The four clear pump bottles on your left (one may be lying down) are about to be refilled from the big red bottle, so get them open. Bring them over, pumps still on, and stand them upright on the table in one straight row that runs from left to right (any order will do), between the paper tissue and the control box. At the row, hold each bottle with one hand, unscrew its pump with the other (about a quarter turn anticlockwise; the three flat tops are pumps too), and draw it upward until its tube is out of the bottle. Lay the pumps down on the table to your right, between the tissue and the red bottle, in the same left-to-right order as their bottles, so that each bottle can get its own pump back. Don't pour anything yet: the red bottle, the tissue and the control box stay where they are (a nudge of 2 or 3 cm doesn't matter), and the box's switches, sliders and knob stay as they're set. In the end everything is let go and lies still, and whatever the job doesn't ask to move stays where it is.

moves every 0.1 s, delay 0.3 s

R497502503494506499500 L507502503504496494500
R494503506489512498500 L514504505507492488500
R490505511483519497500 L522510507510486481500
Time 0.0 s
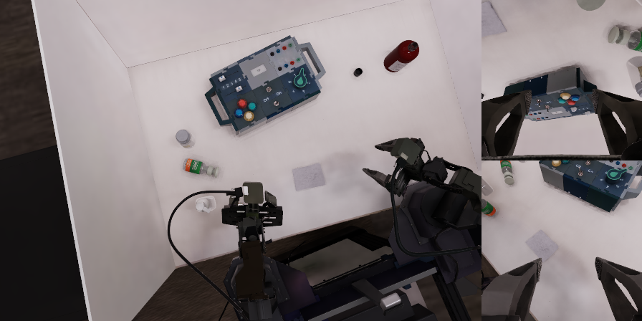C585 R582726271442577528552508585069 L501732247503585553400504500069

R488504514481523497500 L527515508511482477500
R486505516479527496500 L528525506509477475500
R486505518479530495500 L526533502506474475500
R485504519480532495500 L518544497501474480500
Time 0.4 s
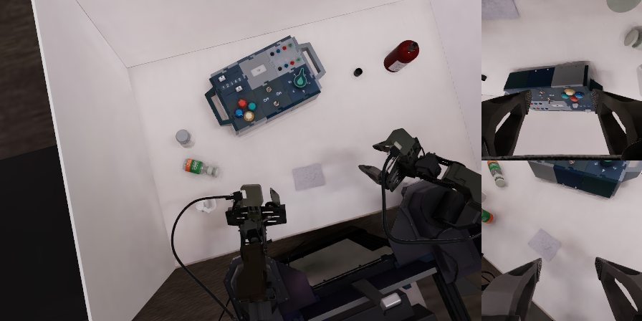C585 R581729272448581525563517576069 L506733249509580559402516493069

R490500515489520498500 L508532496499483489500
R495497508496508499500 L500516497499492497500
R498495505 L498504499
R498494504 L499503498
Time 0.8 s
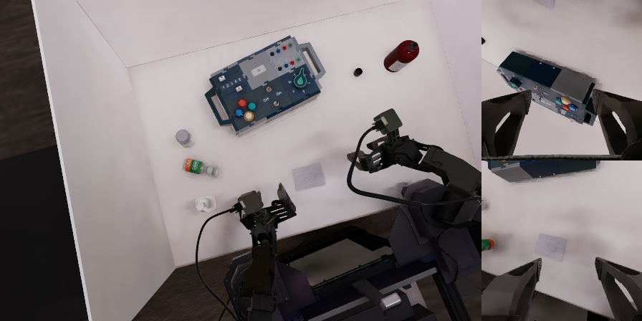C585 R577733277462591517588529539069 L516746250513571569419548466069

R498495504 L499503498
R498494504 L499503498
R498494504 L500502498
R499494504 L500502498
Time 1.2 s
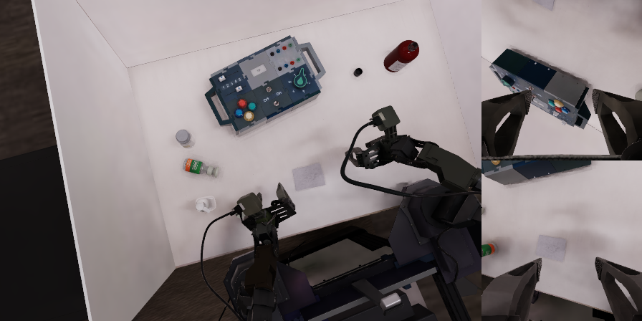C585 R576733278464592516589529535069 L516748250511571570422550462069

R498494504 L500502498
R498494504 L500503498
R499494504 L500502498
R498494503 L500502498
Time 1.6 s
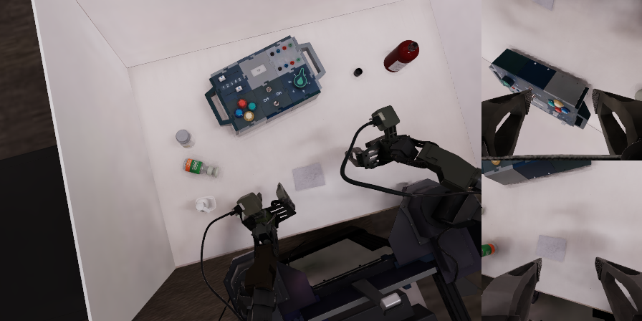C585 R576733278464592516589529535069 L515748250511571570422550462069

R498494504 L500502498
R498494504 L500502498
R498494504 L500502498
R499495504
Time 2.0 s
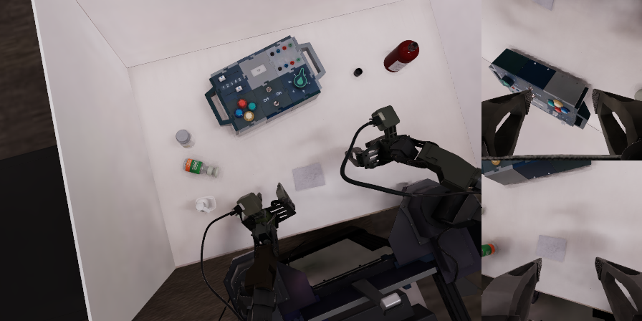C585 R576733278464592516589529534069 L515748250511571570422550461069

R498494503 L501502498
R498494504 L500502498
R498494504 L500502498
R498494504 L501502498
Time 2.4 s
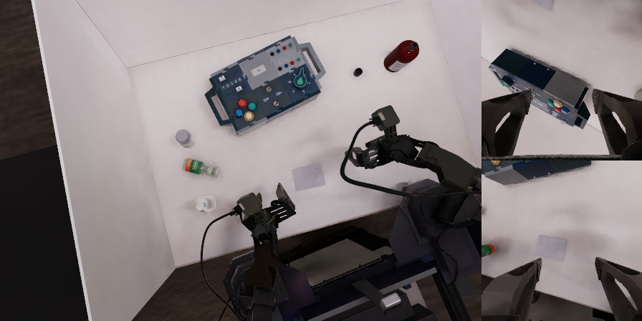C585 R576733278464592516589529534069 L515748250511571570422549461069

R499494504 L500501499
R498494503 L500502498
R499494504 L500501499
R498494503 L500502498
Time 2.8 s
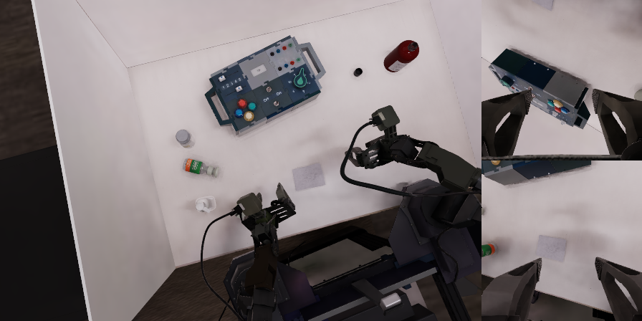C585 R576733278464592516589529534069 L515748250511571570422549461069

R498494503 L500502498
R498495503
R496496508498508501500 L500512497498495500500
R493497511494516500500 L499522495496488499500
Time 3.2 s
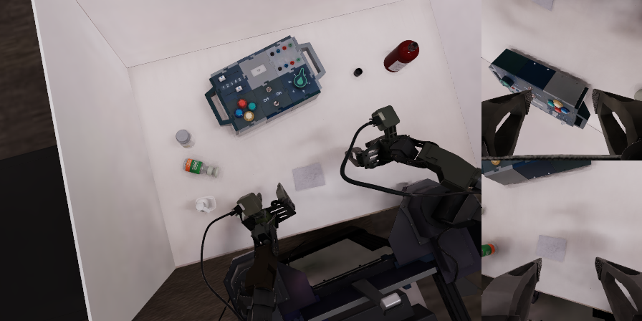C585 R576733278464592516589529534069 L515748249511571570422549461069

R489499515490524498500 L498534490494481503500
R487500518488529497500 L496540487492477506500
R486502520488532496500 L492543482492477513500
R486502521488534496500 L489541481494477518500
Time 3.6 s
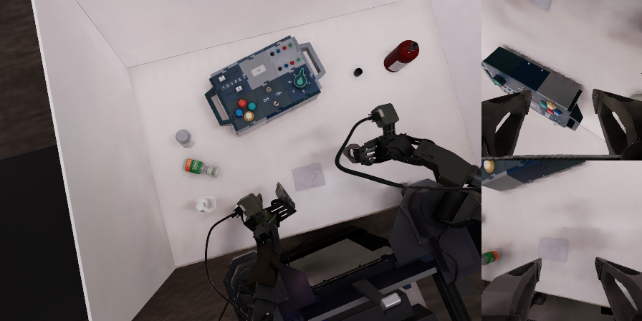C585 R575734279466593515592530525069 L515751249507572569425550456069

R485501521489534496500 L489533482498480524500
R485501522490535496500 L489527482500484528500
R485501522491536495500 L488520481502487531500
R485501522492536495500 L487516480503489531500
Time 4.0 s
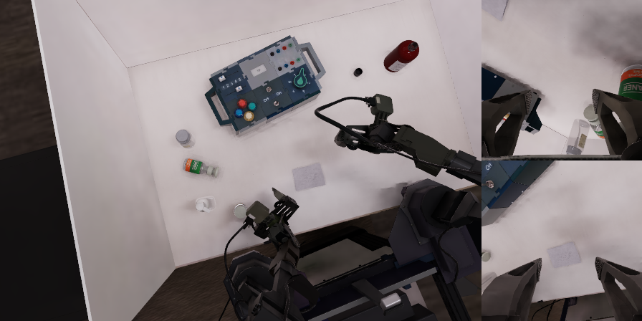C585 R570737285478597510594524477069 L514768242475578558437533430069

R485501522494536495500 L486511480506489531500
R485501522495537495500 L485507479508489530500
R487500520496533495500 L485504481509490527500
R488498519498529496500 L487501483509491523500
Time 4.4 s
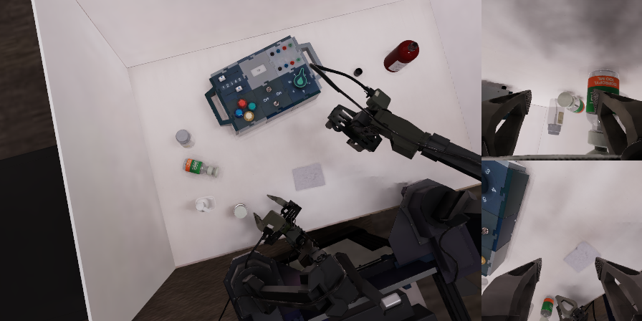C585 R565740291489599504575511435069 L510776236441561552440510420069

R492496515499521497500 L490499487508492517500
R495494511500515498500 L493497491506494511500
R497492508501508500500 L496497495504496506500
R499492506501504500500 L497496497503498502500
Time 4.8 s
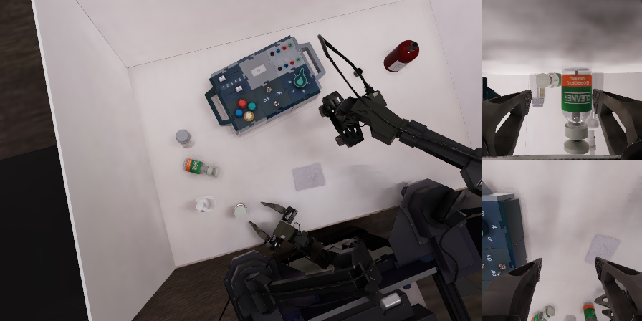C585 R561743296497600501544502410069 L506779229420535548448500414069

R499491504 L498496499
R500491504 L499496499
R500491503 L500496500
R500491504 L499496499
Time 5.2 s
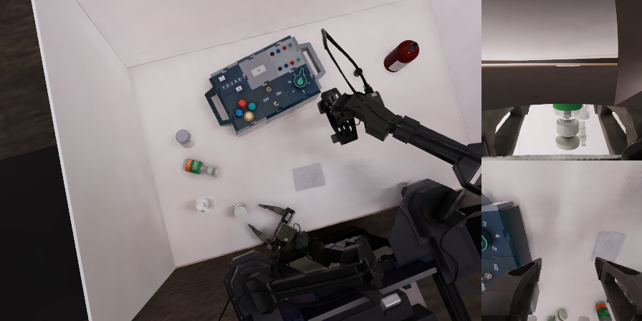C585 R560744298499600500536500407069 L505780228415527546453500412069

R500491504 L499496500
R500492504 L499496500
R500492504 L499496499
R500491504 L499497500
R500491504 L499497500
R501491503 L499497500
R501494502 L500497500
R500494501 L499496500
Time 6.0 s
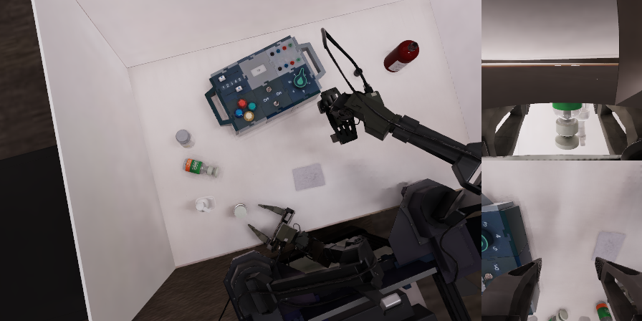C585 R560743298499600500535500406069 L505780228415527545453500412069

R499494501 L499497500
R499495501 L499496500
R500495500 L500497500
R500495501 L499497500
R500495500 L499497500
R500495501 L500497500
R499495501 L500497500
R500496500 L499496500
R499495501 L499496500
R499495501 L500497500
R500496500 L499497500
R500496500 L496495501501496500500
R500496500 L492493502502492500500
R500495501 L485492504502490499500
R500495500 L480491506502489499500
R500496500 L476492507501493500500
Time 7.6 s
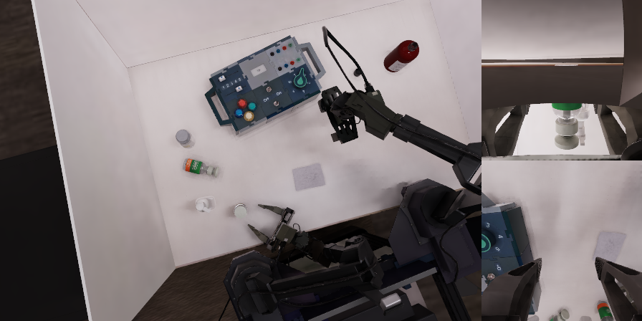C585 R560743298499600500535500406069 L505779228415527545453500412069

R500496500 L472491507501497501500
R500496501 L474492505
R500496500 L476492503
R500496500 L483494502
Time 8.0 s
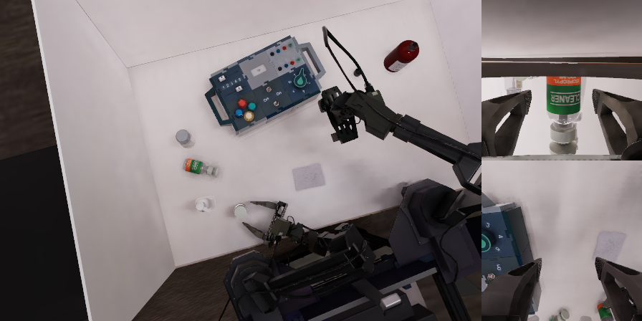C585 R560743298499600500535500406069 L499779230410527535464501407069

R500496501 L487494500
R500496500 L491494498499499501461
R500495501 L493494497499499501461
R500496500 L494495497500499501474
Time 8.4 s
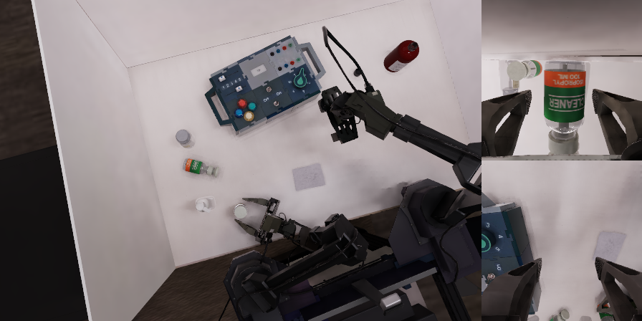C585 R560743298499600500535500406069 L492778233410526536464502407069

R500496500 L494494497500500501486
R500496500 L494494496500500501486
R500496500 L494495496500499501486
R500496500 L494494496
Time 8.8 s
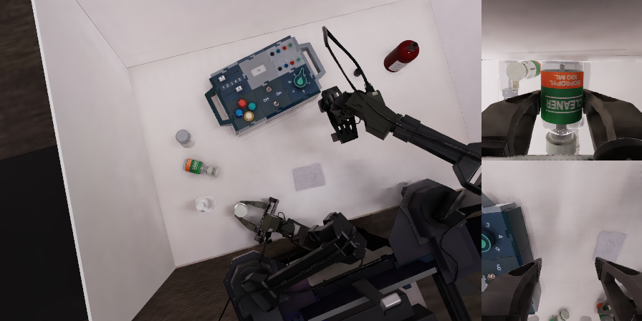C585 R560743298499600500535500406069 L492778233410527535464502407045

R500497500 L494494496
R500498500 L495495496
L495495497
L500490501499502501490
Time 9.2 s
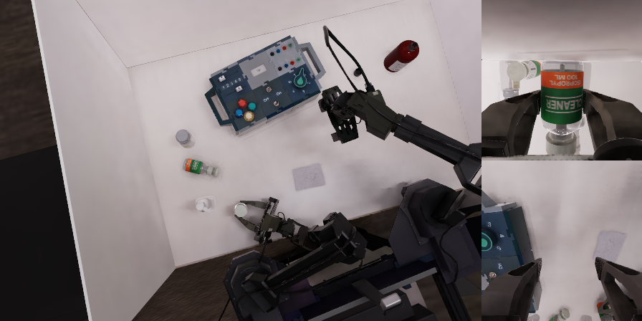C585 R560742299498600501535501406069 L492778233410527536463502407045

L504485504499504501490
L517483516500512501490
L527483526500519501490
L540487538500526500490
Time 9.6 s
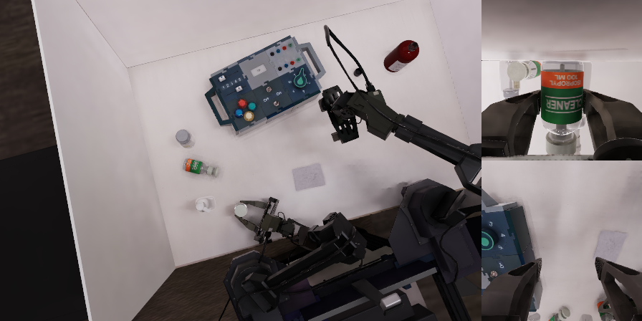C585 R560741299498600501534502406069 L492777233411527536463501407045

L547491546500530500490
L553494552501533499490
L557495554502534499490
L558494555502534499490
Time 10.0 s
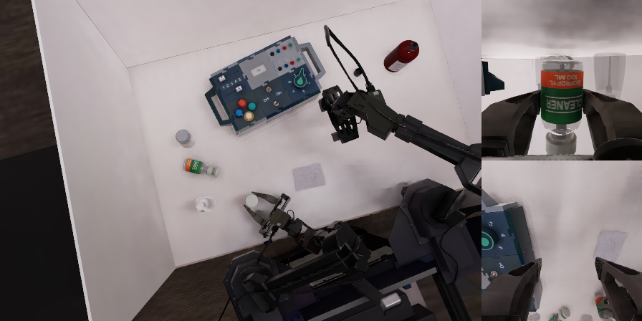C585 R560741299498600501534502406069 L502774243421527555442499418045

L558494555502534498490
L556494555502534498490
L556492555502534498490
L557491555502534498490
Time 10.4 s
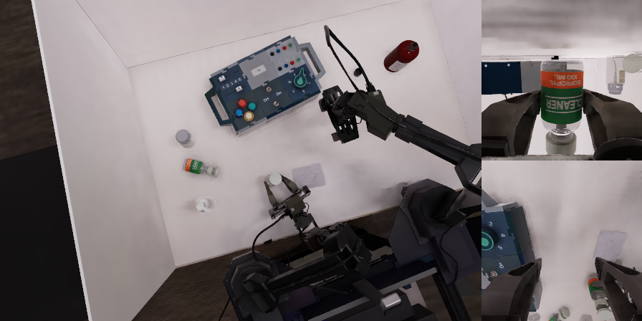C585 R560741299498600501534502406069 L521774261450527583414498449045

L558491556502534497490
L556491554502532497490
L555490552503532497490
L546492543503526498490
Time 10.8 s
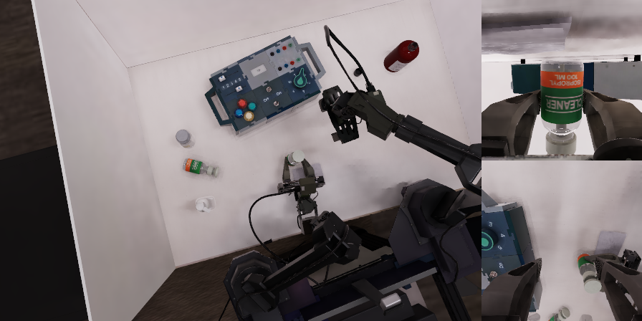C585 R560741299498600501534502406069 L540775280488528595401498488045

L536497535503521499490
L523502521502514499490
L514503513502508499490
L507500508502503498490
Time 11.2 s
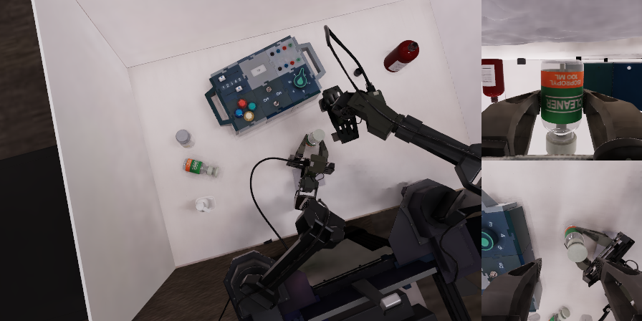C585 R560741299498600501534502406069 L556776296522527594403500523045

L504501505
L502502502
L502502501
L501502500
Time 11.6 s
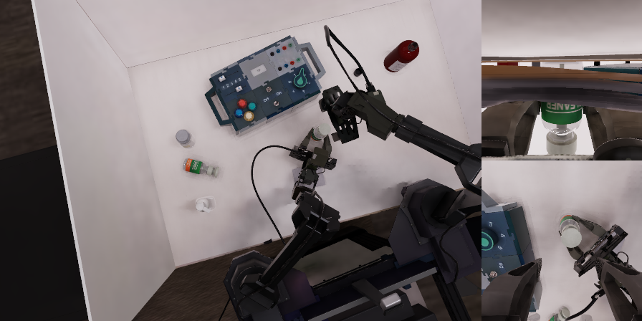C585 R560741299498600501534502406069 L561778300530526592405499531045

L501502500
hold
hold
hold
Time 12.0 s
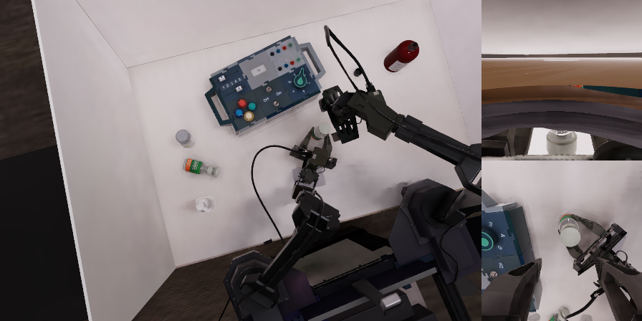C585 R560741299498600501534502406069 L561778301530524592405500531045

L500502499
L501501499
hold
L501501499
L500502499
hold
R503510499 L500500499
R506520498499499499500 L500498500
R508532496499499498491 L501498500
R510540496498498498491
R509545496498498498493 L500498500
R506545497 L500498500
R504541497
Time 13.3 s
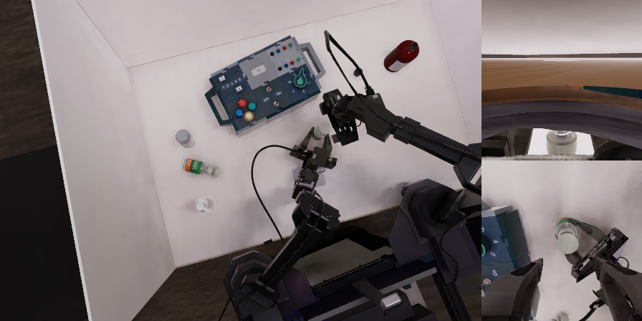C585 R562748298499600501535501406063 L561778301530524592405500531045

R502535498
R502526498 L500498500
R502519499
R502512499499499498460 L501499499
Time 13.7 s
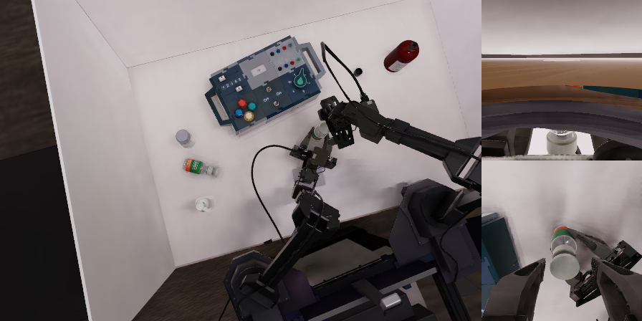C585 R563762297499600500535500406059 L561778301530524592405500531045

R502507500499499498460 L500498500
R502505498499499499474
R501505495499499499486
R499502498500500500486 L498498500
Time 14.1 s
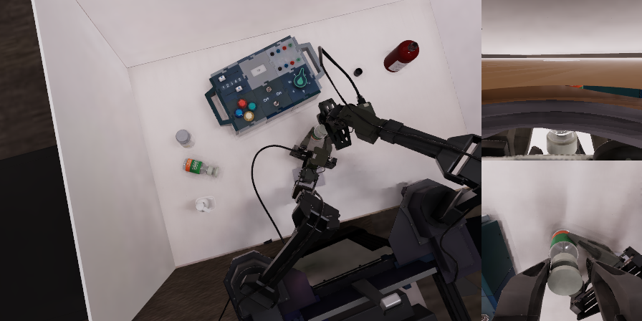C585 R564766297500600500535501406040 L561778301531524592405499532045

R497499501501501502486 L498499500
R495496504501489502490 L498499500
R494493506501476501490 L499498500
R494494505501456500490 L498499500
R494495504501445500490 L498499500
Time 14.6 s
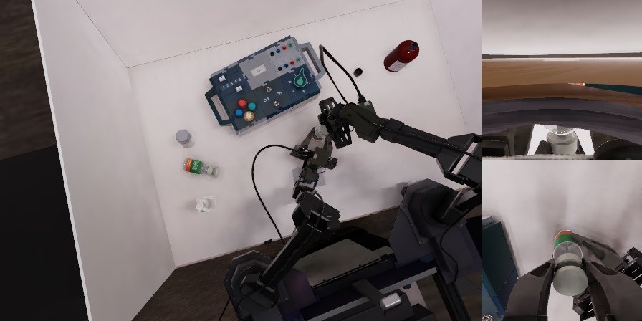C585 R564766298499600501536501407034 L562778301531524592405499532045

R494495504502438501490
R495494503502438501490 L497500500
R495494503502437501490 L497500500
R495494502501437501490 L496499500
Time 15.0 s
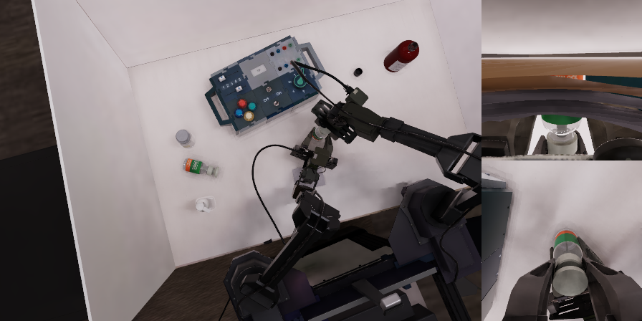C585 R563766299499600500579501439034 L562777301532524592405500533045

R495492503501439501490 L495499501
R495491502501443501490 L495498501
R496487503502465501490 L496499501
R496483504502486501490 L496499501
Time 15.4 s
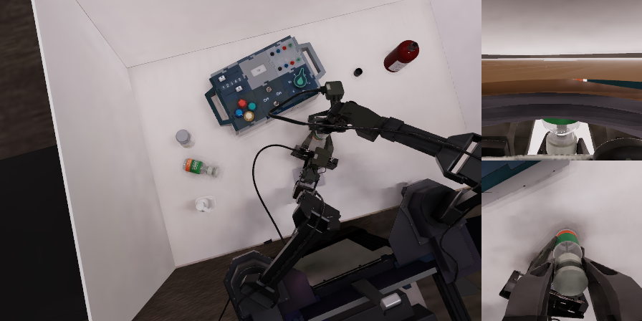C585 R562766299499600500600501506034 L563778300532524592406499533045

R496474505502497502490 L495498502
R495467505502498502490 L496499501
R494458504502499503490 L496498501
R495453503502499503490 L496499501
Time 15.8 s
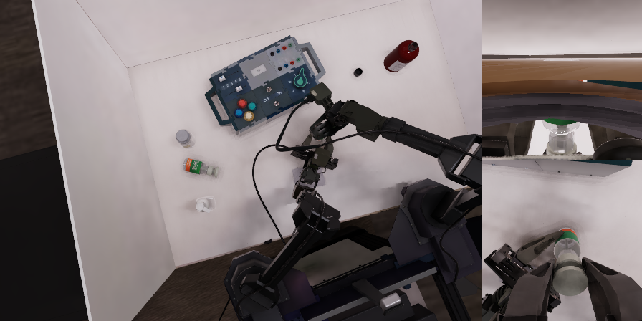C585 R562762299499600499585501552034 L563778300532524592406500533045

R496450502502499502490 L497498502
R496450502 L496498502
R496453502501499502490 L496499501499499500526
R497456501502498503490 L495498501500499500526
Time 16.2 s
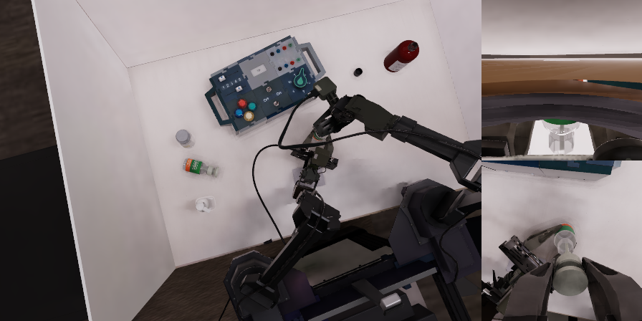C585 R562750300499600500585501552034 L562778300532524592406500533045

R505469506507498507490 L497497501500499500519
R512480511513498512490 L499495501
R526501519521498518490 L498491493
R538516526527498521490 L494490483
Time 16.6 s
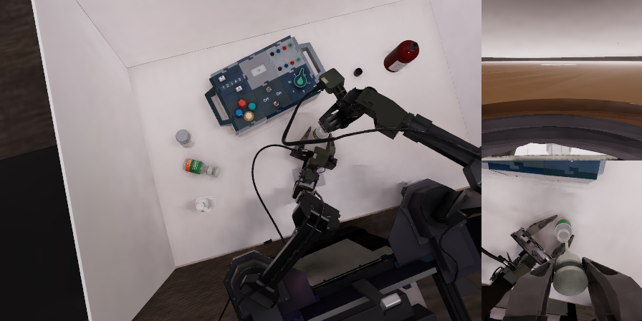C585 R562736300497600502585501552034 L561779300531526591405500532067

R544524531531499522490 L490486473502499499500
R547529532532500521490 L489481468503497498500
R549531531532501518490 L481479466503490498500
R549533530530503516490 L473481465503483499500
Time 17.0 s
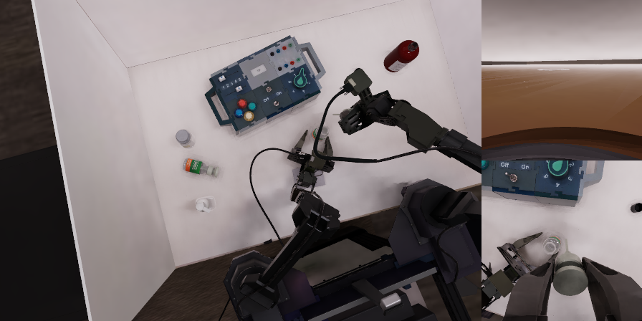C585 R570735305480595522584505555034 L559780298530528591405499531069

R549535529527504513490 L461483465503473499500
R549538528524506511490 L452486465502466499500
R548541526522509511490 L445487465502461499500
R547542525521510511490 L441487466503458499500
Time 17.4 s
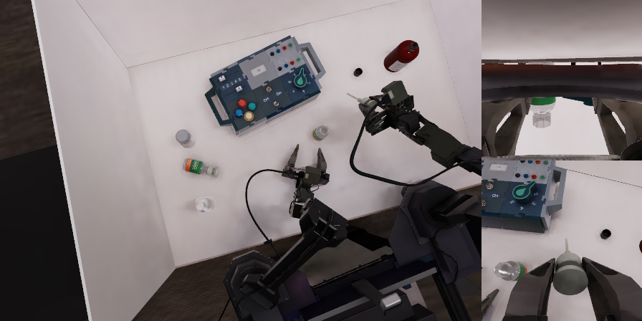C585 R590746318460570559584502554034 L549778285514527595401499515069

R542545521521510511490 L438490465502456500500
R539546518521510512490 L438492464501455500500
R527537512517508510490 L440491465502455499500
R517528507513505507490 L443492465503456498500
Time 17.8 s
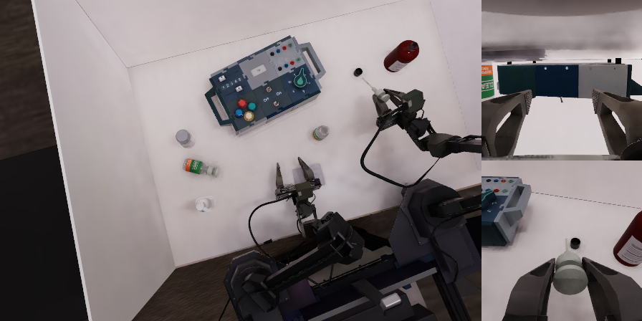C585 R607760329459545580589500545034 L530777272469527591405499468069

R507515502507502503490 L443493466503456499500
R502508499503501501490 L441493466502455499500
R501504498 L441493465502455499500
R500503498 L442493465502455500500
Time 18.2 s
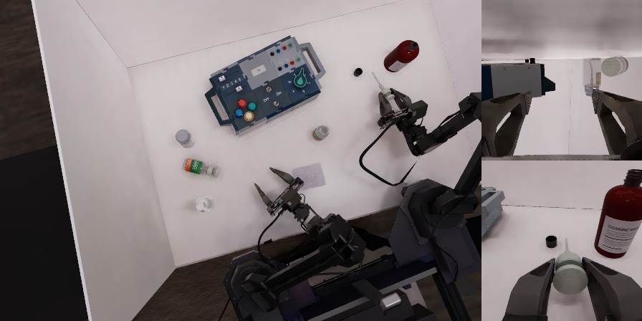C585 R616771333463526589593502537034 L512776260431526568430498429069

R500503497 L448493468502459500500
R500503497 L452493472502463500500
R499503497 L466494480502473500500
R500502497 L476494487502480500500
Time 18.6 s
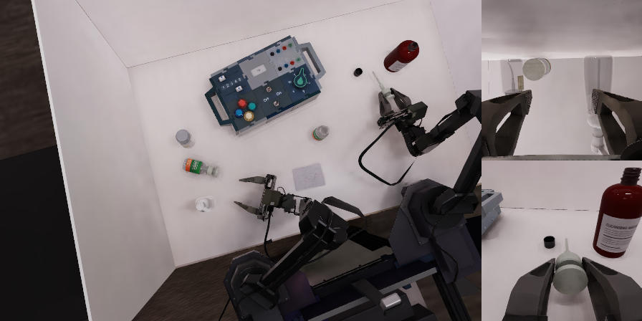C585 R617772334464522591593503537034 L489776246405526516483498401069

R499502498 L489494495502490501500
R499502497 L496494501502496500500
R499502497 L499494502
R499502497 L500495503
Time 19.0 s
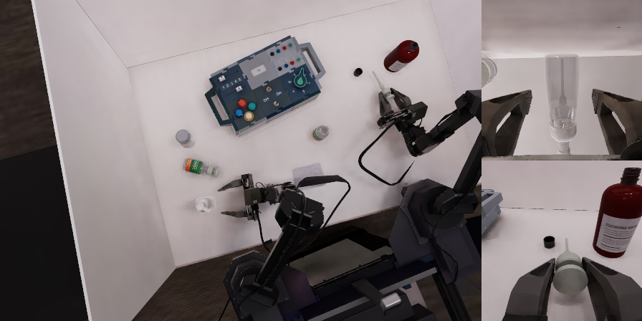C585 R617772334464522591593503536034 L477776239405526485515498401069

R499502497 L500495504
R499503497 L500495504
R499502497 L500495504
R499502498 L500495503
R499502497 L500495504
R499501498 L500495504
R499502497 L500495504
R499502497 L500495503
R499502497 L500495503
R499502497 L500495503
R499502497 L500496503
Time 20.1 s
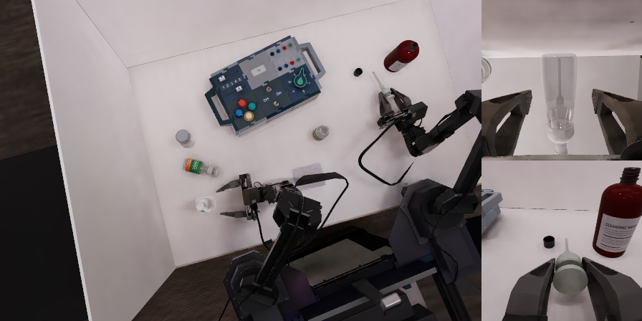C585 R617772334464522591593502536034 L476775238405526482518499402069

R499502497 L499497502
R499502497 L499496502
R499502497 L499496502
R499502497 L499496502
R499502497 L499496502
R499502497 L500496503
R499502497 L499497501
R499501498
R499502497
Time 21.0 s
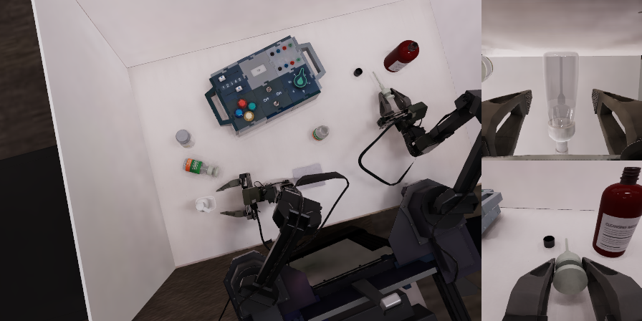C585 R617773334464522591593502536034 L476775238405527482518500402069

R499502497
R499505497 L495498498
R498509496499499499490 L491497495499500501500
R499513495 L483497492
R499516495499498498490 L478497489
R498516495 L475498490
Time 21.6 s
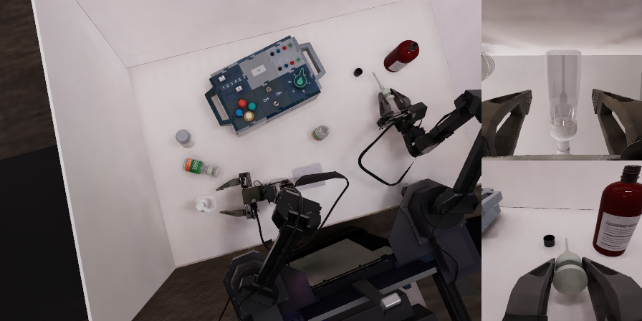C585 R617773333464523591593503536034 L475774239405527483518500402069

R500516495 L474499491
R501513496 L477500492
R502509496 L481500493
R502505498500500499515 L488500495
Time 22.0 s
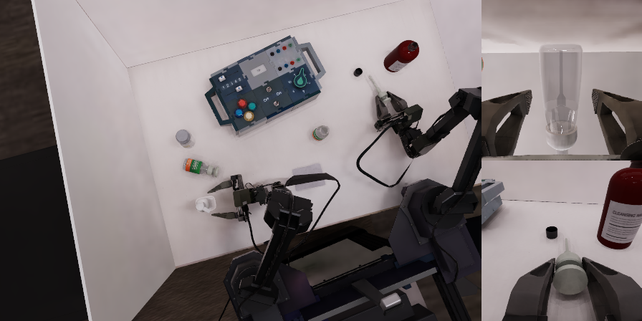C585 R616778332463524590592501538034 L469773237405526482518500402069

R502503498499500499515 L492500496
R502503498499500499511 L496500496499500500467
R502502498 L498500497499500500467
R502501499 L499500496500500500479
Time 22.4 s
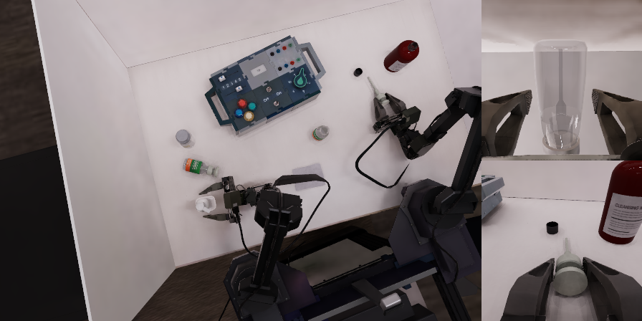C585 R616780332462523590592501539036 L462773236405526482518500402069

R502501499 L500500497500500500488
R501501498 L500499497499499500488
R501501498 L500499496499499500488
R501494498 L500500497
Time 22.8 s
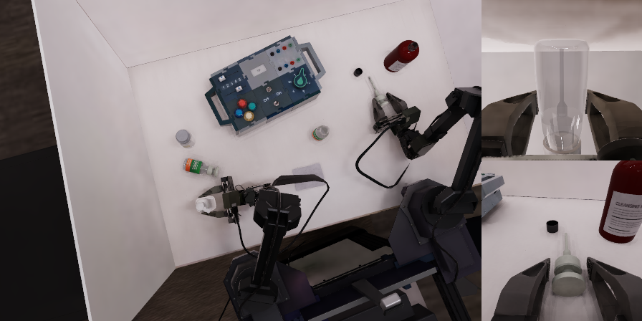C585 R616781331462524589592501539046 L461773236405526483518500402048

R502487498 L500500497
R501477498499500500500 L499500496
R500470496498500501500 L499500496
R491468491492499504516 L502494500500501500490
R483468487486499507516 L504489502501502500490
R467469479478498511515 L514486508500509500490
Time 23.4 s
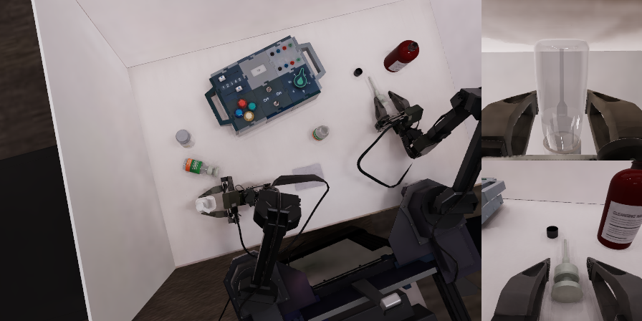C585 R616776332462524589592501539046 L461773236405526482518500402048

R457470474472498514508 L523485513500516500490
R451472470468501516500 L537489521499527500490
R449472469466503516500 L546493526499533500490
R449472468466507514500 L553498529499538500490
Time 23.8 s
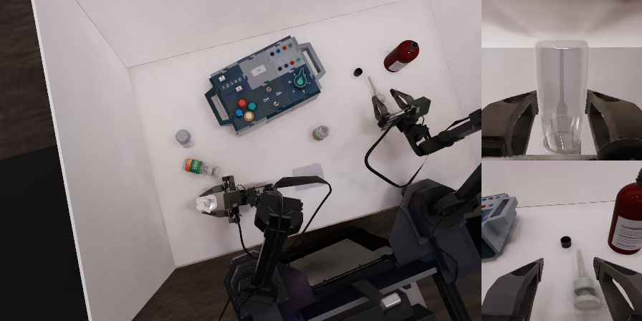C585 R611766330459534585591515538064 L462771237405526485516501401048

R449471471466509513500 L555499531500540500490
R449471473467513511500 L555500530500540500490
R451471476467516508500 L556500530499540500490
R451472476468519506500 L555501530499540501490
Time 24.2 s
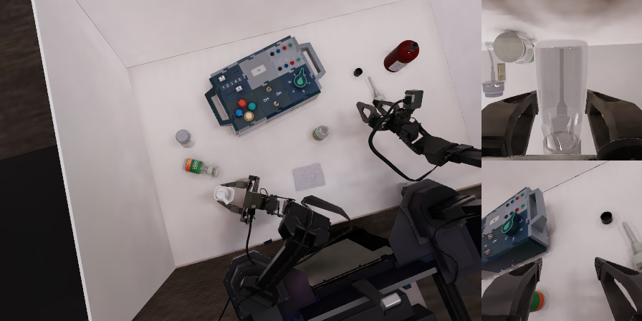C585 R591755318452558565584551517068 L479768247407527526474501404048

R452471478469521504500 L555501531499541501490
R455472480472522499500 L554501531499541501490
R456471480473523497500 L554502531499540502490
R458475480473525494500 L554503531499540502490
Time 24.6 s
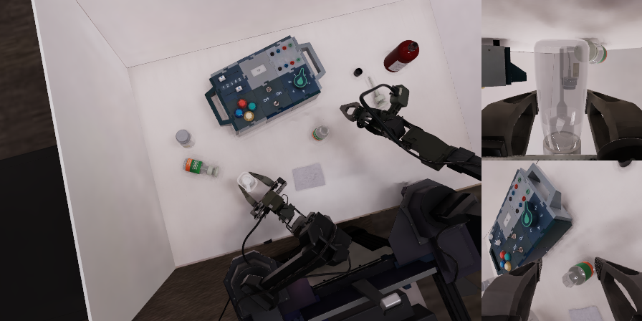C585 R575746309456577546576559474068 L499768259430527567431502427048

R457476480474526493500 L553503532500540501490
R458476480476527490500 L549504533499540501490
R458476479478527489500 L548504535499540501490
R462478479481525488500 L544504535500537501490
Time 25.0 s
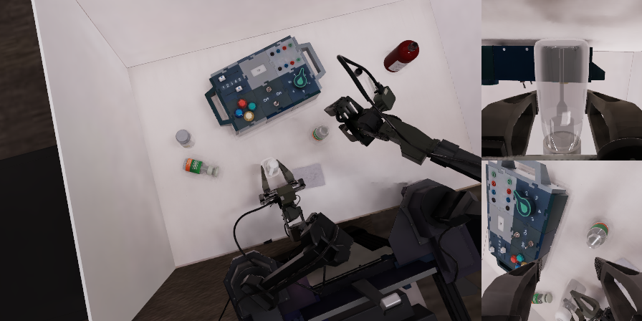C585 R560737301471591528563540433068 L519767272471525592405502469048

R465479482484522489500 L544503537500536500490
R475484487489516492500 L535505531501529499490
R482488490492511494500 L526508526501523500490
R488492494496505497500 L517511515501514500490
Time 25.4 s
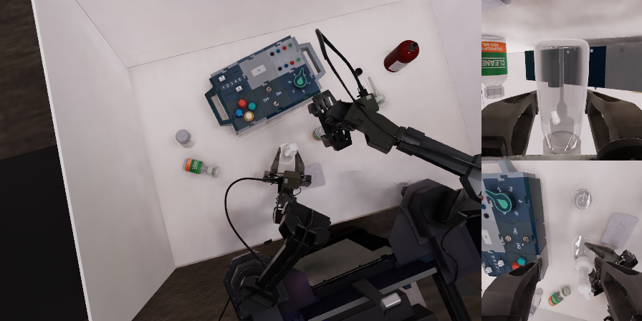C585 R547730294490599510538513408068 L534768285515526595401500515048

R494495497 L509514508500507500490
R496496498 L505512504
R496497498 L504509502
R496498498 L502505503
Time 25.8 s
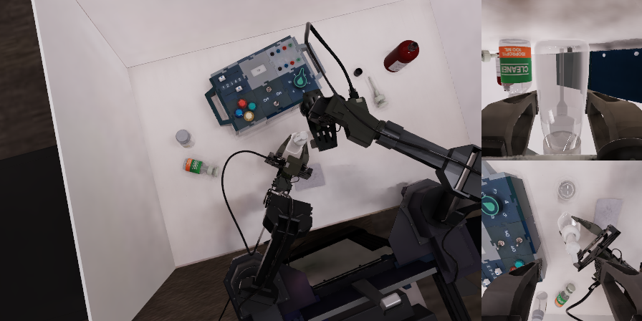C585 R542727292498600501526502404068 L541770292536526590407500538048

R496497498 L501504502
R497498499 L502504502
R496498498 L500505501
R496498498 L501504501
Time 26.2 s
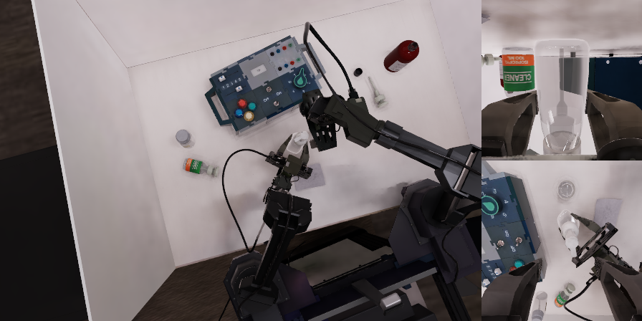C585 R542727292499600501526501404068 L542773293539525589408500540048

R496497498 L501504501
R496498498 L501504501
R496498498 L500504501
R497498499 L501505500
R496497498 L500504501
R496496499 L501504501
R496497498 L500505501
R497498499 L501504501
R497497499 L501504501
R496497498 L500505501
R497498499 L500505500
R496497498 L500505500
R497498498 L501504501
R497497498 L501504500
R497497498 L501504501
R496497498 L501505501
R496498498 L501504501
R498498499 L501504501
R498499499 L501504500
R498499499 L500504501
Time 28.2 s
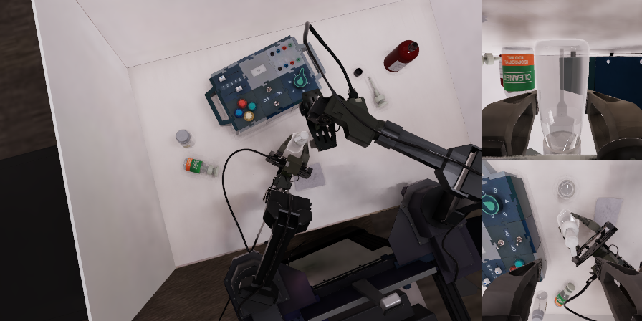C585 R542727291499600501526502404068 L542773293539525589408500540048

R498498500 L501504500
R498498498 L501504501
R500509497 L501506501
R502520495499500499500 L501508500
R506533494 L500509500
R507541491498499498500 L500508500
R506544493 L500508500
R504545494 L500508499
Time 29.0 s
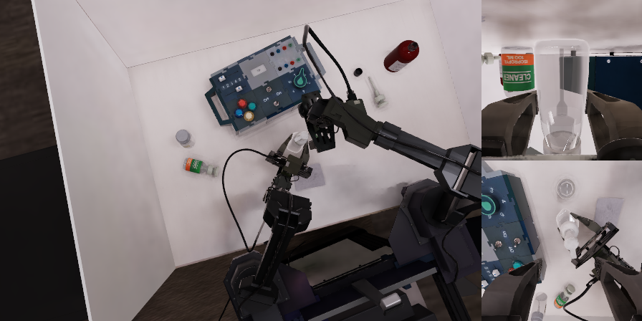C585 R542731291499600501526501404068 L542773293539524589408500540048

R502543496 L500508499
R502543497 L500509499
R502539498 L500508499
R503535498 L501508499
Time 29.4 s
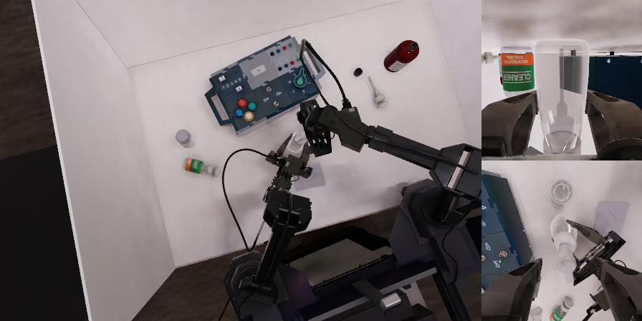C585 R544743289500600500526500404068 L542773294539524589408500540048

R502525499 L500508499
R502517500 L500508499
R503510500500500498460 L501508499
R503505500500501499460 L500508499
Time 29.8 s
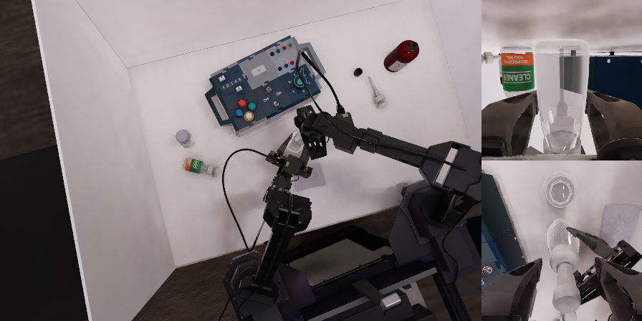C585 R544757289499600500527500404068 L542773294539523589408500540048

R503503500500500499471 L501507499
R502503496499500499486 L499507499
R500499498500500500486 L498508499
R498496501501501502486 L499508499
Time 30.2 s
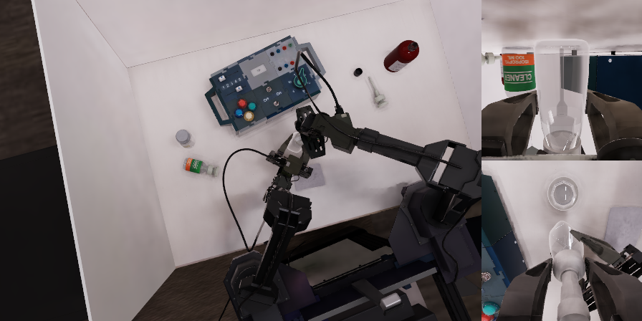C585 R544760290500600501527501404041 L543773293539523589409499541048

R497494503501488502490 L499507499
R496491505501476501490 L498507499
R496491504501456501490 L499508498
R496491503501444500490 L499507499
R496491503502439501490 L499508498
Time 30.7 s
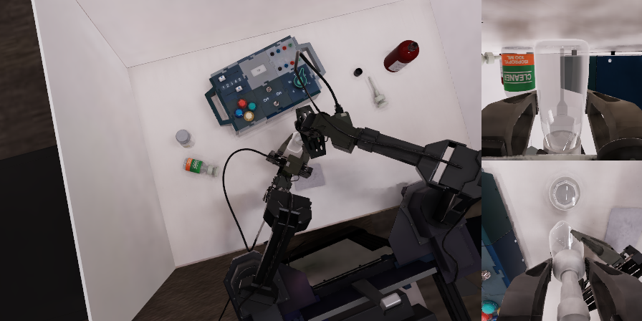C585 R544760290499600501533501406041 L543773294539523589409499540048

R496491503501438501490 L499507499
R495491502501437501490 L497508499
R496490501501437501490 L497508499
R496489501501440501490 L496507499
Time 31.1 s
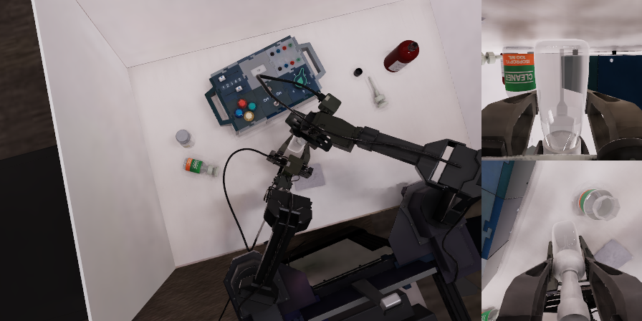C585 R544760291499600500586501449041 L543773294540523589409499541048

R497489501502444501490 L496507499
R497485501502466501490 L496507500
R497480502502486502490 L496507499
R497471503501496502490 L496507499
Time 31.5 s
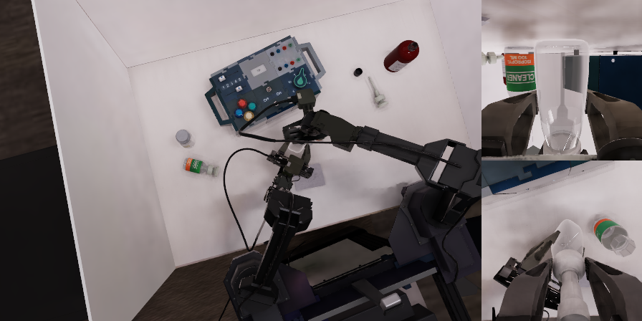C585 R543759291499600500597501526041 L544773293540523589409499541048

R496463503501498503490 L496507499
R497454502501499503490 L496508499
R497449502502499503490 L496506500
R497445502502499503490 L496507500
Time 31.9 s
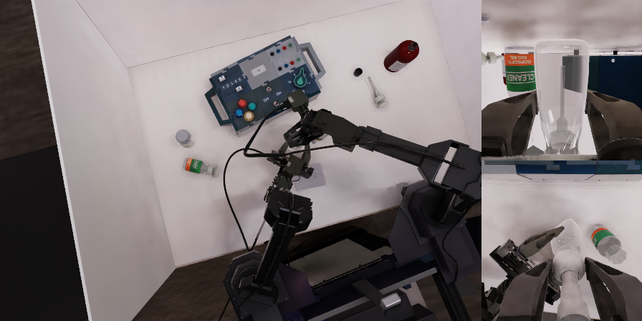C585 R543754291499600500589501545041 L544773293540523589409499541048

R497444501501499503490 L497507499
R497444500501499503490 L496507499
R498444499501499503490 L495507499
R498447499502499503490 L496507499498499501522
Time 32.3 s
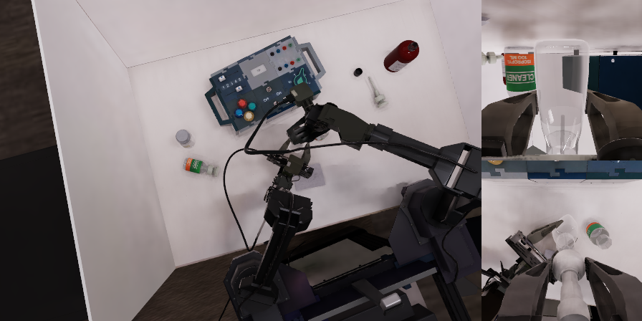C585 R543740292499600500589501545041 L544773293540523589409499541048

R498449498502499503490 L496507499498499501522
R506461503504499508490 L496505500499499500516
R514472508507500513490 L499502500
R529491518513502522490 L495500491
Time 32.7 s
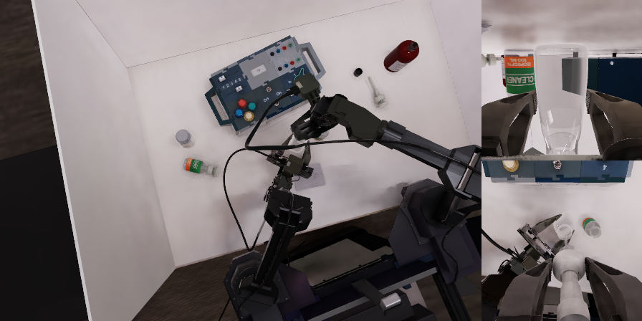C585 R543725292499600500589501545041 L543774293540524589409499541060

R541508526517504529490 L491497482
R547520531522506532490 L485494472499500503500
R549526530525508531490 L480491468499500506500
R549532529527509527490 L470487470497501517500
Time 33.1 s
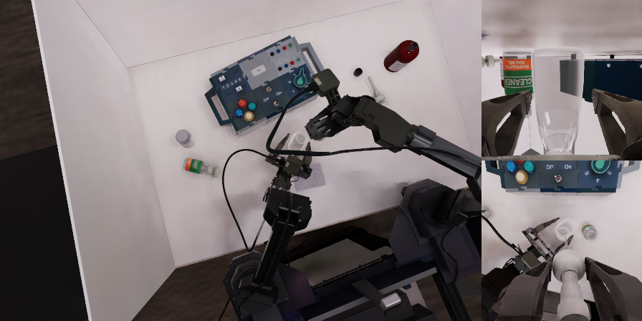C585 R549719294482598510588512545041 L542775292539525589408500540069

R549534529528510524490 L459485473496501527500
R549538529529511519490 L445484480492503540500
R550541529528512514490 L438485483489505549500
R548544526526512507490 L430487484484508553500
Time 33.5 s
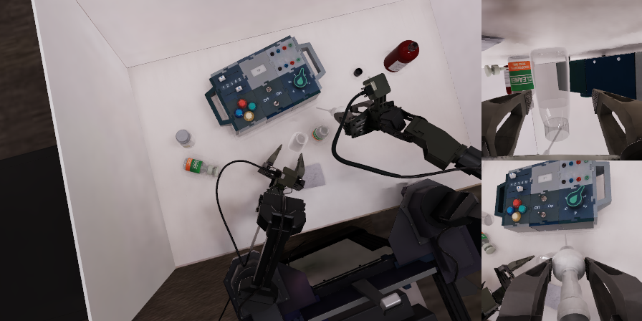C585 R566728305452578540585530543041 L534772282535532588410487541069

R547549524524512502490 L428488484480510553500
R543553522523512498490 L424491483475513548500
R540557519523511495490 L425490486472516543500
R533558514523508492490 L421490489467519537500
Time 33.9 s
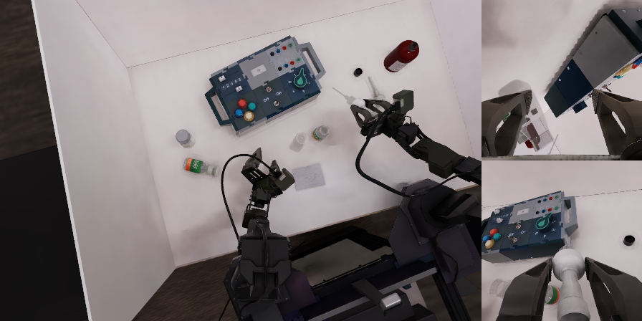C585 R582742315448551569586530542041 L511766278513559580437443553069

R529559510523506491490 L421492490462521531500
R519545506520504493490 L424499491459524521500
R513532503515502495490 L428505493457526513500
R507517501508501497490 L447512495463521503500
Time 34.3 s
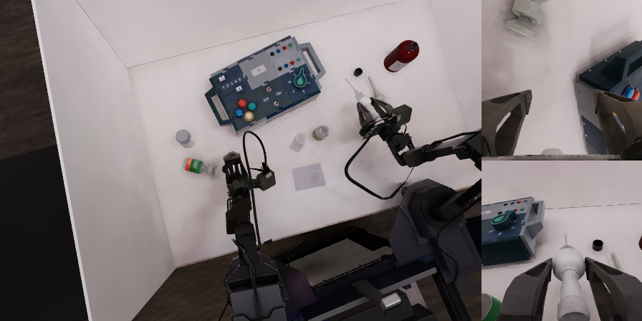C585 R594761322459532585591513539041 L485764272489585552487447584069

R505507500504501499490 L462514496471516497500
R504503498 L481508501485509497500
R504501498 L492503502494503498500
R504501499 L498500504
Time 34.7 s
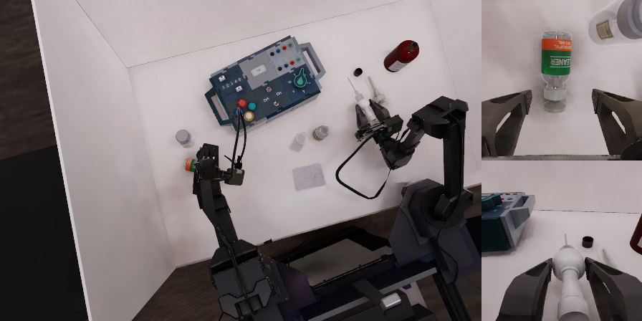C585 R597771323462520590592503538041 L464766269483597515520488597069

R505502498 L500500504
R505501499 L499499504
R504501498 L499499504
R504501498 L498499504
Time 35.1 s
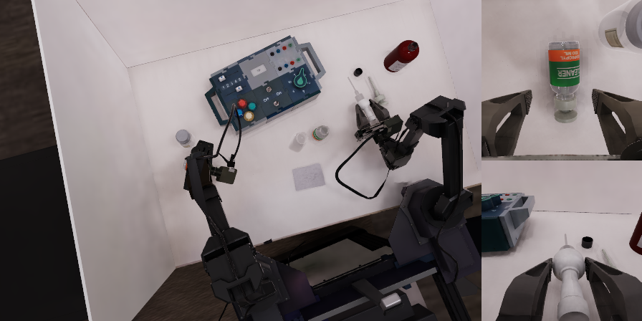C585 R597771323462519591592503538041 L460768268487599503527501596069

R504501498 L499498505
R504501498 L499499504
R503501498 L499499504
R504501498 L499499504
R504501498 L499499503
R504501498 L499499504
R504501498 L499499504
R504501498 L499499504
R503501498 L499499503
R503501498 L499499504
R503501498 L499499504
R504501498 L499499503
R503502498 L499499503
R503501498 L499499504
R503501499 L499499503
R504502498 L499498504
R503501498 L499499503
R503502498 L499499504
R504505497 L498504505
R504508497499500498490 L496509506
R505512496 L494517506501499500500
R505514496499500497490 L493521507
R505516496 L493524506
R504515495 L494525505
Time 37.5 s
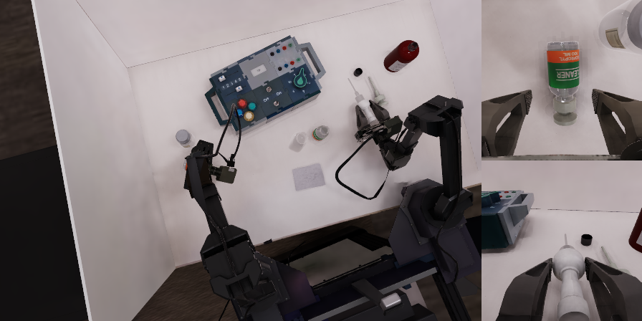C585 R598773323462519591593502538041 L459771269487599503527501596069

R504512496 L495522505
R503508497500500498490 L495518504
R503505498500500498515 L495512504
R503502498500501498515 L496508504
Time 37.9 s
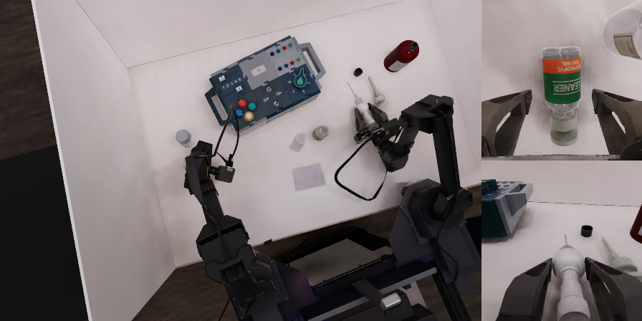C585 R598778322462521590592501538041 L458778269488599503527500596069

R503501499500501499511 L496503504500498500462
R502501499 L497501503500498500462
L497499503501498500475
R501501498 L498499503501499500487
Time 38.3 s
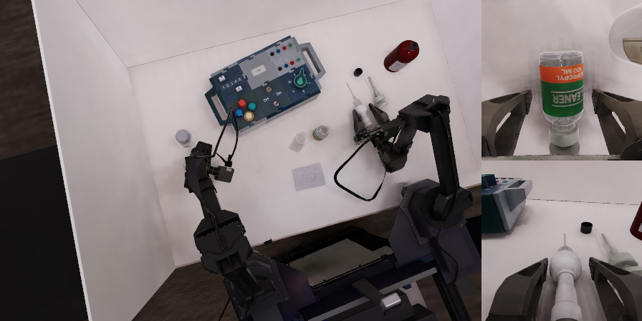C585 R599780321463521590593500538053 L457784270488599503527500596062

R501501498 L497499503501499501487
R501501498 L498498504501499501487
R501493498 L498499503
R501485497
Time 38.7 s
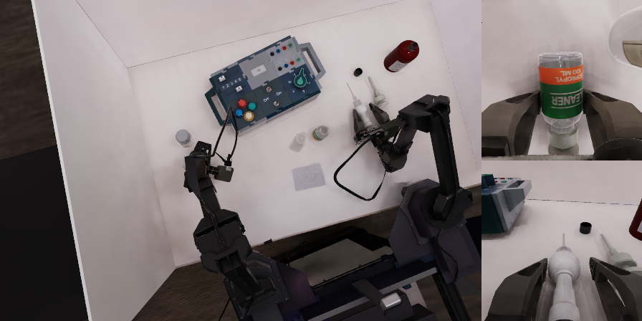C585 R599780322463521591593500537054 L457784270487599503527500596045

R502475497498500501500 L499499502
R501468496498500502500
R497464494493500507510 L500490501
R494462492488501513510 L501481501500500500490
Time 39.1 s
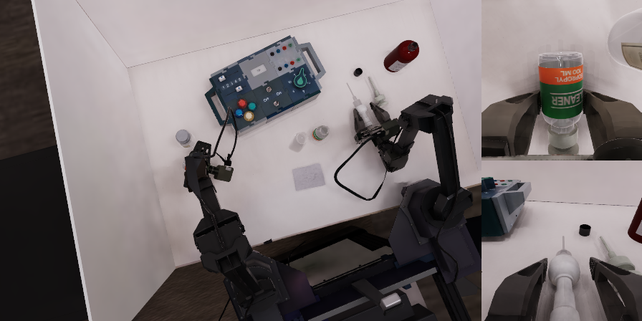C585 R599778322464521591593500537054 L457784270487599504526500596045

R486463488482501520511 L503469502502500502490
R480466485477501525506 L507462503505499503490
R473470481473500526500 L519466506512497504490
R469473480471500527500 L531473508518495505490
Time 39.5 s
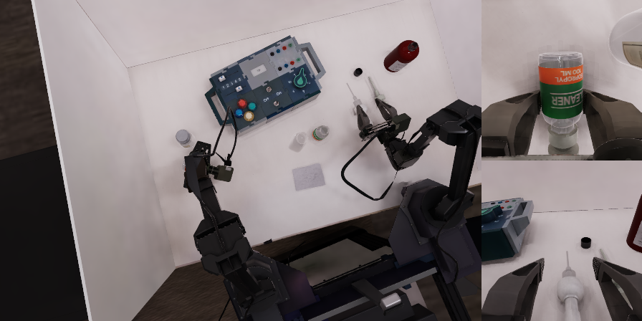C585 R598765322462525589592516535064 L457781270487599503525501597045

R464479477469501525500 L545483512527494502490
R461482476467501523500 L554489515533493499490
R456484476466502520500 L557494517534492490490
R455484478465503518500 L559496516533494483490
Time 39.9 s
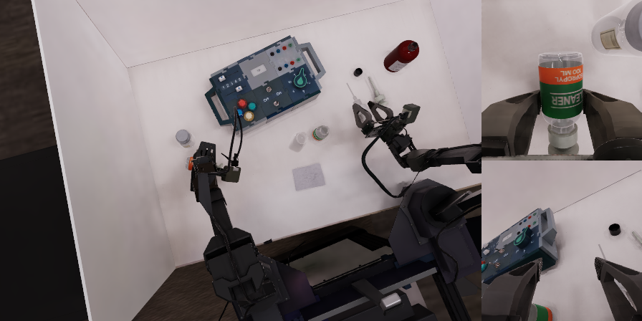C585 R588754317453538579580556520068 L463771271482597517518486597045

R452486478464505514500 L554497513529493475490
R452487479463507509500 L551497512526491469490
R450487478464509504500 L551498511520495465490
R450487478464511501500 L550501509516496462490
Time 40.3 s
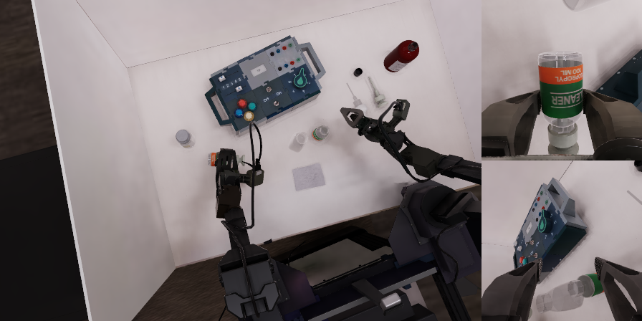C585 R574749309444556561561578485068 L481769276489585552501448585045

R451488478466515496500 L546502506511497460490
R451492477467517492500 L542502504508497458490
R452493478470518487500 L540501504505498457490
R452494478472521484500 L538500505504499457490
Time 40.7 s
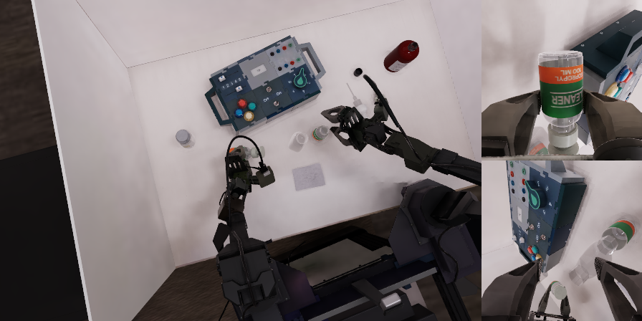C585 R559746302445573541551568447068 L496768281513569571472434570045

R451492478476524481500 L536498508503501458490
R452494477480526479500 L535496509502503459490
R456493479485524480500 L532499507500505462490
R461493481488522482500 L528501506500506466490
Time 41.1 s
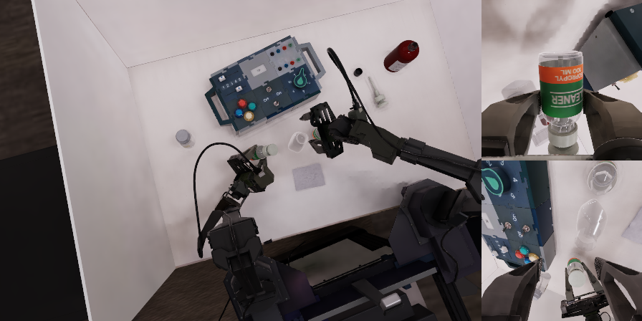C585 R541744293467593517535529411068 L511769283545547576436458564045

R472494487493516487500 L522504504501505474490
R480494490495511491500 L517507503501504481490
R489495495498505496500 L512510501501503490490
R494494497 L508512500501502495490
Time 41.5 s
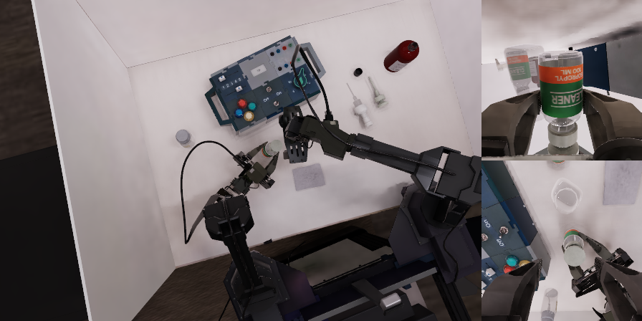C585 R527743286493600504509504401068 L520770285563523574426490566045

R496494499 L505509500
R497495499 L504507499
R497495498 L504505499
R497495498 L503504499
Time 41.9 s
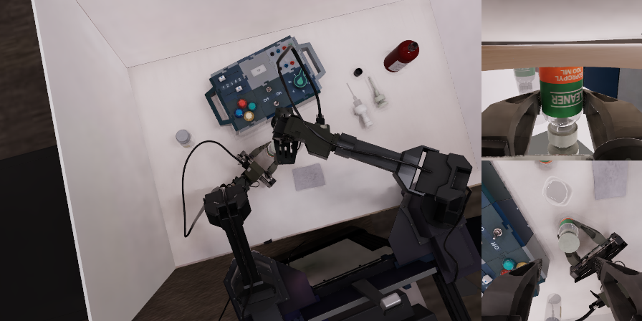C585 R523743284499600501502501400068 L523775286567515573427499568045

R497495498 L503504499
R497494498 L504503499
R497495498 L503503499
R498496498 L503503499
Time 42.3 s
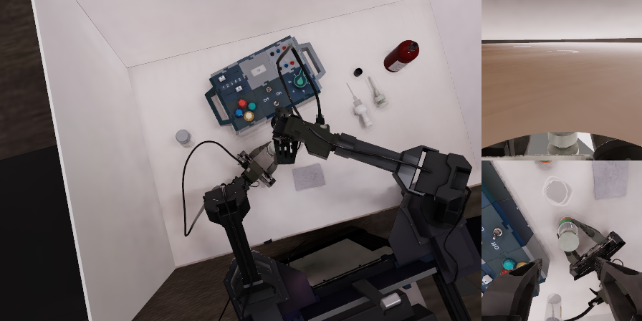C585 R523743284499600501502501400068 L523775286567513573427499568045

R498496498 L503503499
R498495498 L503504498
R498496499 L503503499
R498496498 L504503499
R498496499 L503504498
R498496499 L504504498
R499497499 L504503498
R499497498 L504503498
R499497498 L504503498
R498497498 L504503498
R498497498 L503503498
R498497498 L504503498
R498497499 L504503499
R499497498 L503504498
R499497498 L504502499
R499497498 L503503499
R499498498 L504503499
R499497498 L504504498
R499497499 L503504498
R499497499 L504503498
R499497499 L504503498
R501508498500500500500 L504503498
R503517498499500499500 L503503498
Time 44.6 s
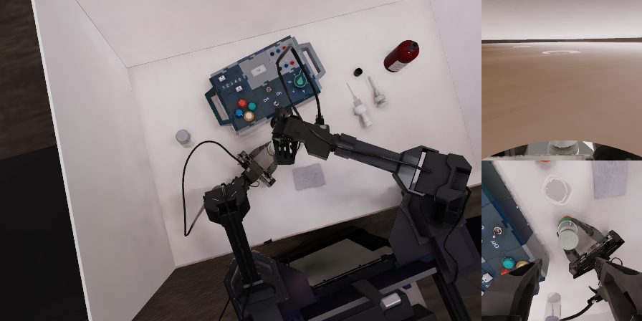C585 R523742284499600501502501400068 L523775286568513573427499568045

R505530497498500498491 L503503498
R508541497498500497491 L503503498
R508543498499500497494 L504503498
R508542500 L504503499
R506537501 L503503498
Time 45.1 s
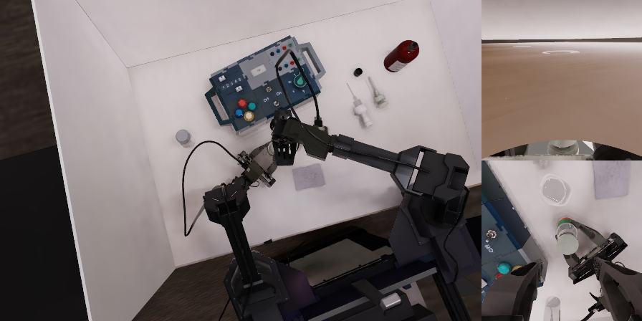C585 R523749283499600501502501400063 L523775286568513573427499568045

R505533501 L503502499
R504524502 L503503498
R504516502 L504503499
R504509502499500499460 L503502499
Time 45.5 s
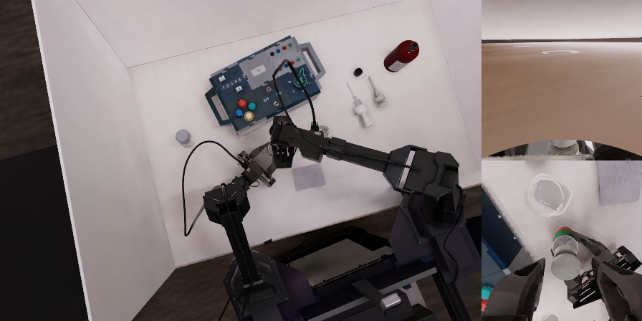C585 R524761283501600500503500400060 L523775286568513573427499568045

R504506502499501499460 L504503498
R505504502499501499473 L504503498
R504503500499500499486 L503503499
R501500502501500501486 L503502499
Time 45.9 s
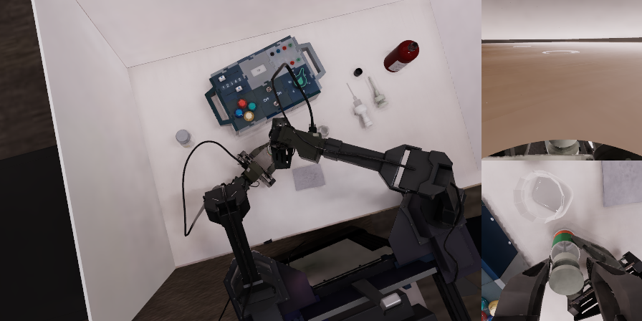C585 R524766283501600500503500400040 L524775286568513573427499568045

R499497504502500503486 L503503499
R498494506501488502490 L504502499
R496491507501476501490 L503503499
R496492507501458501490 L503503499
R497493505502446501490 L504504497
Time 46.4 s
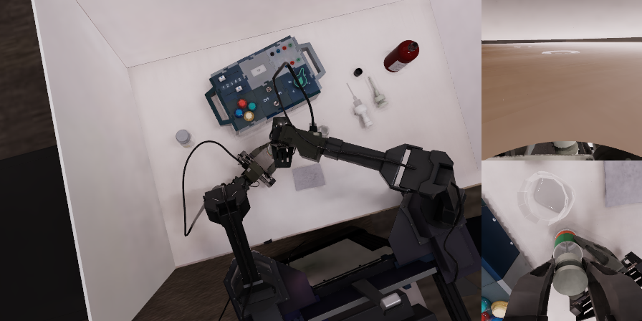C585 R524767283500600500502500400033 L524775286568513572427498568044

R497491504502439501490 L505504496
R497491504501438501490 L504504497
R497490504501437501490 L503503498
R497491504501437501490 L504503498
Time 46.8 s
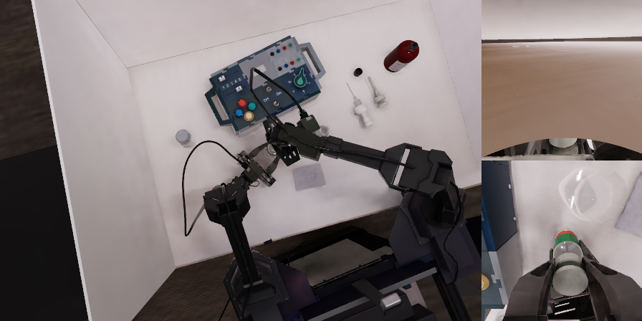C585 R524766285500600500556501417033 L523775287567512573427498568044

R497490503501440502490 L503503498
R498490503501444501490 L502503498
R497485503502466502490 L502503498
R497480503501487502490 L502503498
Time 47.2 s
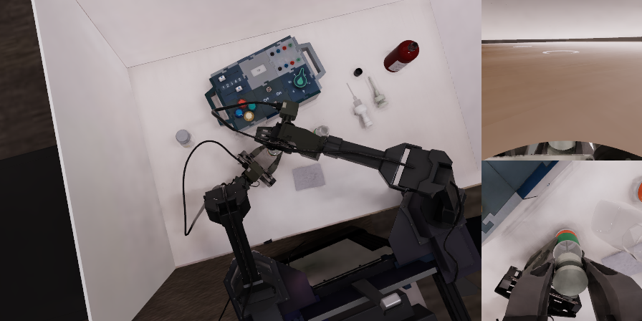C585 R523766285499600500599501484033 L524775286568512572427498569044

R498470504501497503490 L502504498
R496460503502499503490 L502503498
R497451504502499504490 L502503498
R497446502501499503490 L502503499
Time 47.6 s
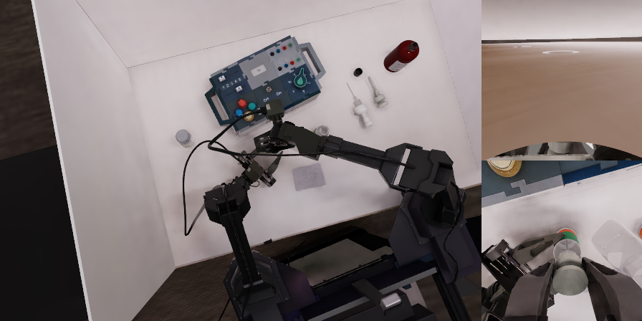C585 R523764285499600500598501521033 L524775286568513572427498569044

R498444502501499503490 L502504498
R498444501501499503490 L502503498
R499446502502499504490 L502503498499501501526
R500448502502499505490 L503503498499501501526
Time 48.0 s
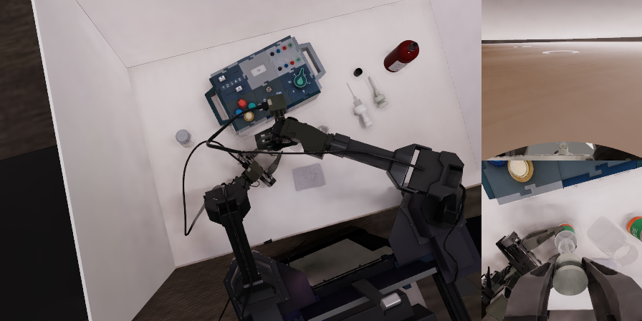C585 R523751286499600500598501522033 L524775286568513572427498569044

R508459510502500512490 L502502499499500500519
R517469519503502518490 L502500499
R533487531507506528490 L496499492
R547501541510510534490 L491497487
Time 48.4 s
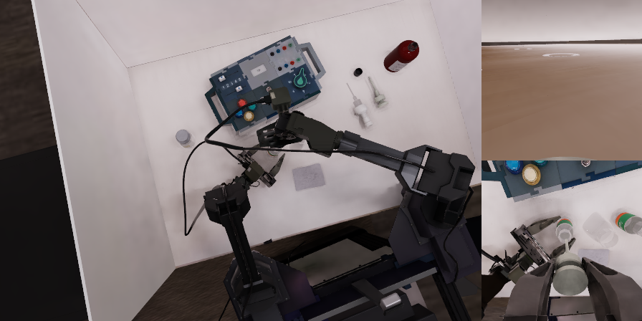C585 R523738286498600500598502521033 L524776286568514572427498569066

R554511538515512535490 L481495480
R559518532518514533490 L476492475499499501500
R560524524523515527490 L468491475497496503500
R562526522526517523490 L462491479496493505500
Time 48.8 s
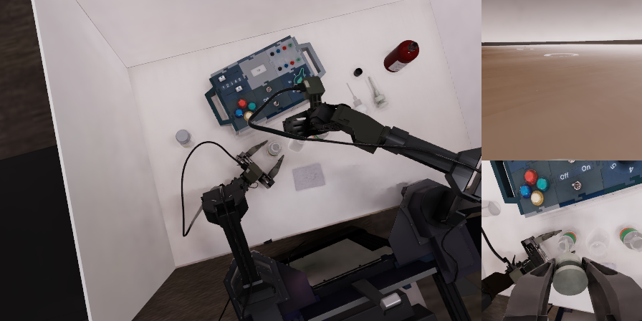C585 R532733293470595507594528518033 L523776285568514572428499569069

R556527516527514515490 L452495484494488505500
R542521511520510507490 L468496491496491503500
R547525512521513503490 L462497494496489503500
R553532512526513496490 L453499494496485502500
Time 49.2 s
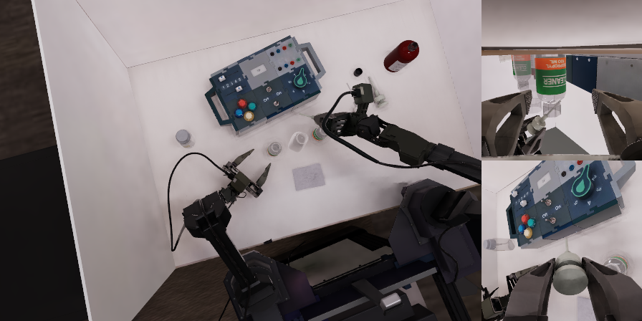C585 R554742304443571540581557514033 L509775277562520576423499564069

R559541511532512490490 L436500496498479501500
R552545507533508482490 L429501498499476500500
R546546503533505476490 L430502500500476500500
R531545499531500474490 L429503504500476500500
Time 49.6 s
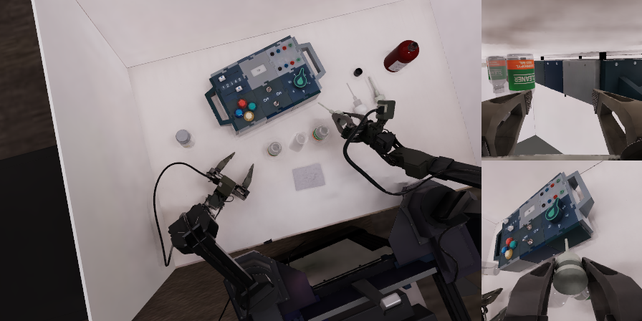C585 R570750309449553567582554519033 L493775276549526584414498551069

R519542497530497475490 L430505506500476500500
R509532496523496481490 L437506508500478500500
R503522496517496487490 L445505510500480500500
R502511497510497492490 L461503511500486500500
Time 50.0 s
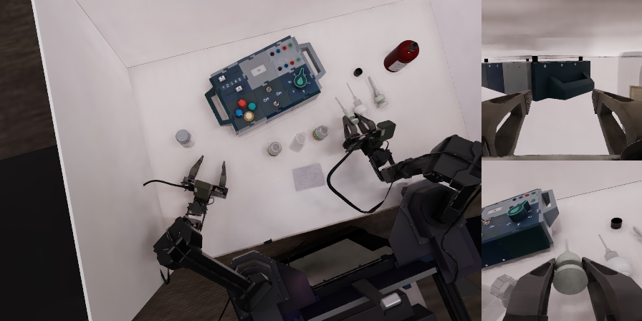C585 R583765310463535586593522531033 L467775276522526594403498523069

R504504498505499495490 L473502510500489500500
R506501498502500497490 L486501506501494500500
R505501498 L495501504
R505501497 L500501502
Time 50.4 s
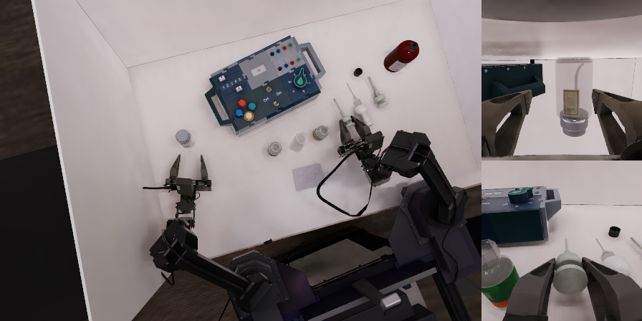C585 R582772310463522590593504537033 L450777279501526597400498501069

R505502497 L502499503
R505501497 L502499503
R505501497 L501499503
R505501497 L503499502
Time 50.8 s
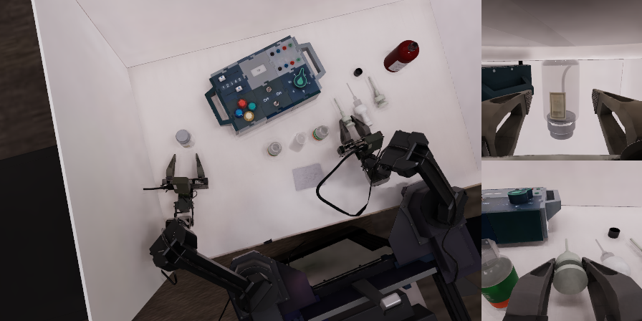C585 R582772310463522590593503537033 L447777279497526596400498497069

R505501498 L502499502
R506501498 L503499503
R506501498 L502499502
R505501498 L502499502
R506501497 L502499502
R505501498 L503499503
R506501497 L502498502
R505501497 L503499502
R505501497 L502499502
R506501498 L502499502
R505500498 L502499502
R505500498 L502500502
R505500498 L503500502
R505501497 L502499502
R505501498 L502498502
R505500498 L503499502
R506500498 L502499502
R506501497 L502499502
R506504497 L502497508
R508508496499500497490 L504497512
R508512495499499496490 L504497521
R508515494499499496490 L504495526
R509516494499499497490 L503496529
R509515494499499497490 L502496530
R509512495500500497490 L501497526
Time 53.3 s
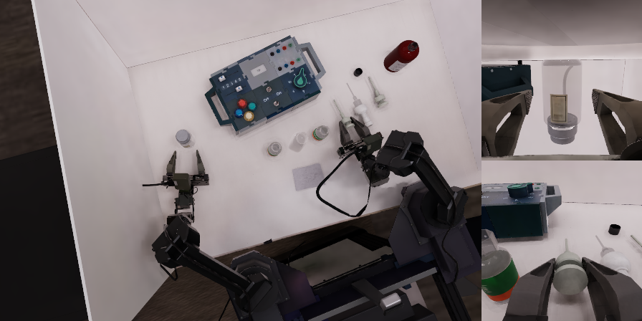C585 R583775309463523590593501538033 L447777283497526596400499497069

R509509496 L500497522
R507504497500501498516 L500499515
R506501497500500498516 L501499511
R506501497499500498512 L501499507501500500473
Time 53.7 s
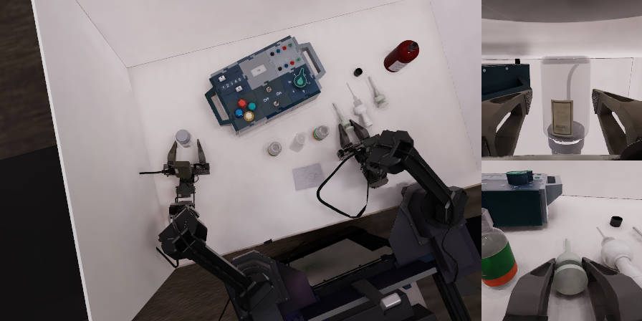C585 R584780308462524589592500539033 L448776292497526597400499497069

R506500498 L502499505502500500473
R506501498 L502498503502501500483
R507500498 L502498503501501500486
R506500498 L502499503501501501486
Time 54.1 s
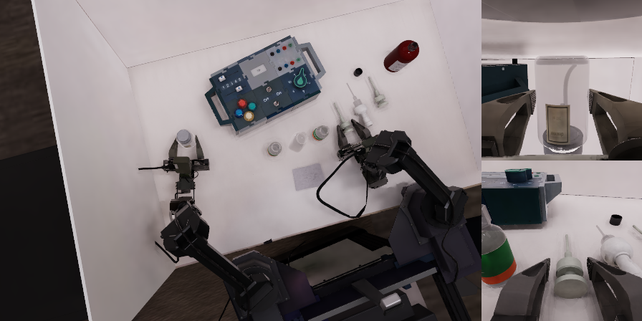C585 R584780308462524589592500539047 L447776294497526597400499497058

R507500498 L501499503501500501486
R507493498 L502499502
R507486497 L501499502
R506476496 L503500502
R506471495499500499500 L502499502
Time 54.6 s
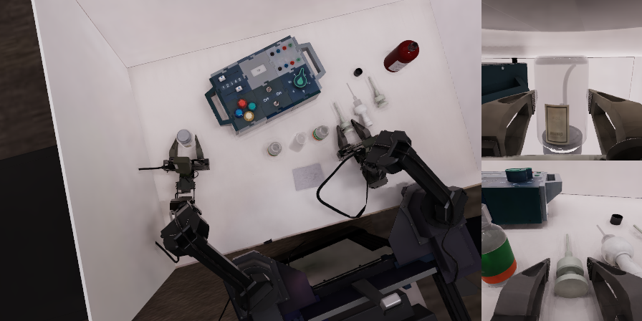C585 R584780308462525589592500539047 L447776295496525597400499497056

R505472490493500503509 L504493501500502500490
R503474485488500506509 L507488500
R497478478481500513518 L517484496499506500490
R493483473476500517514 L528481493500509501490
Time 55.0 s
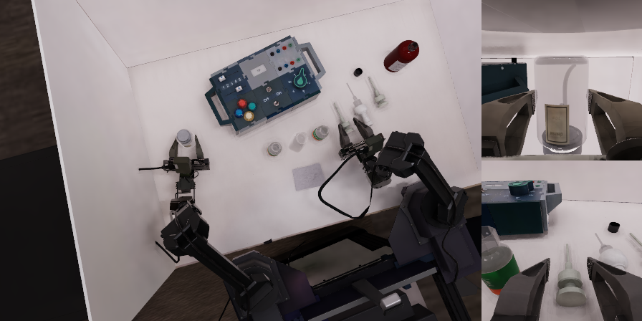C585 R584774308462525589592502538047 L447776295496525597400499496056

R490486472472501520508 L545484489500514501490
R486487473471501522500 L558489485501517500490
R483488475470503522500 L568491483501520500490
R481488476469503521500 L571493482501521500490
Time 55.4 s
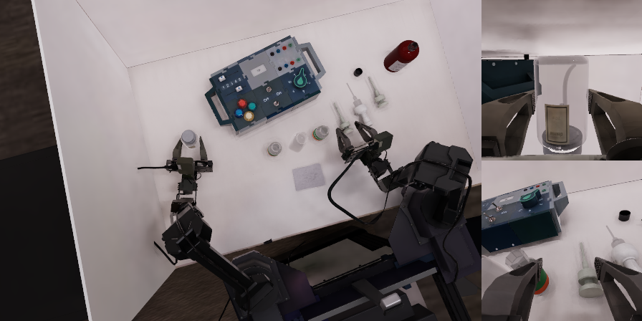C585 R580765301456538582589530534067 L453773293503526596400499504056

R477487476468504519500 L572494481501521500490
R474486478467504518500 L572495481501521500490
R469485479466505515500 L569497481501520500490
R467484481466505513500 L565498481500519500490
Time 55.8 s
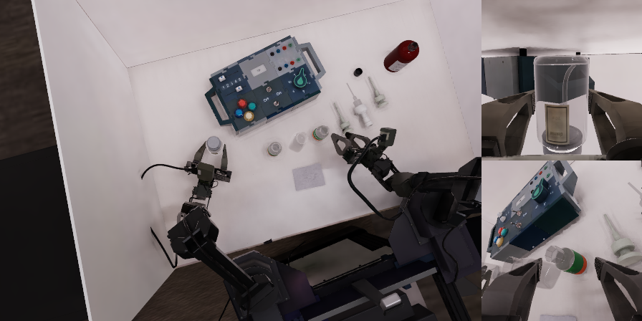C585 R572760293446552567576565511068 L475773288525526593403499526056

R464483483465507509500 L551502483500515499490
R461481484465507505500 L541505485500512499490
R459481484465509499500 L524509490500507499490
R457480484465510494500 L514513492499504499490
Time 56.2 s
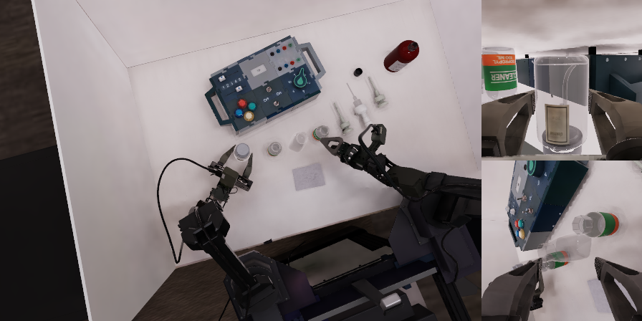C585 R560755285438564545559576473068 L498773283546526585412498548056

R454481487469511487500 L507512494
R451483485471512483500 L504510496
R449485486476515479500 L503505498
R447485489479518476500 L503506498
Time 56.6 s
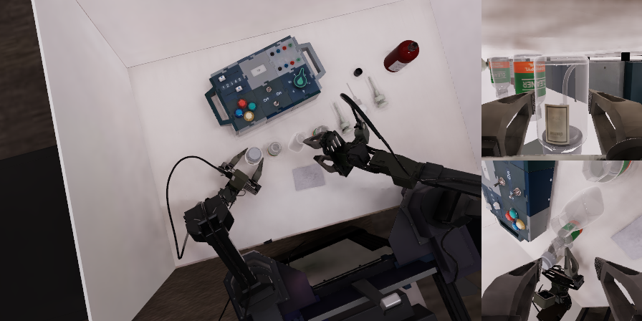C585 R546748280440577523552559438068 L505775280552526581416498554056

R447488494486522475500 L502506498
R449492499490524474500 L503506498
R457499503494524477500 L503506497
R464502506497522480500 L503506497
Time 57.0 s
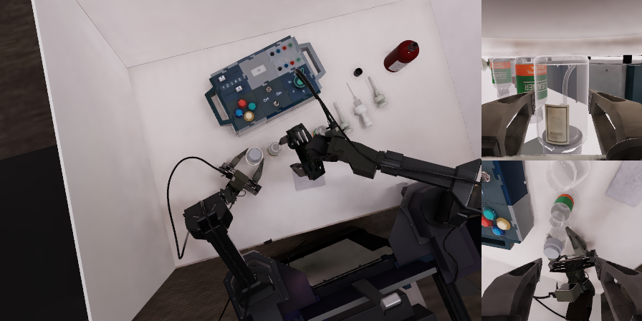C585 R525742274466594503542518411068 L506776280553524581416498555056

R476504508499517487500 L503506497
R485503508500512491500 L502506497
R492501505501506496500 L502506497
R497499503 L503505497
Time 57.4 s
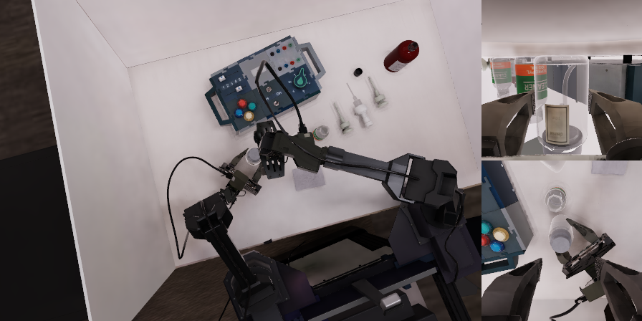C585 R511741275491600500519502402068 L506776280553524581416498555056

R499497501 L502505497
R500497500 L503505497
R500497499 L502505497
R500497499 L502506497
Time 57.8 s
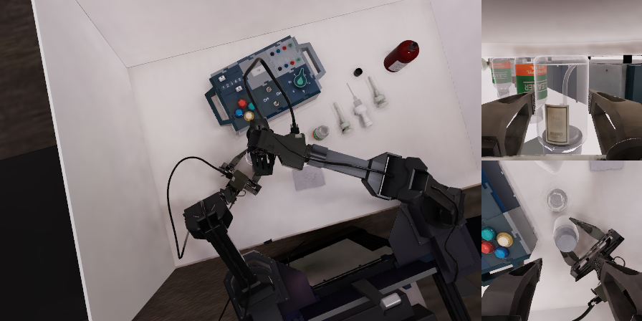C585 R507743277499600501509501400068 L506776280553524581416498555056

R500497499 L503505497
R500497499 L502506497
R501498500 L503506497
L502505497
R500498499 L502505497
R500497499 L503506497
L502505497
R500497500 L502506497
R500497500 L503505497
R500497500 L502506497
R500497500 L502506497
R500497499 L503506497
L502505497
R500497500 L503505497
L503505497
L502505497
L503505497
L502505497
L503505497
R500508500499499500500 L502505497
R501518500 L502505497
R502531501498499498500 L503505497
R503538503498499498500 L503505497
R504544504498499497500 L502505497
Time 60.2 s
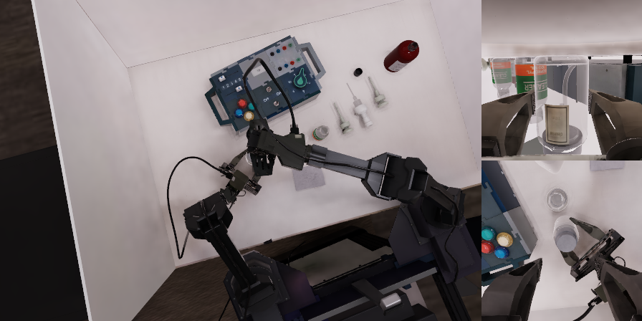C585 R507744277499600501509502400068 L506776280553524581416498555056

R504547504499500497500 L502505497
R504543504 L502505497
R504539505 L502505497
R504530505 L502505497
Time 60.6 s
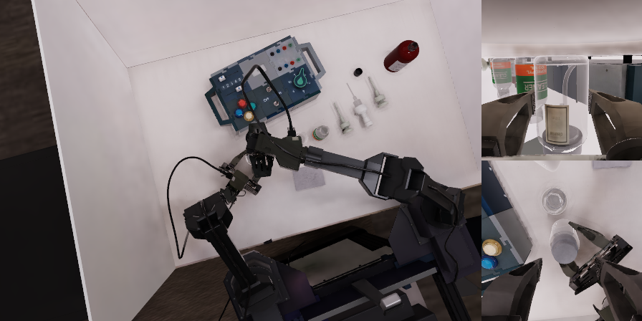C585 R507752276499600500510500401068 L506776280553524581416498555056

R504522506 L502505497
R505515505499501499460 L502505497
R504511505499501499460 L502505497
R504510504499500498471 L503505497
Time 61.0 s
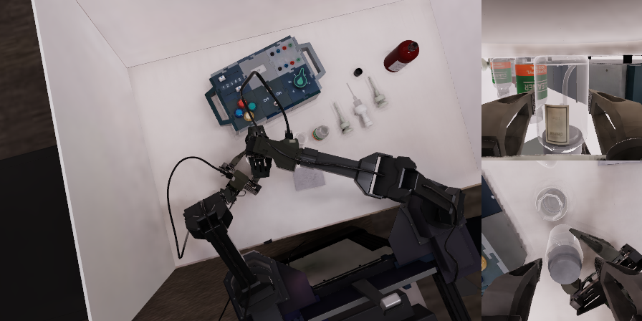C585 R507763276500600500510500401068 L506776280553524581416498555056

R503508502499500498485 L502505497
R501505503500501500485 L502505497
R499502506502501502485 L503505497
R497498506502489501490 L502506497
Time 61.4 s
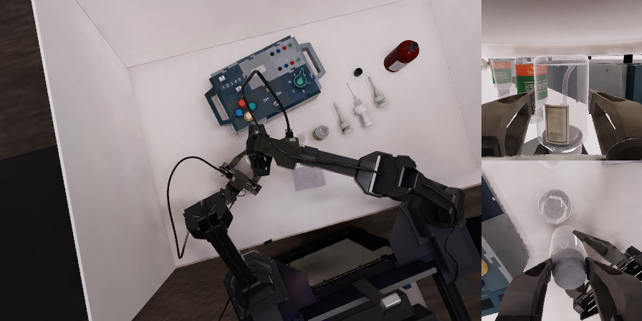C585 R508765277500600500510500400042 L506776280553524581417498555056

R495494508501476501490 L502505497
R495495507501458500490 L502505497
R496495506501447501490 L502505496
R496496506501441501490 L502505496
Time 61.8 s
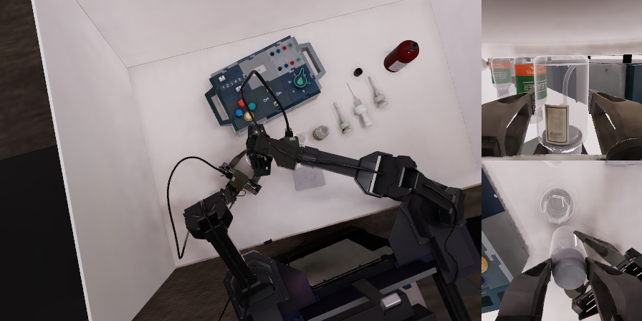C585 R507765277499600501513501401042 L506776280553524582416498555056

R496495505501438501490 L502505497
R496494504501438501490 L502505497
R496495504501438501490 L502504497
R497493503501441501490 L501505497
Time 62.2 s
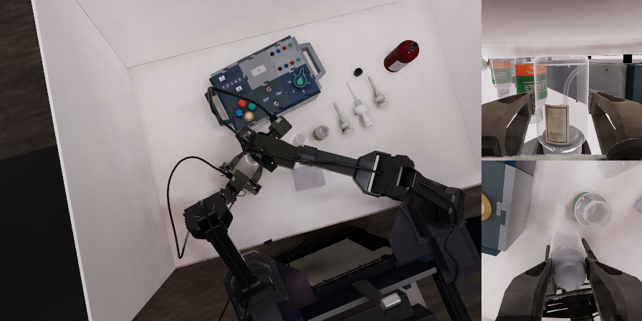C585 R507764279500600501576501435042 L506776280553524581417498555056

R498494503501444501490 L500504497
R497487504501466502490 L501505497
R496481504501487502490 L500505497
R499473503501497502490 L500505497
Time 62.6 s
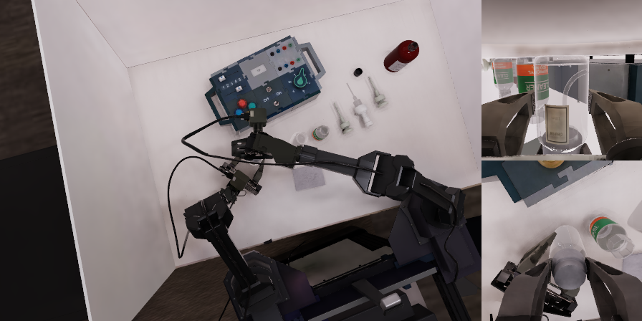C585 R506764279499600500600501509042 L507776280554524581417498556056

R499463504501499504490 L500505497
R499453502502499505490 L500504497
R500448501502500506490 L501505497
R500445501502499507490 L501505497
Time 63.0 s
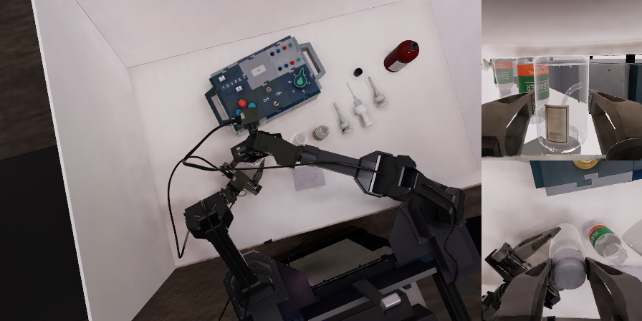C585 R506761279499600500596501529042 L507776280554524581417498556056

R500446500502499507490 L501505497
R500448501502500507490 L500505497498500500514
R500449501502499507490 L500505497498499500514
R508454509500501513490 L500503498498500500511
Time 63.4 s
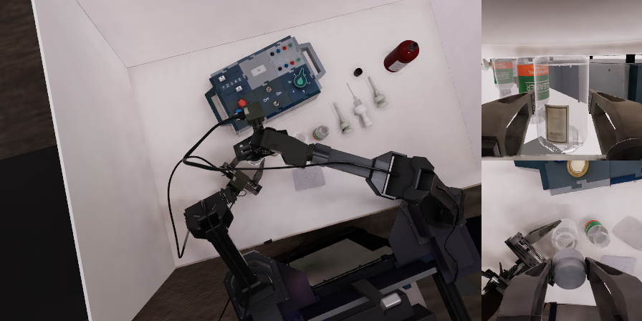C585 R507744279494600502596505529042 L507776280554524581417498556056

R516457517499503519490
R533466531499509527490 L496498491
R547478543499514532490 L491496484
R558488543502519535490 L483492476
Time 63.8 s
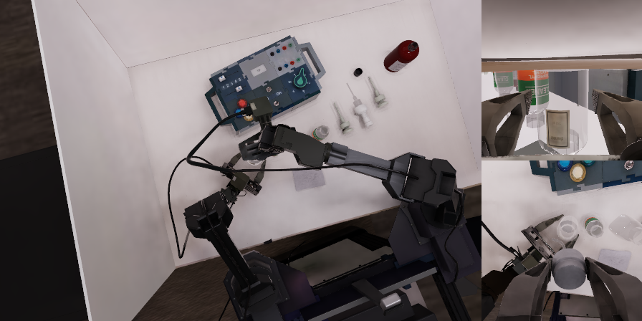C585 R509728278484599502595514529042 L506778280553526581417498555069

R564499539504523534490 L478488471
R565510529507525530490 L475479471
R566518524510526527490 L473473474
R566528520514526521490 L472464479
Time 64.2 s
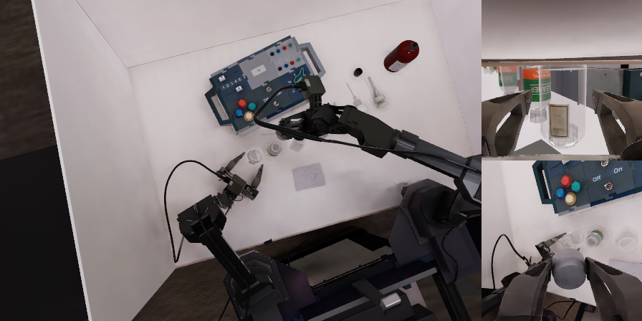C585 R526720291450586509586549513042 L503778275554527580417499556069

R567535518516527516490 L471459483
R554537511516522509490 L474459487
R541533508512517501490 L485474491
R544541505513517496490 L487477493
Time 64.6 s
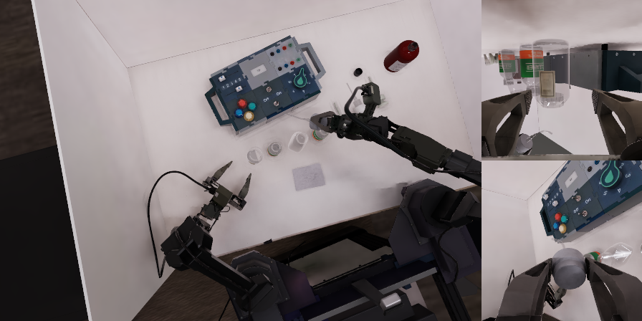C585 R549724298432563537568574499042 L492768267553526580417498556069

R546553500516516489490 L489480495
R546563496522514481490 L487480496
R537565491525508473490 L491488497
R530563488527503468490 L495493499
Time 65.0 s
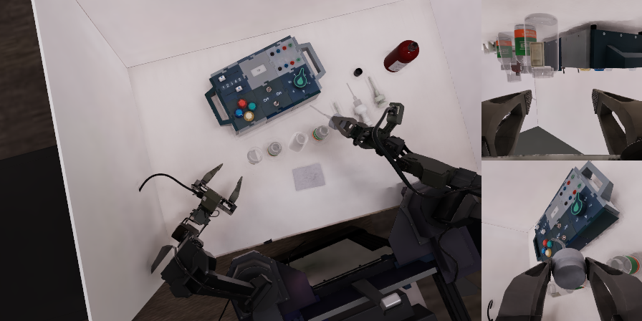C585 R563732300438552559563578498042 L486760265554527580417498556069

R522558487528497465490 L497495500
R517553487529494465490 L497495501
R512547488530493467490 L496496501
R507542488530492471490 L497496501
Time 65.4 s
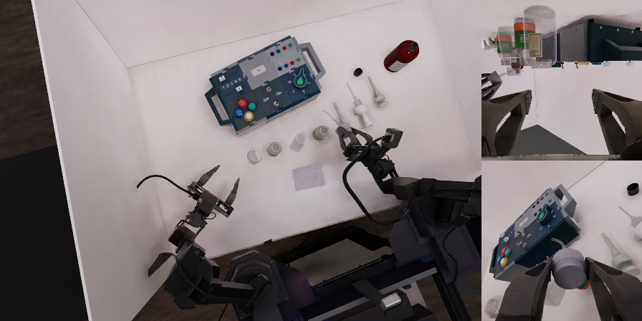C585 R575754297459543580583555512042 L484756263554527580417499556069

R505531491524492478490 L497497501
R507523494518495483490 L498497501
R508513498510498489490 L498497501
R508508500505499493490 L497498501
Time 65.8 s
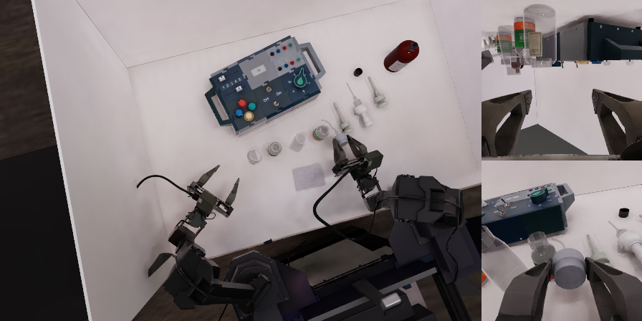C585 R576767293464529589593520531041 L484755263554527580417499556069

R509505501503500495490 L498498501
R509504502502501496490 L497498501
R508504501502501496490 L498498501
R509503502502501496490 L498498500
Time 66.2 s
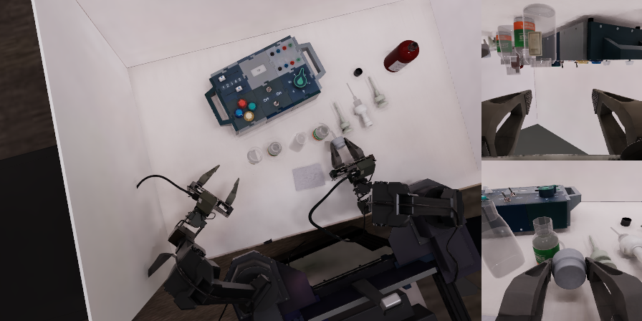C585 R575772291462521590592505538041 L484755263554527580417499556069

R509504501502501496490 L497498501
R509504501501500496490 L497498501
R509504501501500496490 L498498501
R509504501501500496490 L497498501
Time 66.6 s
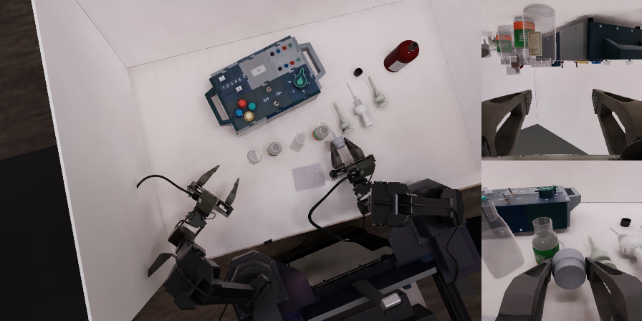C585 R575772291462520590593505538041 L484755263554527580417499556069

R510503502502501496490 L497498501
R511503502502501496490 L498498500
R510503502502501496490 L498498500
R510504502501501495490 L498498501
R510503502501501496490 L498498501
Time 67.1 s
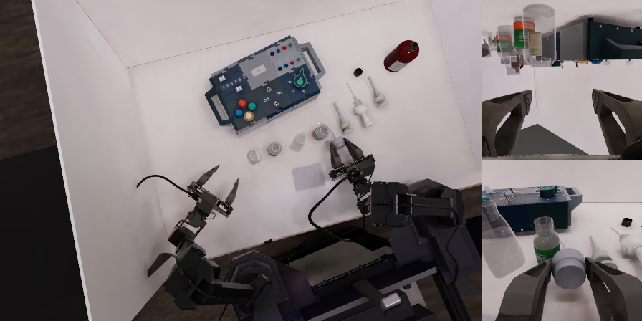C585 R575772290462520590592505538041 L484755263554527580417499556069

R510503502501501496490 L498498501
R510503502501501496490 L498498501
R510503502502501496490 L498498500
R510503502502501496490 L498498501
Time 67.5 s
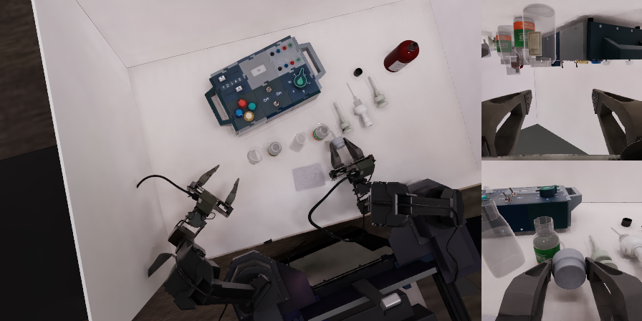C585 R575772290462520590592505538041 L484755263554527580417499556069

R510503501501501496490 L498498501
R510503501501501496490 L498498501
R510503502501501496490 L498498501
R509503501502501496490 L497498501
R509502501502501497490 L498498501
R509503501501500496490 L498499500
R509503501501500496490 L498499500
R509503502501501496490 L498499500
R509503502502501497490
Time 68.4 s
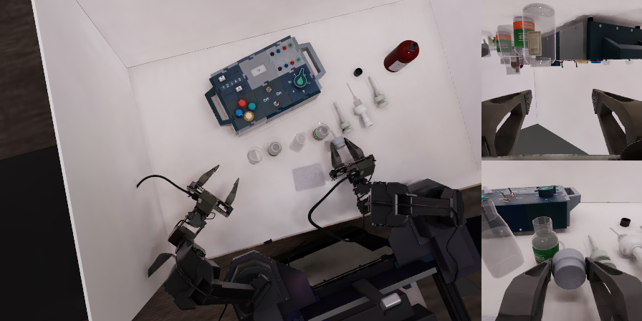C585 R575772291462520590593505538041 L484755263554527580417499556069

R510503502502501496490
R511505502502502496490
R513508501501503495490
R514512500502503495490
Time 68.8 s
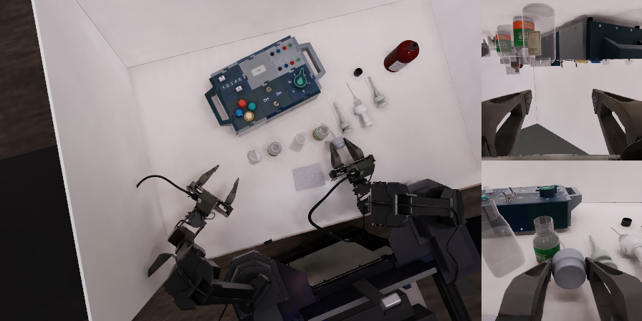C585 R575772290462520590592505538041 L484755263554527580417499556069

R515515500501503495490
R515516500501503495490
R516515500501504494490
R516514500502504495490
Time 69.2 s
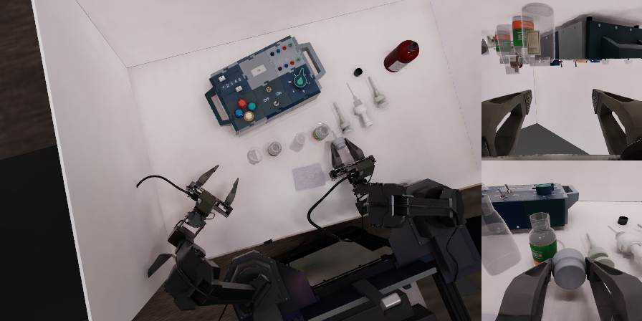C585 R576774290464521591593503536041 L484755263554527580417499556069

R516514500502504495490
R515511501502503495490
R514509501501503495490
R512506501501502496514
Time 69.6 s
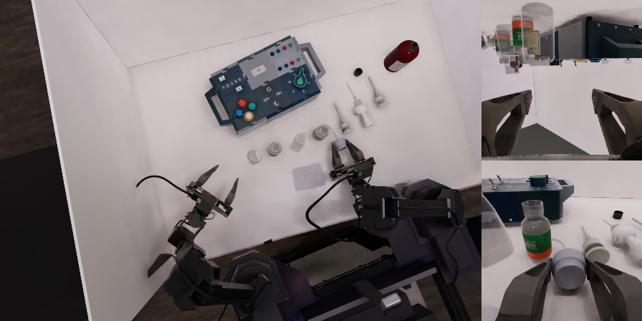C585 R578777290467521592594501533041 L483755263554526580417499556069

R511504501501501497514
R511504501501501497511
R510503501501501496500
R509503501502501497500
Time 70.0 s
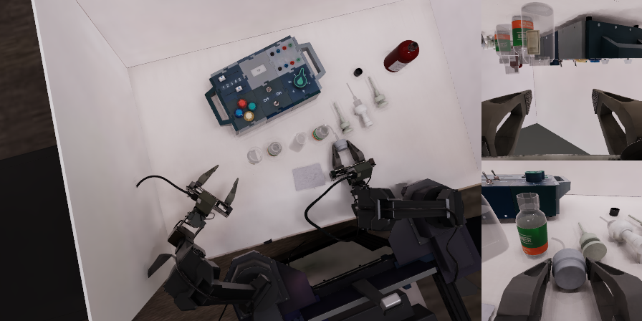C585 R580780290470521593595500531048 L483755263554526580417499556069

R510503501502501496500
R510502501502500496500
R510502501501500497500
R510503501501500496500
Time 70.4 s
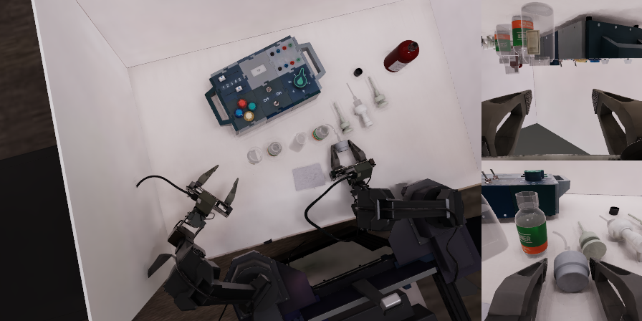C585 R580780290470522593595500530054 L483755263554526580417499556069

R511495502501501496500
R511487501502501496500
R511476501501501496500
R511470501500500496500
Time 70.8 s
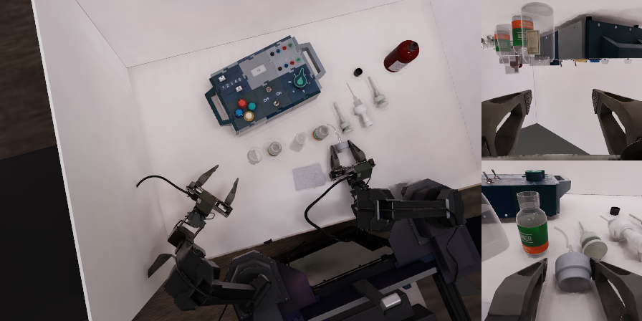C585 R579780290470521593595500531054 L483755263554526580417499556069

R511463502497500495500
R511458503494500495500
R511453505490499494509
R513452507486500494509
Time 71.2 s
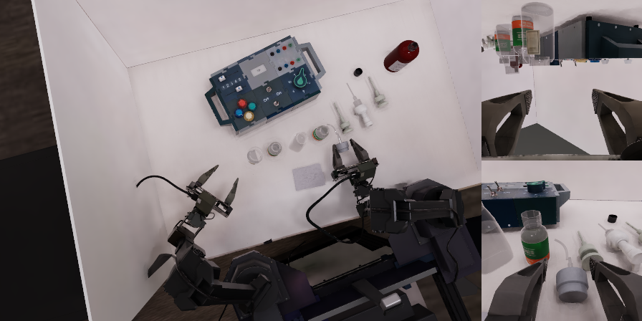C585 R579773290470522593595501531054 L483755263554526580417499556069

R513457507485500495511
R512463506486500495507
R512476504490500495500
R510486503492501497500
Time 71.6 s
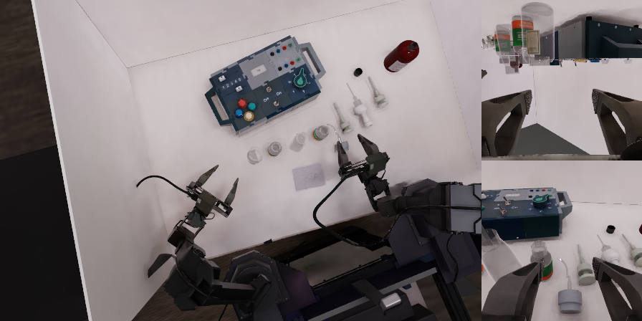C585 R579754290468536588594501534063 L483755263554526580417499556069

R508497502496501497500
R508504503498502496500
R507507503500502496500
R506507503500501496500
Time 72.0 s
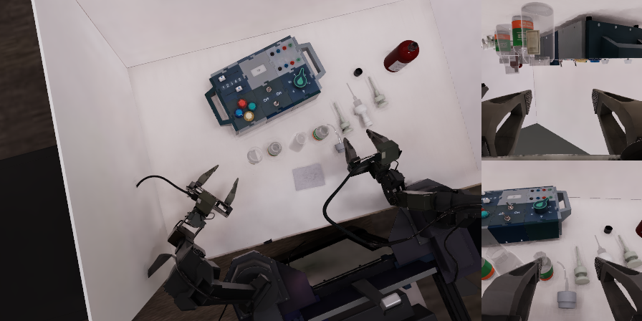C585 R580743291468547582594504535068 L483755263554526580417499556069

R505507503500501496500
R505506503501501496500
R505506504501501496500
R505506504501502496500
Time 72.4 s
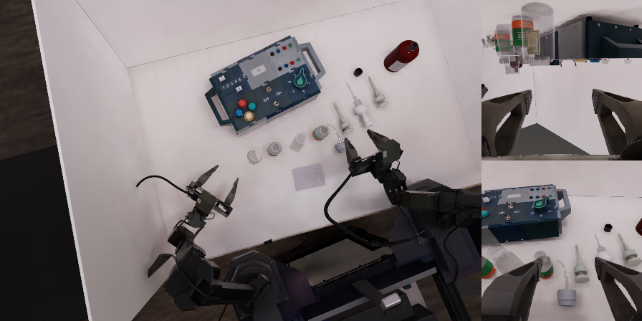C585 R581743291468548582594505534068 L483755263554526580417499556069

R506507504501502496500
R505507503500501496500
R506507504500501496500
R505507503501501496500
R505506504501501496500
R505506504501501496500
R506507503501501496500
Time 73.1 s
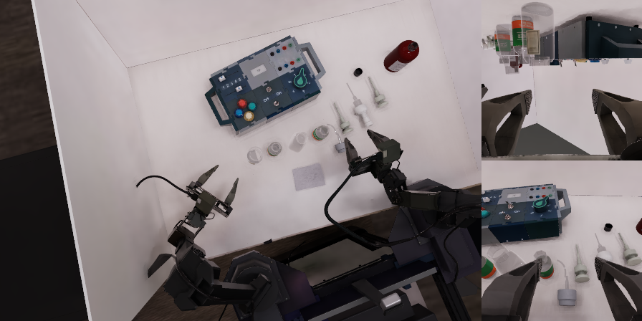C585 R581743291468548581594505534068 L483755263554526580417499556069

R506507503501501496500
R505507503501501496500
R506507503501502496500
R507507503500502496500
R506507503500502496500
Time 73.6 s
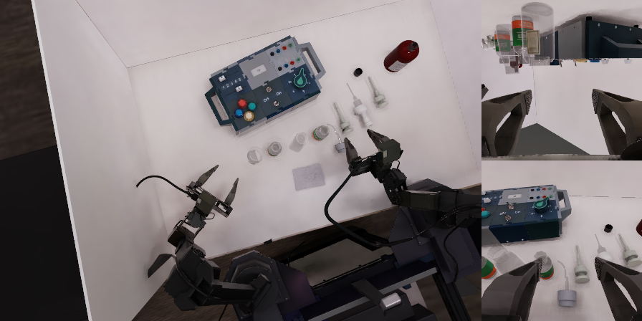C585 R580743291468548582594505535068 L483755263554526580417499556069

R505507503500501496500
R505507503501501496500
R505507503501501496500
R505507504501501496500
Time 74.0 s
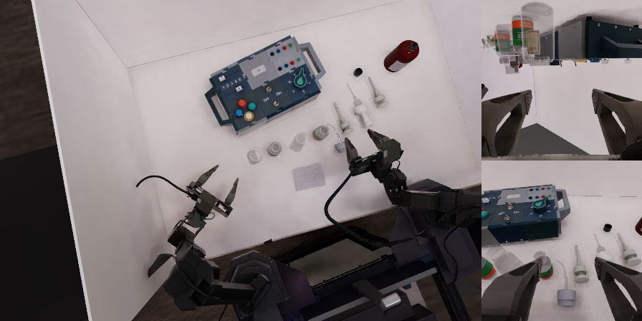C585 R581743291468548582594505534068 L483755263554526580417499556069

R505507504501501496500
R506507503501501496500
R506508503500501496500
R506508503500502496500
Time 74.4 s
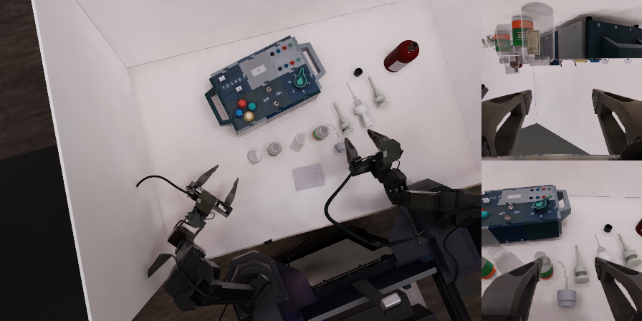C585 R581743291468548582594505534068 L483755263554526580417499556069

R506508503500502496500
R505507503501501496500
R506507503501501496500
R505507504501501496500
R506507503500502496500
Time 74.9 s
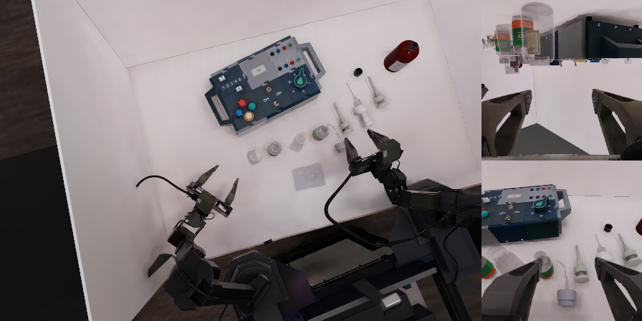C585 R581743291468548582594505534068 L483755263554526580417499556069

R505507503500502496500
R505507503501501496500
R505507503501501496500
R505506504501501496500
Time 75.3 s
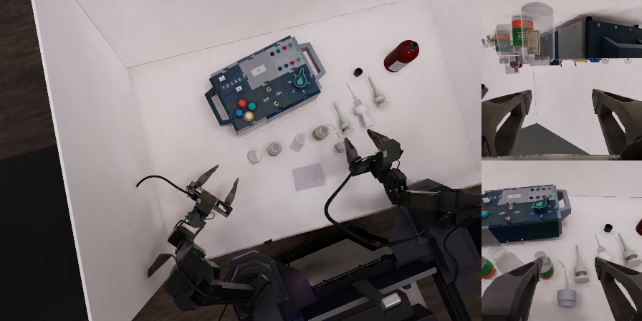C585 R581743291468548582594505534068 L483755263554526580417499556069

R505507504501501496500
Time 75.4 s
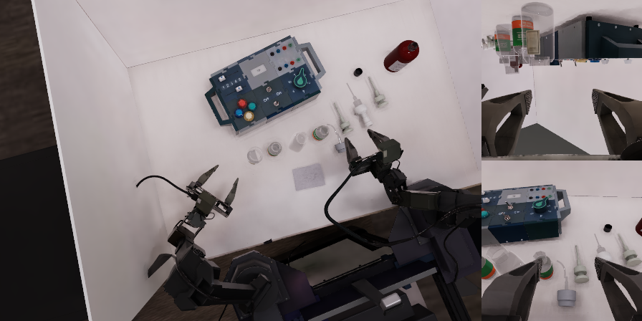C585 R581743291468548582594505534068 L483755263554526580417499556069

done
